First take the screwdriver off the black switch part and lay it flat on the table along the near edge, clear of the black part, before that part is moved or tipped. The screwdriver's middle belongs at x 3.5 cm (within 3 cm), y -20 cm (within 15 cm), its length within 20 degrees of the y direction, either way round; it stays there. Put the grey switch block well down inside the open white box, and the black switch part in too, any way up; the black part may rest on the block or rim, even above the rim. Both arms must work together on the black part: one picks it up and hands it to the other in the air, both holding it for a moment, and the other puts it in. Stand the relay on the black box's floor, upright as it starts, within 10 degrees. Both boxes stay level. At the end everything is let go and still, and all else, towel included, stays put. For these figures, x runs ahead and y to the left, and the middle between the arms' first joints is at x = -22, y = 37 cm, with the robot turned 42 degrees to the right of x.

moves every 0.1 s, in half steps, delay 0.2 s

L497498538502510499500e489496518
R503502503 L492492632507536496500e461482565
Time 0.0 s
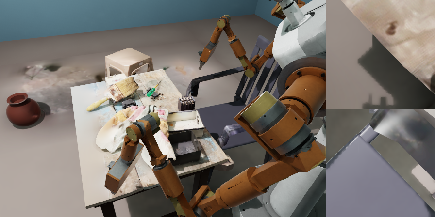C540 R559690581476596512545500589084e629683557 L459689372475596509541502591084e520683337

R503500505 L496474732514564493500e435462614
L512446785518580494500e419438643
L531424777516580496500e421422645
L540422722511566499500e437420622
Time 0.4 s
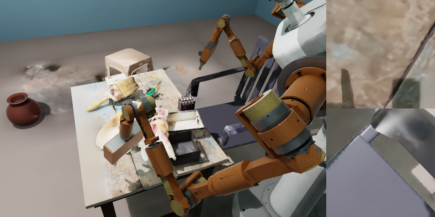C540 R559690580476596512545500589084e629683557 L459685407485596524570493571084e512678351

L529446633506540501500e463444575
L511478548502512500500e487478530
L499496506
hold
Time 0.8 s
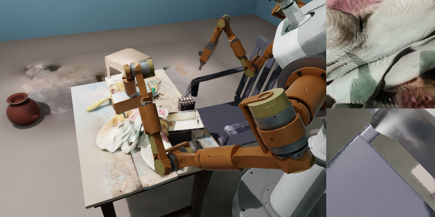C540 R559690581476596512545500589084e629683557 L466672447498594535593489535084e501664374

hold
L499502498
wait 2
L501502511500504500500e499498504
L512504544502514500500e496488516
L528506587504526501500e492476531
L543508620506538499500e489464547
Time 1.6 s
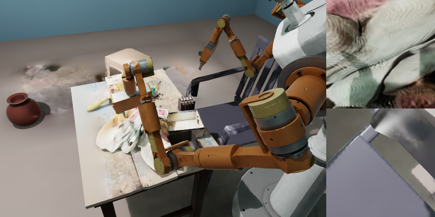C540 R559690581476596512545500589084e629683557 L466672449499594535593488534084e500663375

L554510641506544499500e488452559
L562514649506544499500e488442567
L562516649508542500500e491434570
L554518639508536502500e493432568
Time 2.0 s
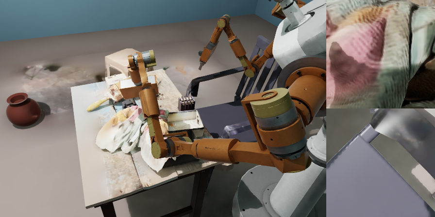C540 R559690581476596512545500589084e629683557 L476675476510592537599487505084e498655385

L543518628509532504500e498426567
L526514613511524507500e501428562
L505510596508516508500e505430557
L488504582508512508500e506434551
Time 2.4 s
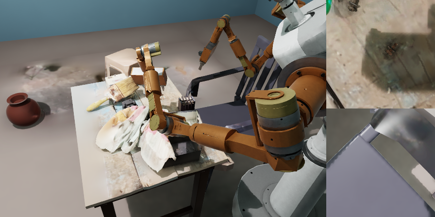C540 R559690581476596512545500589084e629683557 L487679505519590540597490477084e497640399

L480498565510506509500e507446539
L479494544508502510500e506462526
L484496523502502507500e504476516
L494498509e502490509
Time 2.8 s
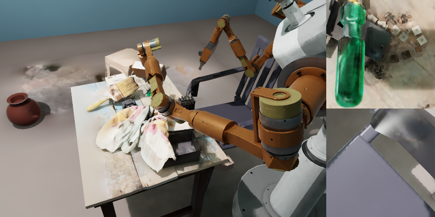C540 R559690581476596512545500589084e629683557 L485681521516588544595498470084e498628409

hold
hold
hold
hold
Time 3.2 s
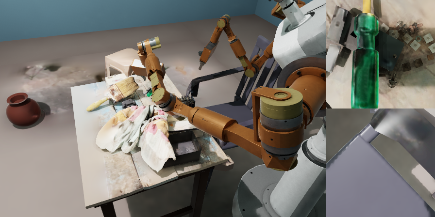C540 R559690581476596512545500589084e629683557 L484680523515588545595500469084e499626411

L492522498e502506499
L477562494e512514501
L473570491e514516503
L489536495e506508499
L500506500
hold
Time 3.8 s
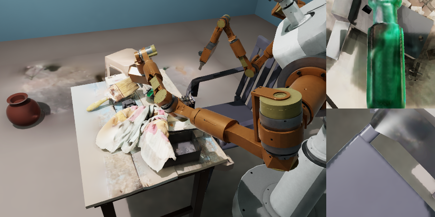C540 R559690581476596512545500589084e629683557 L479691522515589544595500469084e500627412

hold
hold
L500512498500500500495
L502524499500502500495
L504524499500502500492
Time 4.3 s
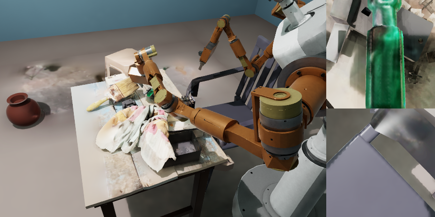C540 R559690581476596512545500589084e629683557 L479691522515588545595500469083e501627412

L502524499500500498492
L500526498500500500492
L500528498500500500492
L502518500500500500492
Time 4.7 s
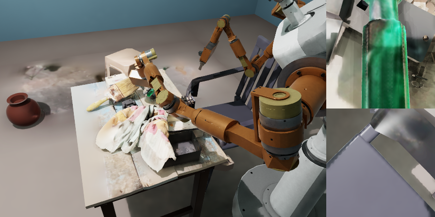C540 R559690581476596512545500589084e629683557 L480696522515588545595500468072e502629412

L502508500500500500492
L500508500500500500492
L500504500500500500492
L500500500500500500492
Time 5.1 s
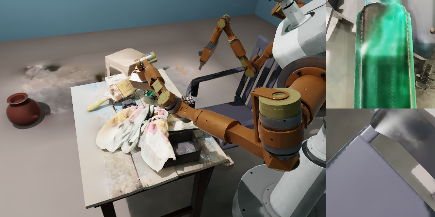C540 R559690581476596512545500589084e629683557 L480700522515588545595500468060e503630413

L500500500500500500492
L500500500500500500492
L500500500500500500492
L500500500500500500492
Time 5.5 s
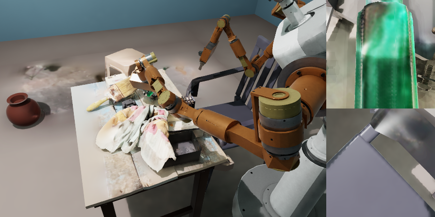C540 R559690581476596512545500589084e629683557 L480700522515588545595500468049e504630413

L500500500500500500492
L500500500500500500492
L500500500500500500492
L500500500500500500492
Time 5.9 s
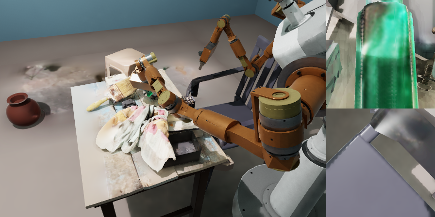C540 R559690581476596512545500589084e629683557 L480700522515588545595500468037e504630413

L500500500500500500492
L500500500500500500492
L500500500500500500492
L500500500500500500492
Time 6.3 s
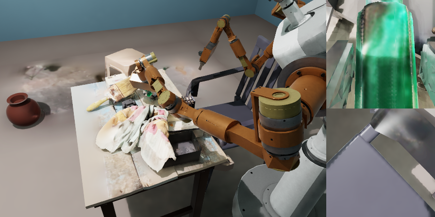C540 R559690581476596512545500589084e629683557 L480700522515588545595500468025e504630413

L500500500500500500492
L500500500500500500495
L500500500500500500506
L500488500
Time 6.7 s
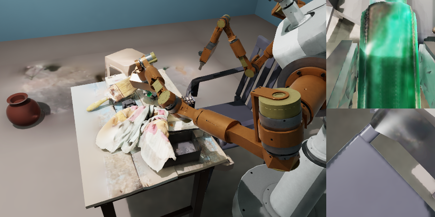C540 R559690581476596512545500589084e629683557 L480700522515588545595500468023e504629413

L500476500
L500480500
L498478500e482486491
L500474500e478486490
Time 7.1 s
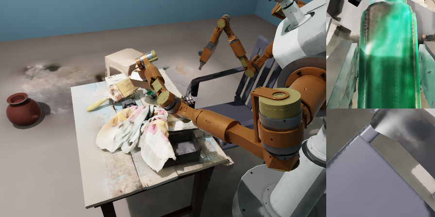C540 R559690581476596512545500589084e629683557 L481697522516588545595500468023e503629412

L496478499
L498478500
L500474500
L500478500
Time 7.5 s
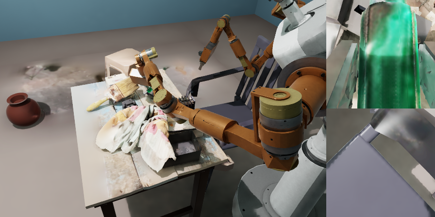C540 R559690581476596512545500589084e629683557 L480693522516588545595500468023e499627411

L498490500
hold
hold
hold
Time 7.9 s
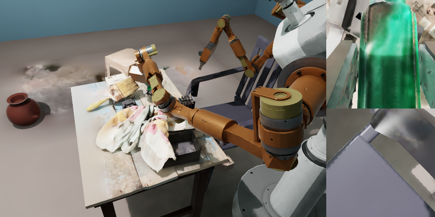C540 R559690581476596512545500589084e629683557 L481689522516588545595500468023e498626410

L500500500e500500500
L500502502500496502500e500502500
L501504504498490501500e500504498
L503506505497488503500e502504499
L504504507499484506500e501508496
L506506508499482506500e501510494
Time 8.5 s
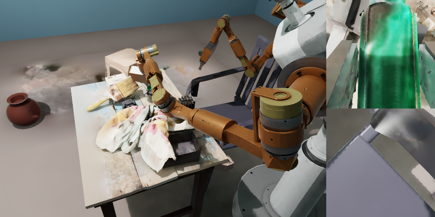C540 R559690581476596512545500589084e629683557 L480689522512589544596500473023e498626410

L510508509499480506500e503510497
L514508512501478506500e501512494
L519508513502478507500e501512494
L524508512505478505500e502514492
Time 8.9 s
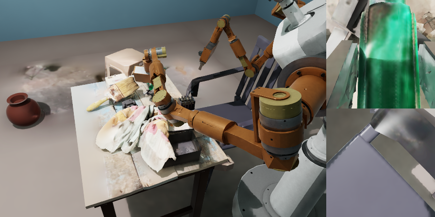C540 R559690581476596512545500589084e629683557 L482690525502590545599504487023e499628410

L530510512507478504500e502514492
L536510513507478504500e503512495
L540510512508480502500e505512497
L547510511510482500500e503512495
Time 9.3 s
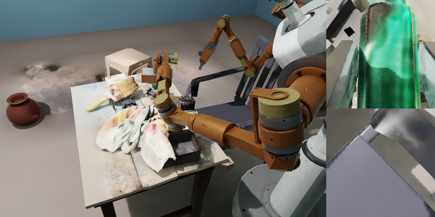C540 R559690581476596512545500589084e629683557 L488692527491588547600507505023e499630408

L549512510511484499500e503512495
L550512508511486497500e503512495
L550512506511488497500e503512495
L547512503509490496500e503510497
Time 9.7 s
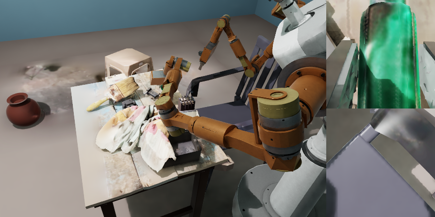C540 R559690581476596512545500589084e629683557 L497694530485584552598506519023e500633408

L543512502507492496500e505508497
L537508501507494496500e502506499
L529506501505496497500e502506499
L516504500e502504500
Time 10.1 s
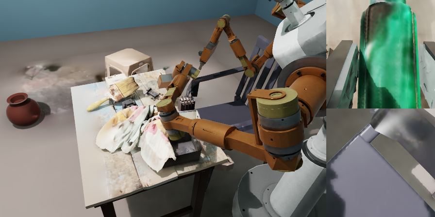C540 R559690581476596512545500589084e629683557 L507697530484581556596501526023e501635407

L508502500e500502500
hold
hold
hold
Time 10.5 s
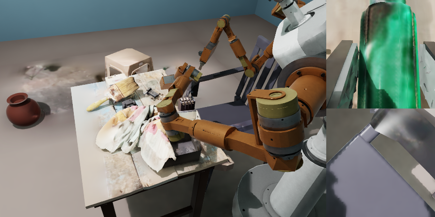C540 R559690581476596512545500589084e629683557 L509698530484581557596500528023e501636406

hold
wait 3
L500512500
L500524500
L502522500
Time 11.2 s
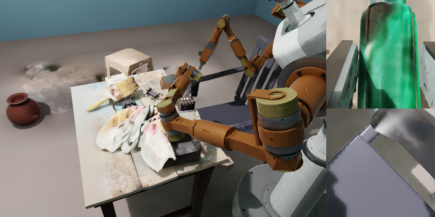C540 R559690581476596512545500589084e629683557 L509698530484581557596500528023e501636406

L500522500
L500526500
L500526498
L502518499
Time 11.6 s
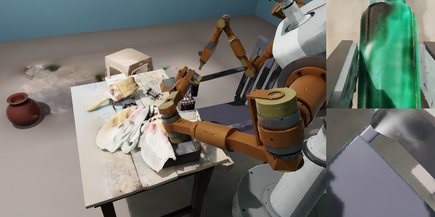C540 R559690581476596512545500589084e629683557 L509703530484581557596500528023e503638406

L502510500
L500504500500498500517
L500500500500498500517
L500500500500500500505
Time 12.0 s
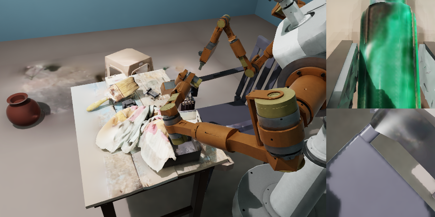C540 R559690581476596512545500589084e629683557 L510706530484581557596500528029e504639406

hold
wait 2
L500488500
L500476500
L500478500
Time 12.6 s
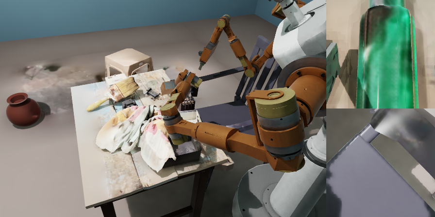C540 R559690581476596512545500589084e629683557 L510706530483581557596500528040e504639406

L500478500500500500540e485482501
L498474500500500500540e483478502
L498476501502500500523
L498478501
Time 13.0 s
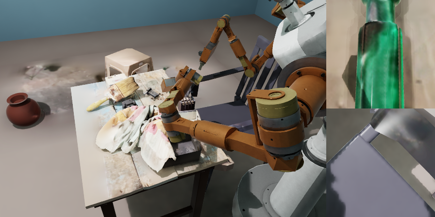C540 R559690581476596512545500589084e629683557 L510701530484581557596499528070e502636407

L500474500
L498478500
L498490500
hold
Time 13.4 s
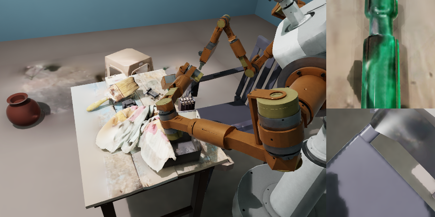C540 R559690581476596512545500589084e629683557 L510696530483580557596500528083e500634407

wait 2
Le500498502
L500498498498504501500e499494504
L503494497493510504500e501490506
L505490495490512508500e500486508
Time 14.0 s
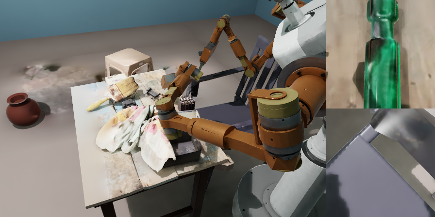C540 R559690581476596512545500589084e629683557 L510695530483580557596500528083e499633407

L506486491489516510500e498480510
L509484490487522511500e496478509
L509484488485526511500e497474514
L512482486483528512500e497470514
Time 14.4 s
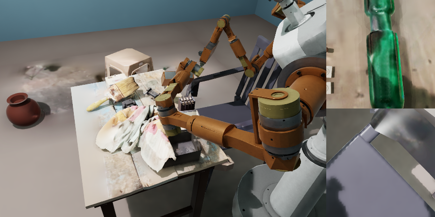C540 R559690581476596512545500589084e629683557 L511693528484584553598508517083e499630409

L513478482480530514500e498466516
L517474480480534514500e496464516
L518474478481538512500e497464514
L521474474479540511500e499462514
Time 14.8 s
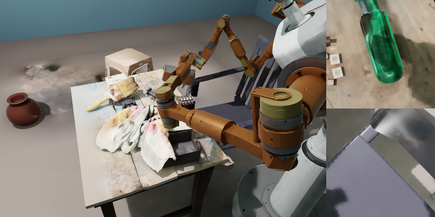C540 R559690581476596512545500589084e629683557 L513689525487589544598518493083e499624412

L524470471479542511500e500460516
L526468469477544509500e500458516
L524468469477544509500e502458517
L529468468480546507500e502460515
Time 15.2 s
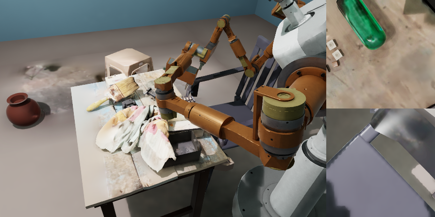C540 R559690581476596512545500589084e629683557 L518684519491594533589522460083e498616415

L527468465480546505500e501460513
L525466465481546503500e501462511
L525466465481544503500e503462511
L525468465483540502500e504464509
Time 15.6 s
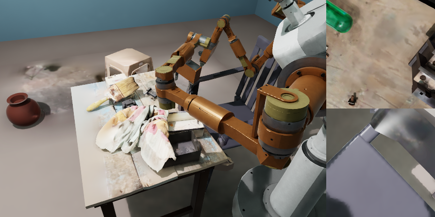C540 R559690581476596512545500589084e629683557 L524677511496598519568517428083e499607418

L524470469485540501500e502468507
L520472470485536501500e504470507
L519474472488532499500e504474507
L516478477490528498500e503478505
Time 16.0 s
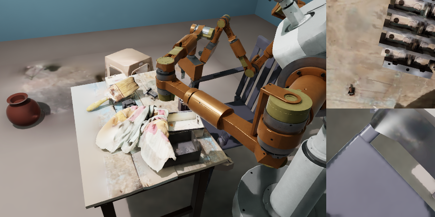C540 R559690581476596512545500589084e629683557 L529671504499600508542508410083e499601419

L513484482492522498500e503482505
L510488486494516499500e503486503
L504492491496508499500e501492502
L501496496e501496502
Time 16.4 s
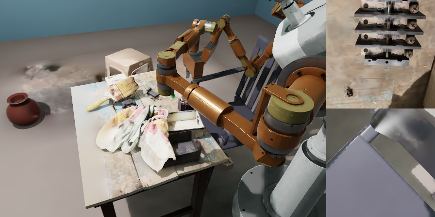C540 R559690581476596512545500589084e629683557 L532667499501600501525501403083e500597420

hold
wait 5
L494542501e500524498
L480620499e502568490
L481636493e505578489
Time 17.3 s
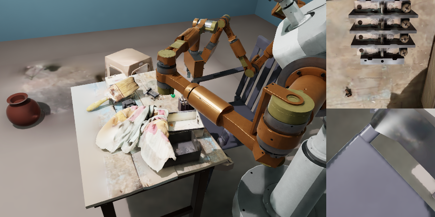C540 R559690581476596512545500589084e629683557 L532668498501600500522500402083e500597420

L492570492e502540492
L499514498
hold
hold
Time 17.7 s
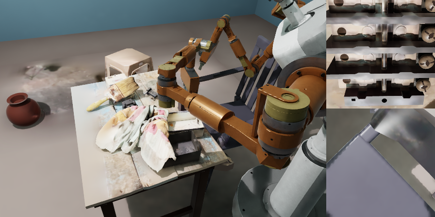C540 R559690581476596512545500589084e629683557 L529687497501600499522499402083e500607419

hold
L504508501
L506516501500498500500
L504522501
L502528499
L500528498
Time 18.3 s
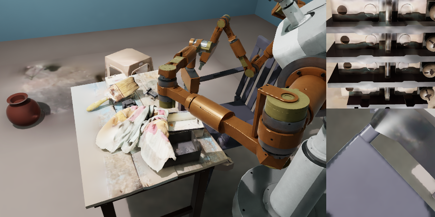C540 R559690581476596512545500589084e629683557 L530688498501600500522500403083e501608419

L500526500
L500518500
L500512500
L500506500500500500493
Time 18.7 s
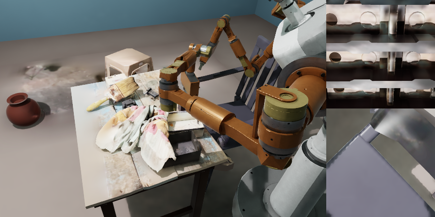C540 R559690581476596512545500589084e629683557 L530694498501600500523500403083e502611419

L500502498500500500493
L502500500500500500487
L500500500500500500487
L500500500500500500487
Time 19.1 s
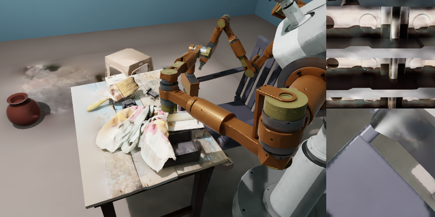C540 R559690581476596512545500589084e629683557 L530695498501600500523500403074e502612419

L500500500500500500493
L500500500500500500493
L500488500500500500493
L500476500
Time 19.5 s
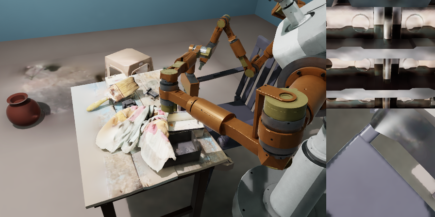C540 R559690581476596512545500589084e629683557 L530695498501600500523500403070e502612419

L498480500
L500476502
L500472500
L500478500
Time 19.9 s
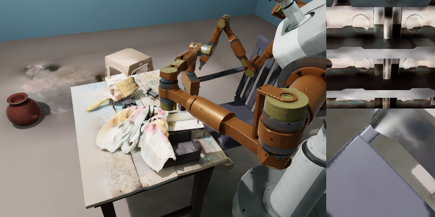C540 R559690581476596512545500589084e629683557 L530692497501600500522499403070e502610419

L500478500
L500474500
L500478502e495476503
L498476501e495474503
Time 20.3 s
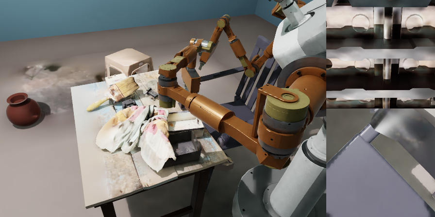C540 R559690581476596512545500589084e629683557 L531687497501600499522499403070e501607419

L498472500
L500478500
L500478500
L500472500
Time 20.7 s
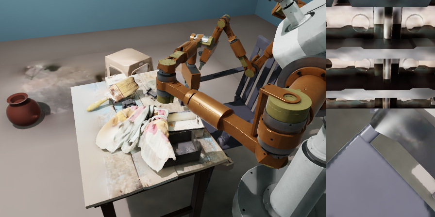C540 R559690581476596512545500589084e629683557 L530682497501600500522499403070e500603420

L500476502
L498478501
L498474500
L500476500
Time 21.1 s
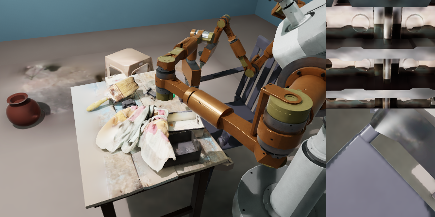C540 R559690581476596512545500589084e629683557 L530677497501600499522499403070e499600420

L500488500
hold
hold
hold
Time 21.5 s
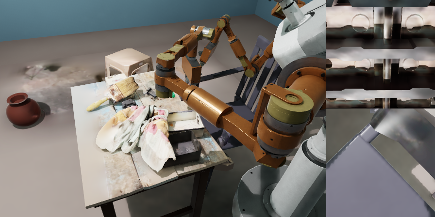C540 R559690581476596512545500589084e629683557 L530674497501600500522499403070e499598419

L498502493e495502497
L493504469498500500490e478508482
L488506441496504499490e456516462
L480506421e440524444
L476506405498504500490e431528429
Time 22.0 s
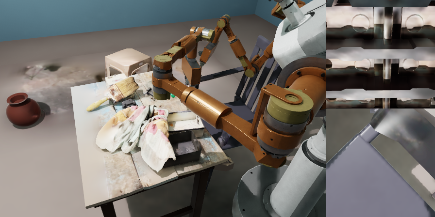C540 R559690581476596512545500589084e629683557 L530674493501600499521498402070e495599416

L476502397500506500490e431528421
L477498400e436528418
L479496410502504500490e446524425
L483496428e460518439
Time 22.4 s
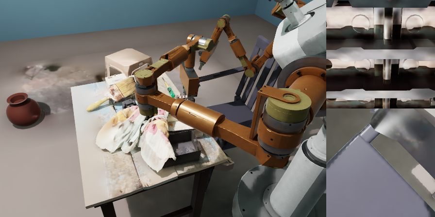C540 R559690581476596512545500589084e629683557 L525674472501600498518498402070e482605402

L488498456502500500490e477512461
L496500484e490504483
hold
hold
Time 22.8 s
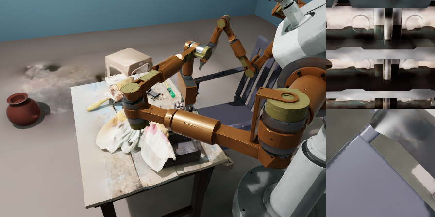C540 R559690581476596512545500589084e629683557 L522674459500600499517499401070e474608391

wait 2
L500512500
L500524500
L500522500
L500522498
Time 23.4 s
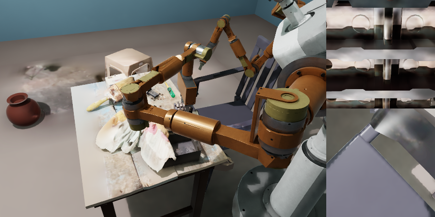C540 R559690581476596512545500589084e629683557 L522675459500600499517499401070e474609391

L500526500
L500528500
L500528500
L500528500
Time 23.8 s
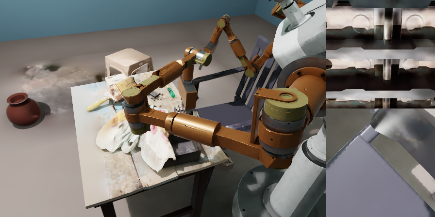C540 R559690581476596512545500589084e629683557 L523681459500600499516499401070e475612391

L500520500
L500520498
L500526500
L500528500
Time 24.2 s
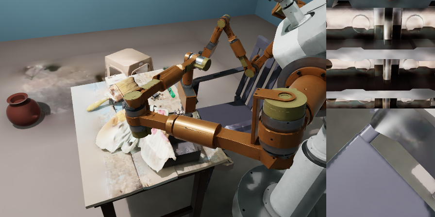C540 R559690581476596512545500589084e629683557 L523686459500600499516499401070e476615390

L500528500
L500526498
L500520498
L500514500
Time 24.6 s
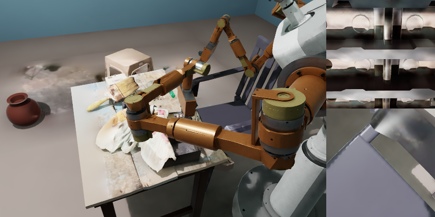C540 R559690581476596512545500589084e629683557 L523691459500600499516499401070e476618389

L500510500
L500506500500502500514
L500502500500502500514
L500500500500500500505
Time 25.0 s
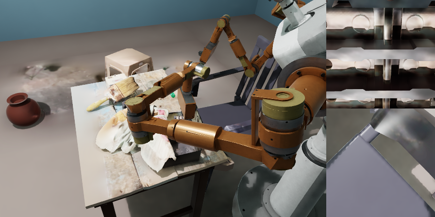C540 R559690581476596512545500589084e629683557 L523694459500600499516499401075e477619389

hold
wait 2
L500488500
L500476500
L500482500
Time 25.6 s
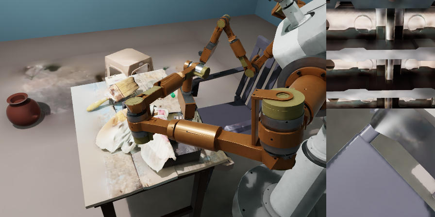C540 R559690581476596512545500589084e629683557 L523694459500600499516499401084e477619389

L500482500
L500474500
L500480502
L500482500
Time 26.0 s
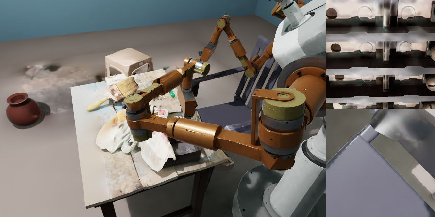C540 R559690581476596512545500589084e629683557 L522689459500600499516499401084e476617389

L500476500
L500480502
L500492500
hold
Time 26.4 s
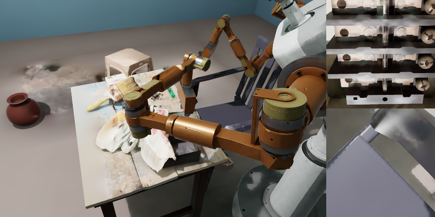C540 R559690581476596512545500589084e629683557 L522685459500600499516499401084e475614390

hold
hold
L494500509502494500500e500500500
L481498528504482499500e503500505
L462494554506466499500e506502510
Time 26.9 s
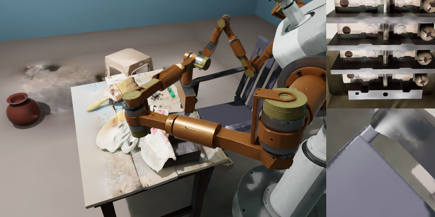C540 R559690581476596512545500589084e629683557 L522684459500600500517500401084e475614390

L440490576509450498500e511502515
L423490586511438497500e512502517
L407488592513428497500e514502520
L394488589514422495500e517502523
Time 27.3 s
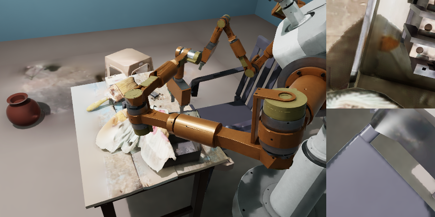C540 R559690581476596512545500589084e629683557 L511683472500600505546505411084e477614392

L383490580512418493500e517502523
L377494566512416493500e519502525
L376498550512418493500e517502523
L381504532508422492500e518502521
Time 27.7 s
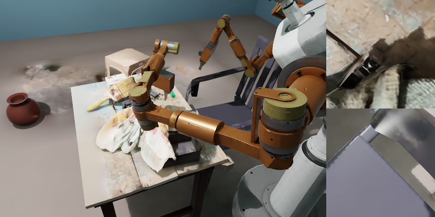C540 R559690581476596512545500589084e629683557 L487680491498599515589508456084e480614397

L393508517506428491500e518502521
L404512505506436491500e515502516
L424512498506448493500e511502513
L448510493503462495500e508502508
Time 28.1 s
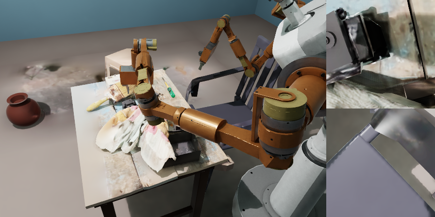C540 R559690581476596512545500589084e629683557 L462681498494598519599503513084e484615401

L470508495500480498500e506500508
L490504500500494500500e503500505
hold
hold
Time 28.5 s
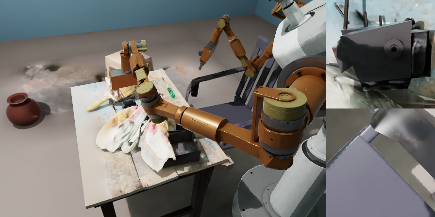C540 R559690581476596512545500589084e629683557 L452683497492598519593500537084e485615403

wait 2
L501510496e497506495
L503530488500504500500e495520486
L503534486e496522484
L502518492e498510491
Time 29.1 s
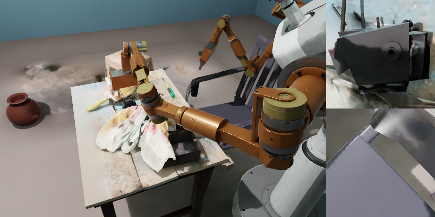C540 R559690581476596512545500589084e629683557 L452684497492598520593500536084e485616403

hold
hold
hold
hold
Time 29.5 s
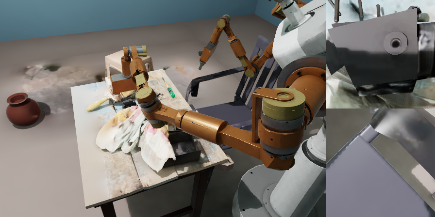C540 R559690581476596512545500589084e629683557 L453688495493598520594500535084e485619401

L498504500
L496510499
L498518500
L500524500
L500524500
L500522500
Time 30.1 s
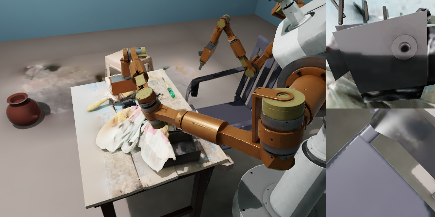C540 R559690581476596512545500589084e629683557 L452690495493598520593500536084e485619401

L500520500
L502518500
L502512500
L502508500
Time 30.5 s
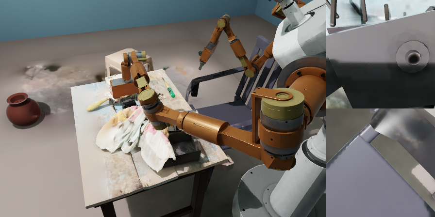C540 R559690581476596512545500589084e629683557 L452695495493598520593499536084e487621402

L500508500
L500506500500500500493
L500502498500500500493
L500500498500500500487
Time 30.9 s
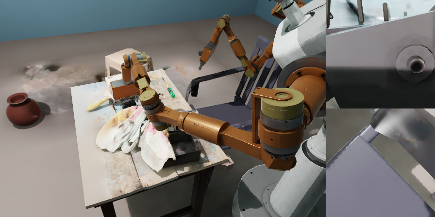C540 R559690581476596512545500589084e629683557 L452697495493598520593499536082e487622402

L500500500500500500487
L498500500500500500487
L500500500500500500493
L500500500500500500493
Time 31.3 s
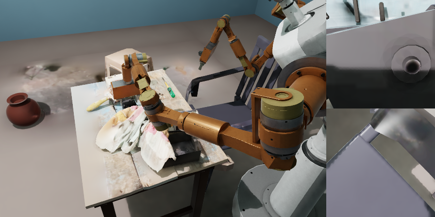C540 R559690581476596512545500589084e629683557 L452697495493598520594499535072e488622402

L500488500500500500493
L500476500
L498484500
L498482500
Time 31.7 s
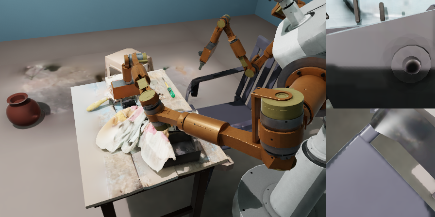C540 R559690581476596512545500589084e629683557 L452696495493598520594500535072e487622402

L500476500
L500482500
L500494500
hold
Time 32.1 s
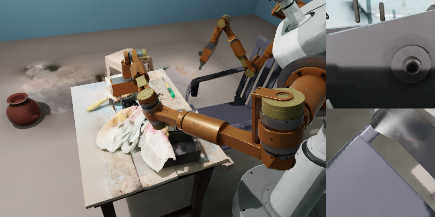C540 R559690581476596512545500589084e629683557 L452692495493598520594500535072e486620401

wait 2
L497434505e491466504
L497314505e470408503
L498290501e469396501
L498392500e484446498
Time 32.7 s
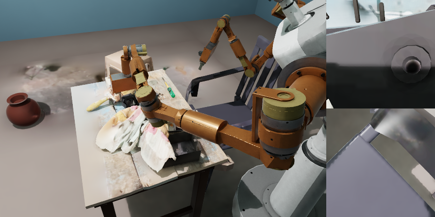C540 R559690581476596512545500589084e629683557 L452681495493598519594500535072e484616401

L500480500
hold
hold
hold
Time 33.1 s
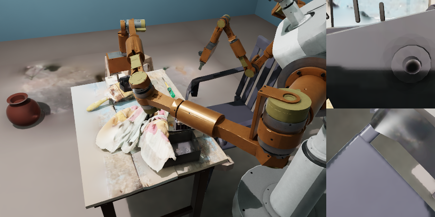C540 R559690581476596512545500589084e629683557 L453660495493598520594500535072e481604401

hold
L505500497500502500490e500500500
L520504495499510498490e496506493
L538510489497522495490e495514488
L558512481498532493490e489522479
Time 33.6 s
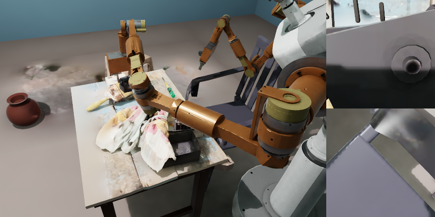C540 R559690581476596512545500589084e629683557 L453660495493598520594500533072e480605400

L573514473498538491490e486528472
L584512461499546489490e485534468
L591508450498552491490e485538461
L595504439500558492490e484540457
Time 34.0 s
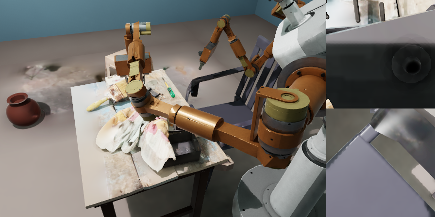C540 R559690581476596512545500589084e629683557 L467663490504598518600495508072e478610396

L596500427502562492490e483542451
L593498414501562494490e484542447
L587494404503564495490e487544445
L581492396505566497490e490544442
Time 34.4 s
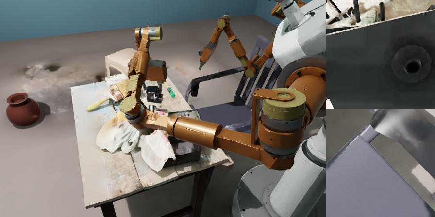C540 R559690581476596512545500589084e629683557 L488663475517598514592489463072e474618386

L574492391506564499490e490540442
L564492390508562502490e492538440
L553492392508558502490e495536445
L546494398507552504490e496532448
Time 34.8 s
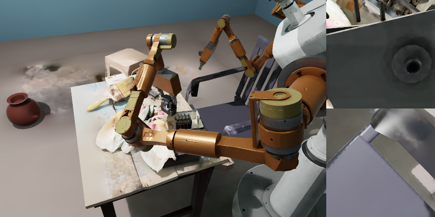C540 R559690581476596512545500589084e629683557 L506660453523597507562491422072e472627374

L536498406507546506490e497526452
L529498416505540505490e498522458
L521500431503532503490e500516467
L514500452503524503490e500512475
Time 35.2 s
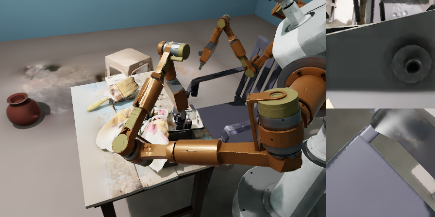C540 R559690581476596512545500589084e629683557 L515659431522597504528497404072e471633364

L507500473501514502490e501506488
L502500490e501504496
hold
hold
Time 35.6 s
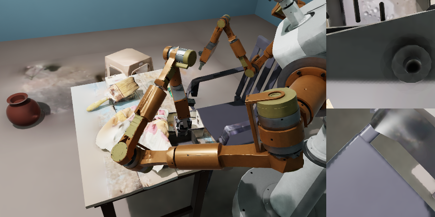C540 R559690581476596512545500589084e629683557 L517659422521598502513499401072e471635359

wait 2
L500512500
L500524500
L502522499
L502524499
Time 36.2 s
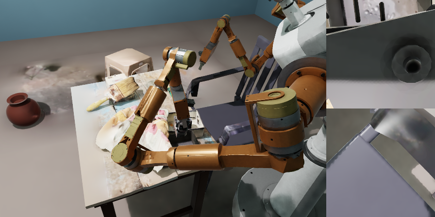C540 R559690581476596512545500589084e629683557 L517660422521598503513500401072e471636359

L500526500
L500528500
L500528500e516530492
L500528498e518530492
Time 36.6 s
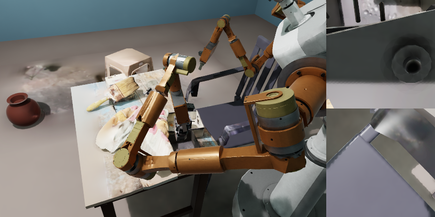C540 R559690581476596512545500589084e629683557 L517665422521598503513500401072e473640356

L502530499
L500528500
L500520498
L500520498
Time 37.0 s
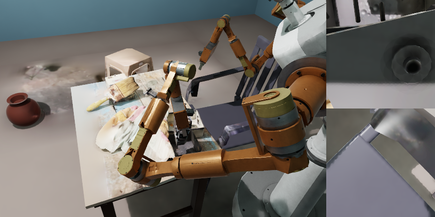C540 R559690581476596512545500589084e629683557 L517671422521598503513500401072e476644354

L500526500
L500528500e516524492
L500528498e518526492
L502528499
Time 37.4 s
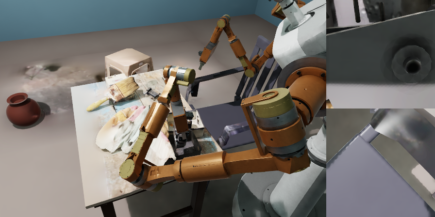C540 R559690581476596512545500589084e629683557 L517676422521598503513500401072e477647352

L502528500
L502528500
L500520498
L500520498
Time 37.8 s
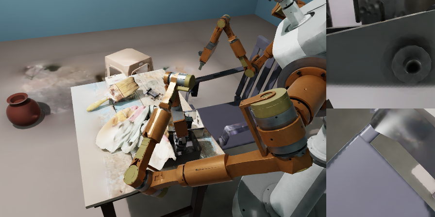C540 R559690581476596512545500589084e629683557 L517682422521598503513500401072e480651350

L500524500
L500526500e516520492
L500528500e519522490
L502530500
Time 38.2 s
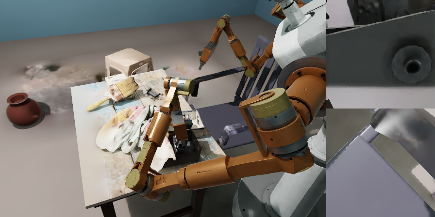C540 R559690581476596512545500589084e629683557 L517687422521598503513500401072e481653348

L500528500
L500528498
L502520499
L500512498
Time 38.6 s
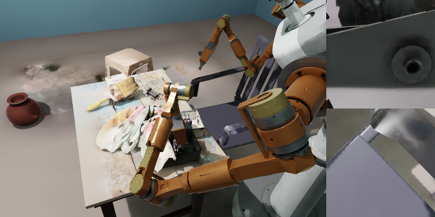C540 R559690581476596512545500589084e629683557 L517693422521598503513500401072e484656346

L500508500
L500504500500500500514e510510500
L500502500500500500513e508508500
hold
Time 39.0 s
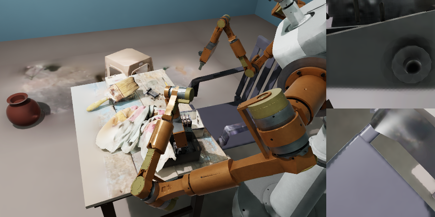C540 R559690581476596512545500589084e629683557 L517696422521598502513500401076e485657345

hold
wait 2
L500488500
L500476500
L500480502
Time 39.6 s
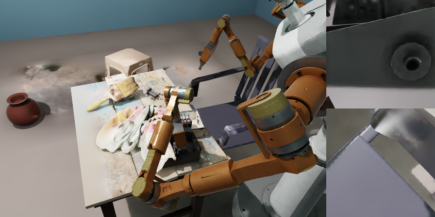C540 R559690581476596512545500589084e629683557 L517696422521598502513500401084e485658345

L500480502
L500474500
L500480500
L500480502500500500493e505504512
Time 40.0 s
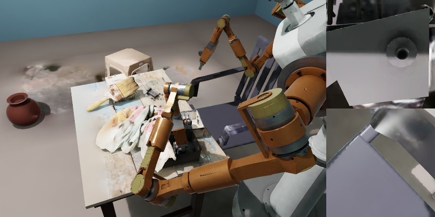C540 R559690581476596512545500589084e629683557 L517691422521598502513499401084e485657347

L500474500500500500493e505502514
L502482500500500500487
L500482500500500500487
L500474500500500500487
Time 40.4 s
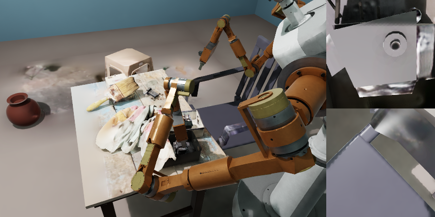C540 R559690581476596512545500589084e629683557 L517687422521598502513499401075e484656349

L500480502500500500487
L500480502500500500491
L500474500500500500495
L498480500e503502511
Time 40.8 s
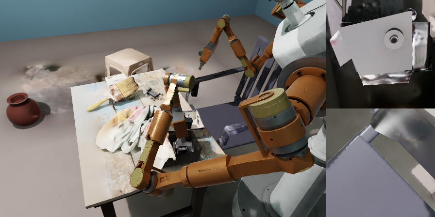C540 R559690581476596512545500589084e629683557 L517682422521598502513499401056e483655352

L500480500e505504512
L502476500
L500480502
L498480501
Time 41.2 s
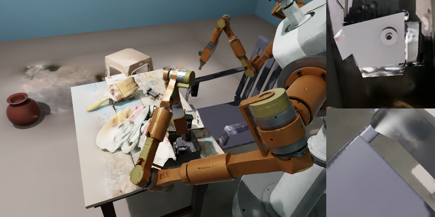C540 R559690581476596512545500589084e629683557 L517677422521598502513499401053e483654354

L500476500
L500480500
L500480502
L500474500e504498517
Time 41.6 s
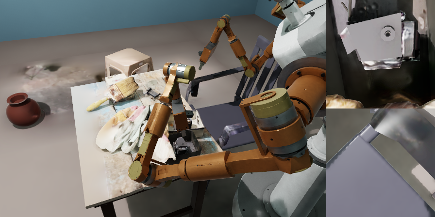C540 R559690581476596512545500589084e629683557 L517673422521598502513499401053e482652357

L500480500e506502516
L500480502
L500474500
L500480500
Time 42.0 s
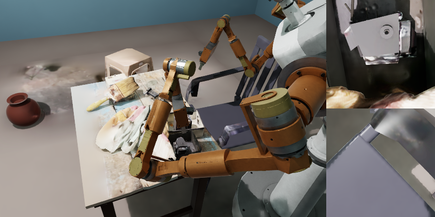C540 R559690581476596512545500589084e629683557 L517668422521598502513499401053e482652360

L500494502
hold
hold
hold
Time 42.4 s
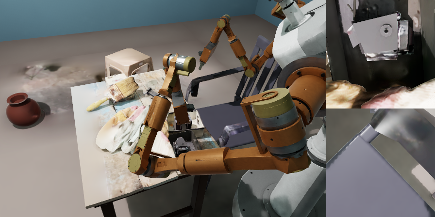C540 R559690581476596512545500589084e629683557 L517665422521598502513499401053e482650362

L501500502500498500500e500500500
L503502511500494498500e501498506
L508506525499488498500e501494513
L511508540495480497500e501490523
L514510551493476496500e501486531
L516514560493470496500e500484535
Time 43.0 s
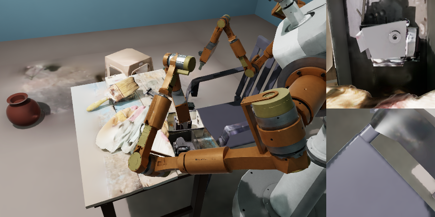C540 R559690581476596512545500589084e629683557 L518666426522597503520498402053e482649364

L518518568493466496500e501482537
L518522577492462498500e502478544
L517526582490456498500e505474548
L513530588490454500500e506472551
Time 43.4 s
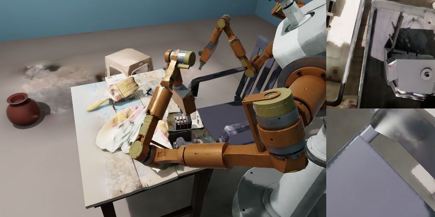C540 R559690581476596512545500589084e629683557 L522669439525597503543492410053e482645372

L510534593491450502500e507468555
L506536594491446502500e509466556
L499540597493444504500e513464557
L490540599494444509500e515460557
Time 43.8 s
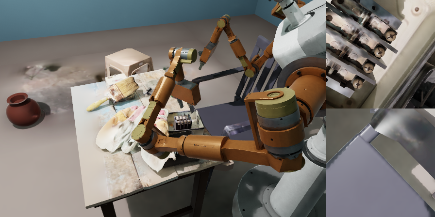C540 R559690581476596512545500589084e629683557 L525676459524597505573485433053e483639383

L482540597496444509500e517458558
L474536597500442510500e518458554
L462534594503442513500e520458552
L453528591507444514500e521458550
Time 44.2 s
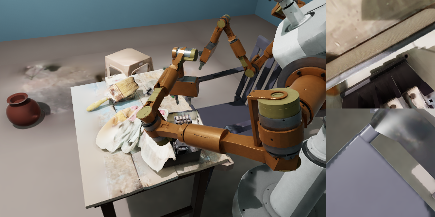C540 R559690581476596512545500589084e629683557 L522685480516598509595487473053e486631395

L445520589509444515500e523458549
L440512586513448515500e525460547
L436502583515452514500e525462541
L431496578517454514500e525462539
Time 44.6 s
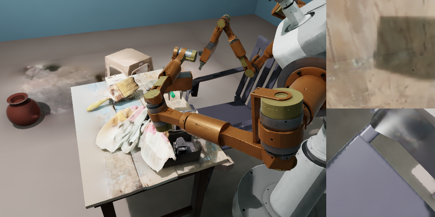C540 R559690581476596512545500589084e629683557 L511691500500598518599498516053e491622405

L433486572519458515500e524464535
L435478564519462513500e523468530
L440472559520468511500e520472526
L446470553518474509500e519474523
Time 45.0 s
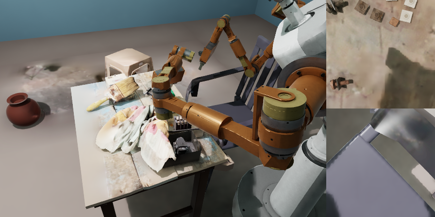C540 R559690581476596512545500589084e629683557 L496690516482594527587503549053e496615413

L455472542517478508500e516478518
L463476532515482508500e513484514
L473480524509488504500e510488511
L485488513505494503500e507494506
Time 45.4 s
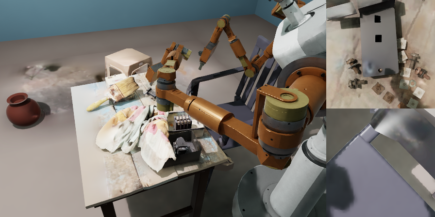C540 R559690581476596512545500589084e629683557 L485685527469589535576500566053e500610418

L495494505e500498500
hold
hold
hold
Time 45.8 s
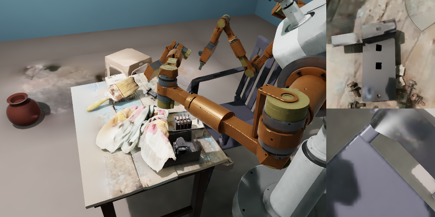C540 R559690581476596512545500589084e629683557 L482682530466587537573500568053e501609419

hold
L501532494497500497500e508516502
L509588480492500492500e522544501
L513598474490498489500e523550499
L508550485495498495500e514526501
L503510497
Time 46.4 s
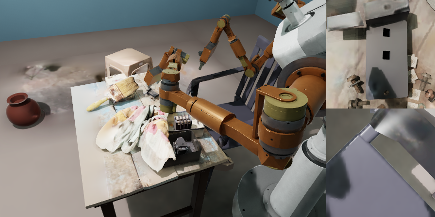C540 R559690581476596512545500589084e629683557 L483693527469589533572500569053e503613419

hold
hold
hold
L499510506503500503500
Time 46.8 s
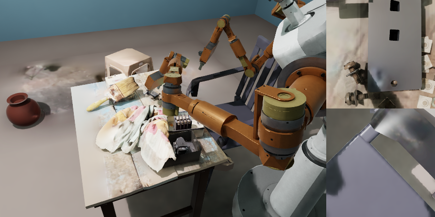C540 R559690581476596512545500589084e629683557 L484697526470590532572500569053e505616420

L497520514506500508500
L496524516508502508500
L500516508505502503500
L497514503
L492518506
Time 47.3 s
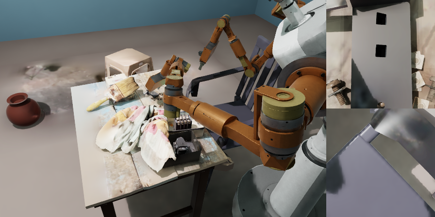C540 R559690581476596512545500589084e629683557 L484700529467587536573499569053e507619420

L494518509
L496518507
L499512504
L500508502
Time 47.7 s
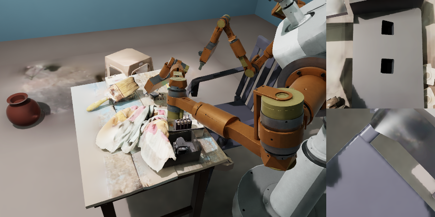C540 R559690581476596512545500589084e629683557 L481704530466587537572499569053e510621421

L499506504
L500504502500500500495
L502502500500500500495
L500500500500500500492
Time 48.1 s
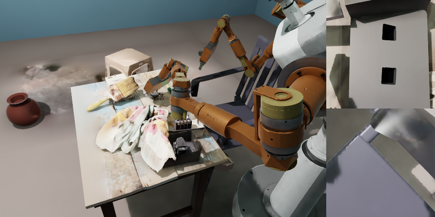C540 R559690581476596512545500589084e629683557 L481705530466587537572499569052e513622422

L500500500500500500495
L500500500500500500492
L500500500500500500495
L500500500500500500492
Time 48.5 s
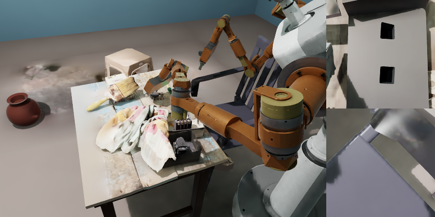C540 R559690581476596512545500589084e629683557 L481705530466587537572499569042e513622422

L500500500500500500492
L500500500500500500492
L500500500500500500492
L500500500500500500492
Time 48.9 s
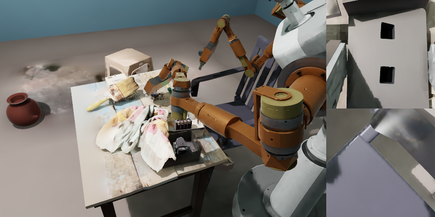C540 R559690581476596512545500589084e629683557 L481705530466587537572499569032e513622422

L500500500500500500495
L500500500500500500495
L500488500500500500506
L500476500
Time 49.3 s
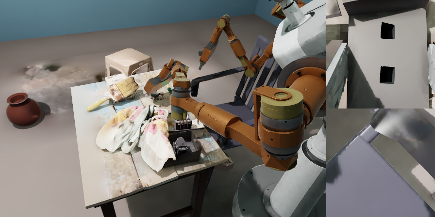C540 R559690581476596512545500589084e629683557 L481705530466587537572499569031e513622422

L498476500
L498476500e484474500
L498474500e484472500
L496476501
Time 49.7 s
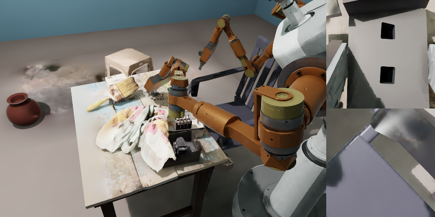C540 R559690581476596512545500589084e629683557 L482702530466587536573499569031e510620422

L498490500
hold
hold
hold
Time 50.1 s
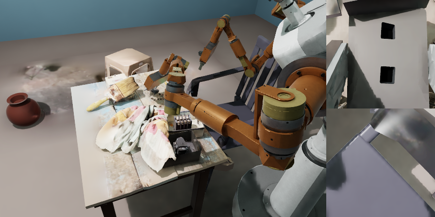C540 R559690581476596512545500589084e629683557 L482698530466587537573499569031e508616421

Le502498500
L503500495501494496500e498498500
L509500490502486490500e493496496
L512500484501480486500e489494495
L517498480502476482500e483492492
L520496476503472480500e476490488
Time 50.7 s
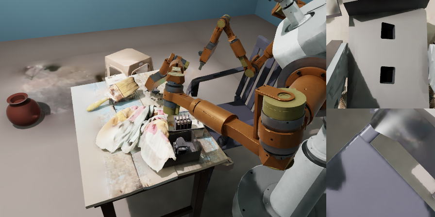C540 R559690581476596512545500589084e629683557 L483699529468588535567495574031e506616421

L522496470501468478500e474488487
L527492467502464476500e471486485
L529488464502462474500e469486482
L530486460500460473500e467484482
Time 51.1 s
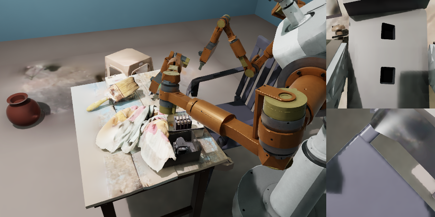C540 R559690581476596512545500589084e629683557 L488698523475592529546485587031e502613419

L531482456498458475500e469482482
L536478455496458474500e472482481
L534476453496458476500e472484481
L534474453495458478500e470484478
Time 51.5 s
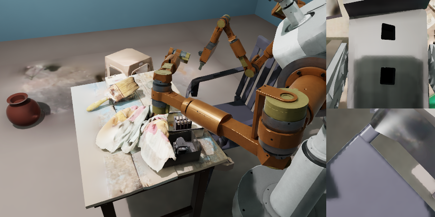C540 R559690581476596512545500589084e629683557 L495695514486596523512479597031e496610415

L532472452493458480500e472482481
L533470450492460482500e474482481
L530470452492464484500e474484479
L526470455491466485500e478486480
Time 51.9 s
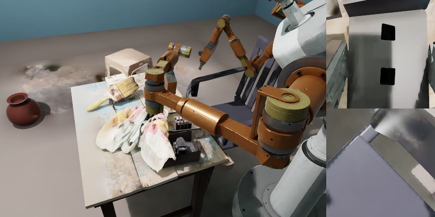C540 R559690581476596512545500589084e629683557 L503689503496599515476484596031e490606410

L525472459493470488500e480486483
L522474462492474490500e482488483
L516476467492478492500e485490486
L513482472495482495500e488490489
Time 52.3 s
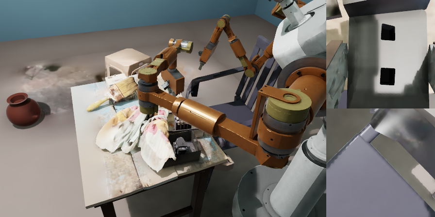C540 R559690581476596512545500589084e629683557 L509683493503600509452494587031e485603406

L509488480497488495500e490494489
L505492489497494497500e495496497
L503496497e500498500
hold
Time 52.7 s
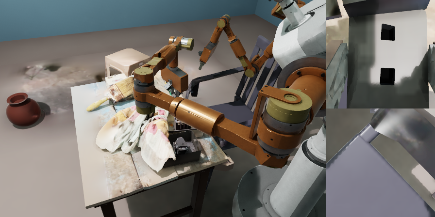C540 R559690581476596512545500589084e629683557 L511679488507600505442500581031e482602404

hold
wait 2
R491502487500494502500e499502494
R467508457498476510500e501508478
R439510415496454517500e505514456
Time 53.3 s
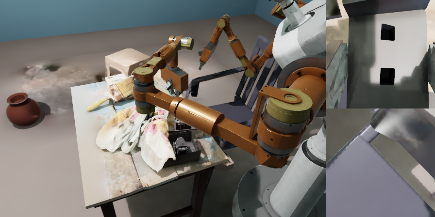C540 R558690580476596512544500590084e629684556 L511679488507600505441500581031e482602404

R420506373493440527500e505516437
R410494338493432537500e508518424
R409478311491428545500e511516414
R420458299488430549500e509512412
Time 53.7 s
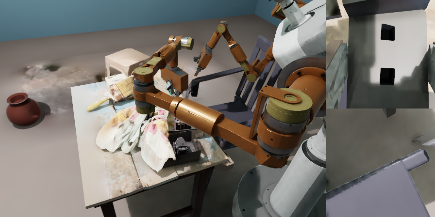C540 R544691559458591497508507599084e630686546 L511679488507600505441500581031e482602404

R434436300487438552500e509508412
R449424321487450552500e512504417
R467422350489462547500e511502429
R480434390489474536500e509500449
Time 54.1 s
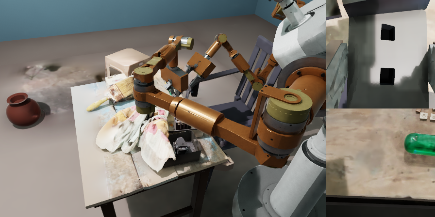C540 R528679517436568463456507589084e632689529 L511679488507600505441500581031e482602404

R491458436493484521500e503498470
R497484477498494508500e499500489
R499496496
hold
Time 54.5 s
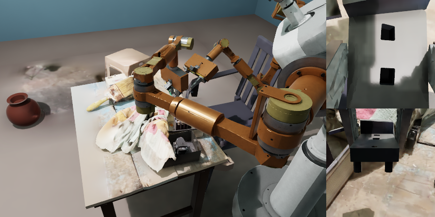C540 R524668497431550448440500580084e634689519 L511679488507600505441500581031e482602404

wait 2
R497510497500500500495
R493518494500500500495
R492518492500500498492
R494516492500500498492
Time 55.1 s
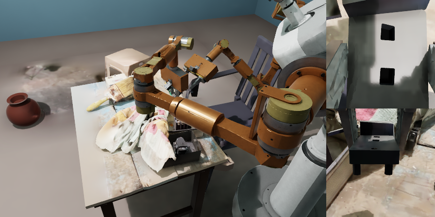C540 R523669497430549448440499580081e635689518 L511679488507600505441500581031e482602404

R495514495500500500492
R493512494500500500492
R495510495500500500492
R495508495500500500492
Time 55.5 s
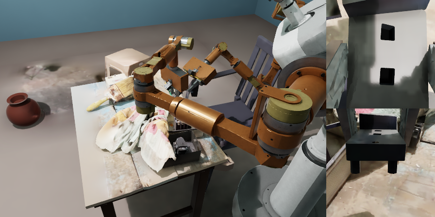C540 R522672495431550448440500580069e636689517 L511679488507600505441500581031e482602404

R493506494500500500492
R493504494500500500493
R493506496
R495504497
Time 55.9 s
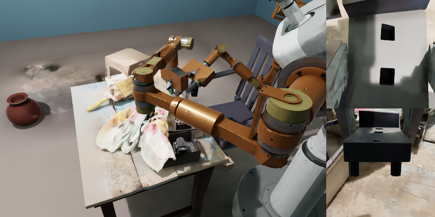C540 R521674494431550448440500580058e636689516 L511679488507600505441500581031e482602404

R495502495
R495504495
R497504497
R497502497
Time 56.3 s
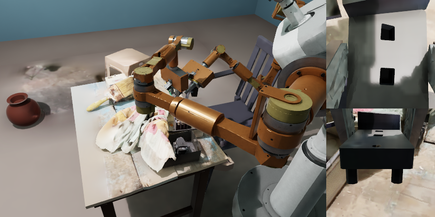C540 R519675493431550448440500580056e635689515 L511679488507600505441500581031e482602404

R497502497
R496502499
R497502497
R497502497
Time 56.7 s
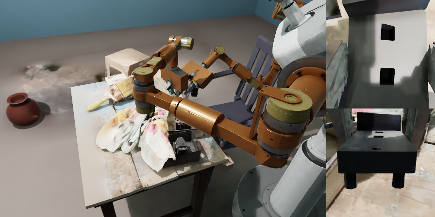C540 R519675492431550448440500580056e635689515 L511679488507600505441500581031e482602404

R497502497
R497502497
hold
R498502500
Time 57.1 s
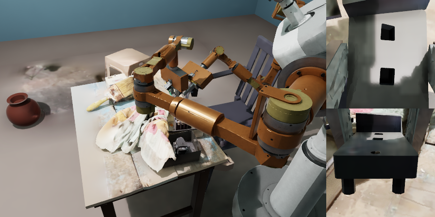C540 R518676492431550448440500580056e635689515 L511679488507600505441500581031e482602404

R497502497
R497502497
hold
R498500500500500500495
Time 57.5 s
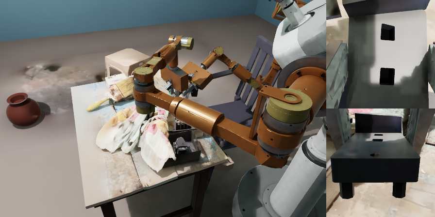C540 R517676491431550448440500580056e635689514 L511679488507600505441500581031e482602404

R500500500500500500495
R500500500500500500492
R500500500500500500492
R500500500500500500492
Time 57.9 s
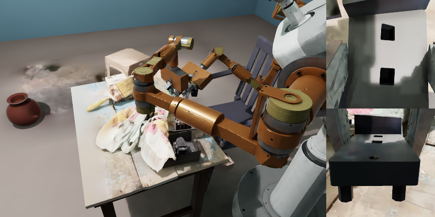C540 R517676491431550448440500580050e635688514 L511679488507600505441500581031e482602404

R500500500500500500492
R500500500500500500492
R500500500500500500492
R500500500500500500492
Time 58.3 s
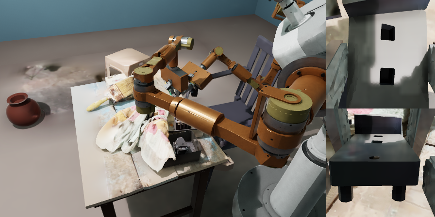C540 R517676491431550448440500580038e635688514 L511679488507600505441500581031e482602404

R500500500500500500492
R500500500500500500492
R500500500500500500495
R500500500500500500495
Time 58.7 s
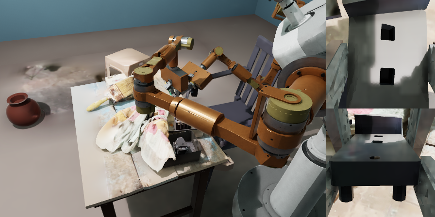C540 R517676491431550448440500580032e635688514 L511679488507600505441500581031e482602404

R500500500500500500506
hold
hold
hold
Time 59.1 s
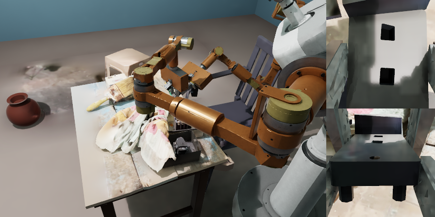C540 R517676491431550448440500580032e635688514 L511679488507600505441500581031e482602404

L500500500500500500521
L500500500500500500521
L500500500500500500506
hold
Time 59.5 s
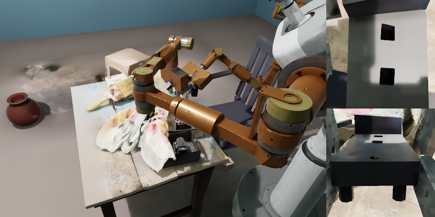C540 R517676491431550448440500580032e635688514 L511679488507600505441500581049e482601404

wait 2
L500488500
L500476500
L500482500
L498482500
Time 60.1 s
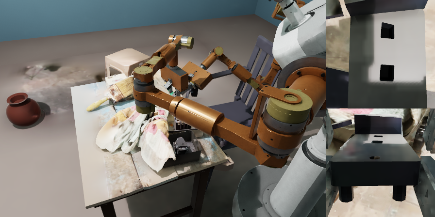C540 R517676491431550448440500580032e635688514 L511677488507600505441500581052e482601404

L500474500
L500480500
L500482502
L500476502
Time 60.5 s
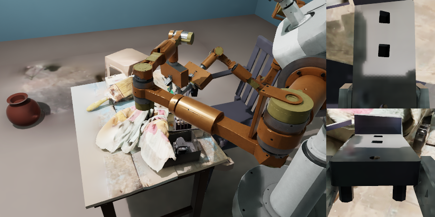C540 R517676491431550448440500580032e635688514 L511672488507600505441500581052e482598404

L500482500
L500492500
hold
hold
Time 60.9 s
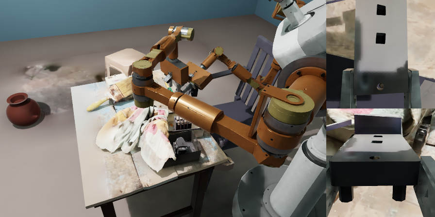C540 R517676491431550448440500580032e635688514 L511669488507600505441500581052e482596404

hold
L491498502500502502500e500498500
L471490507499508506500e505492505
L448482512498514510500e508484510
L431472514495518513500e511478515
L422464514493520513500e516474518
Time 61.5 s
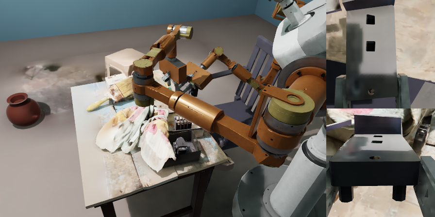C540 R517676491431550448440500580032e635688514 L507667489505600504445499583052e482595405

L425462510493520513500e514474518
L433464504493518511500e513476515
L448468502494514507500e512480511
L469480501497508505500e508488508
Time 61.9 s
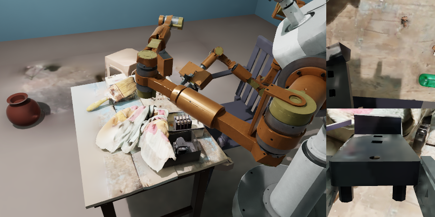C540 R517676491431550448440500580032e635688514 L491660491496600499458499591052e485590408

L489492501e503496505
hold
hold
hold
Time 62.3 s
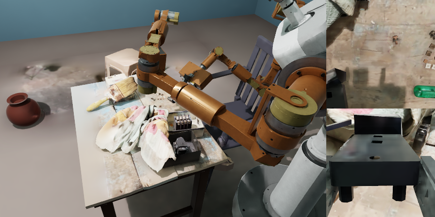C540 R517676491431550448440500580032e635688514 L485656492492600498463499593052e486587410

hold
R500500492500498502500e504500501
R499496471496488507500e506502510
R503494447493478513500e507504522
R506494434490474516500e511506531
R510494426487470519500e513506540
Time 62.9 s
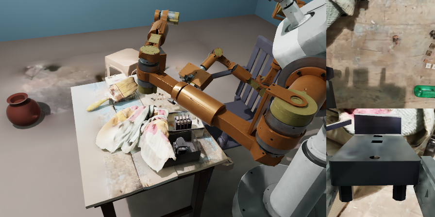C540 R517675486432546442435499576032e635689516 L485656492492600498463499593052e486587410

R516498428483470518500e514504545
R519504439480474514500e513504547
R518508451479480511500e513502547
R514512468481486510500e514502545
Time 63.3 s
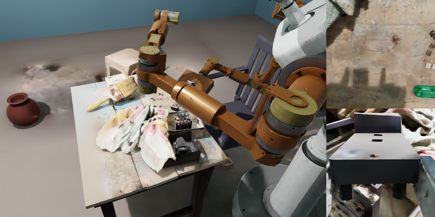C540 R520674471442529424420497560032e638690524 L485656492492600498463499593052e486587410

R511516482484490504500e511500538
R506516491487496501500e510500527
R503510497494498501500e506500516
R502506500e502500507
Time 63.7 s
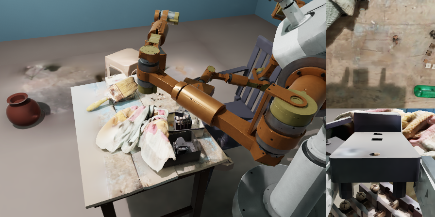C540 R522677464448515416415499552032e640690532 L485656492492600498463499593052e486587410

R500502500
hold
hold
hold
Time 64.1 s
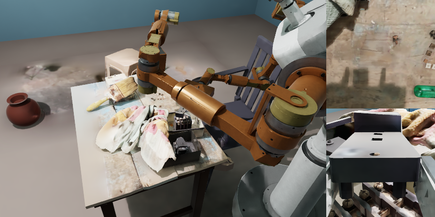C540 R523678464449514415414500551032e641690534 L485656492492600498463499593052e486587410

R500512500
R500524500
R500522500
R500516500
R500514500e506500483
R500512500e507500481
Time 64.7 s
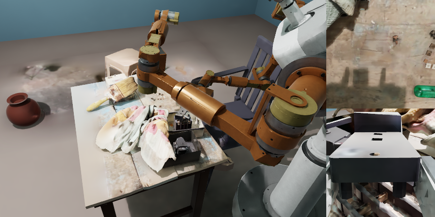C540 R523682464449514415414500552032e642690534 L485656492492600498463499593052e486587410

R500508498
R500504498500500500523
R500500500500500500523
R500500500500500500506
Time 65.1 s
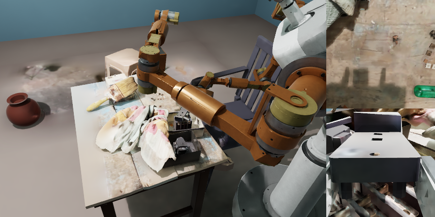C540 R523684464449514415414500552040e642690531 L485656492492600498463499593052e486587410

hold
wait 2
R501488502
R504478507
R503484505
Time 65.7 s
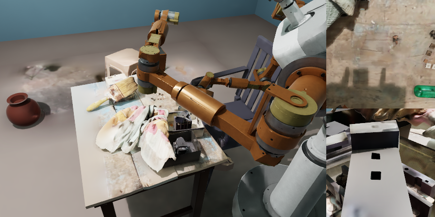C540 R523684464449514415414500552055e642690531 L485656492492600498463499593052e486587410

R503486505
R504478507
R501484504e500500490
R501484504e501500488
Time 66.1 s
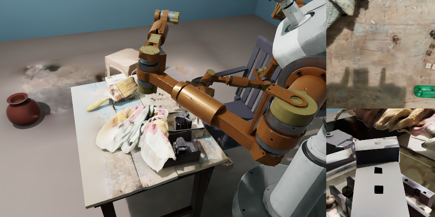C540 R524680465449514415414500552055e642690532 L485656492492600498463499593052e486587410

R503476505
R503484503
R503486505
R504478507
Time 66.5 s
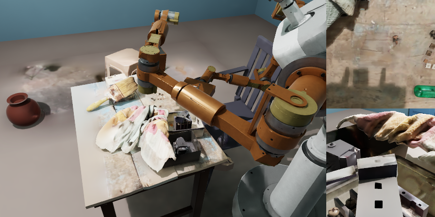C540 R524675466449514415414500552055e642690531 L485656492492600498463499593052e486587410

R501484504
hold
Re502500490
Re502500490
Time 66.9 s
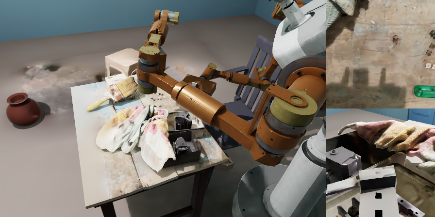C540 R525672467449513415414500552055e641690532 L485656492492600498463499593052e486587410

hold
hold
hold
hold
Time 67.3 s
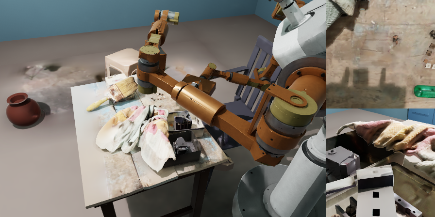C540 R524672467449514415414500552055e641690532 L485656492492600498463499593052e486587410

hold
hold
hold
hold
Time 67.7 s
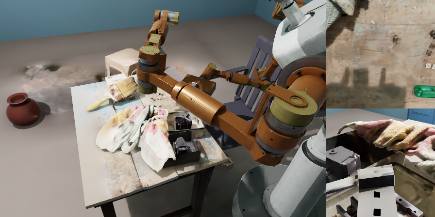C540 R524672467449514415414500552055e641690532 L485656492492600498463499593052e486587410

hold
hold
hold
hold
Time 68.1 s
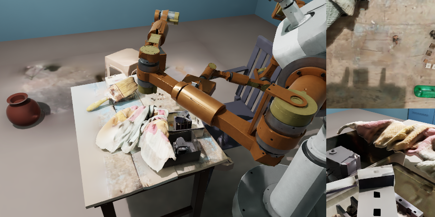C540 R524672467449514415414500552055e641690531 L485656492492600498463499593052e486587410

hold
hold
hold
hold
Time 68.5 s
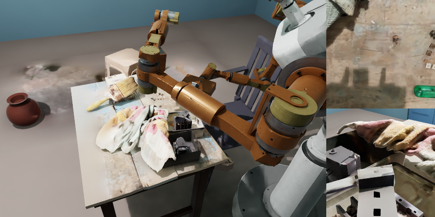C540 R524672467449514415414500552055e641690531 L485656492492600498463499593052e486587410

done
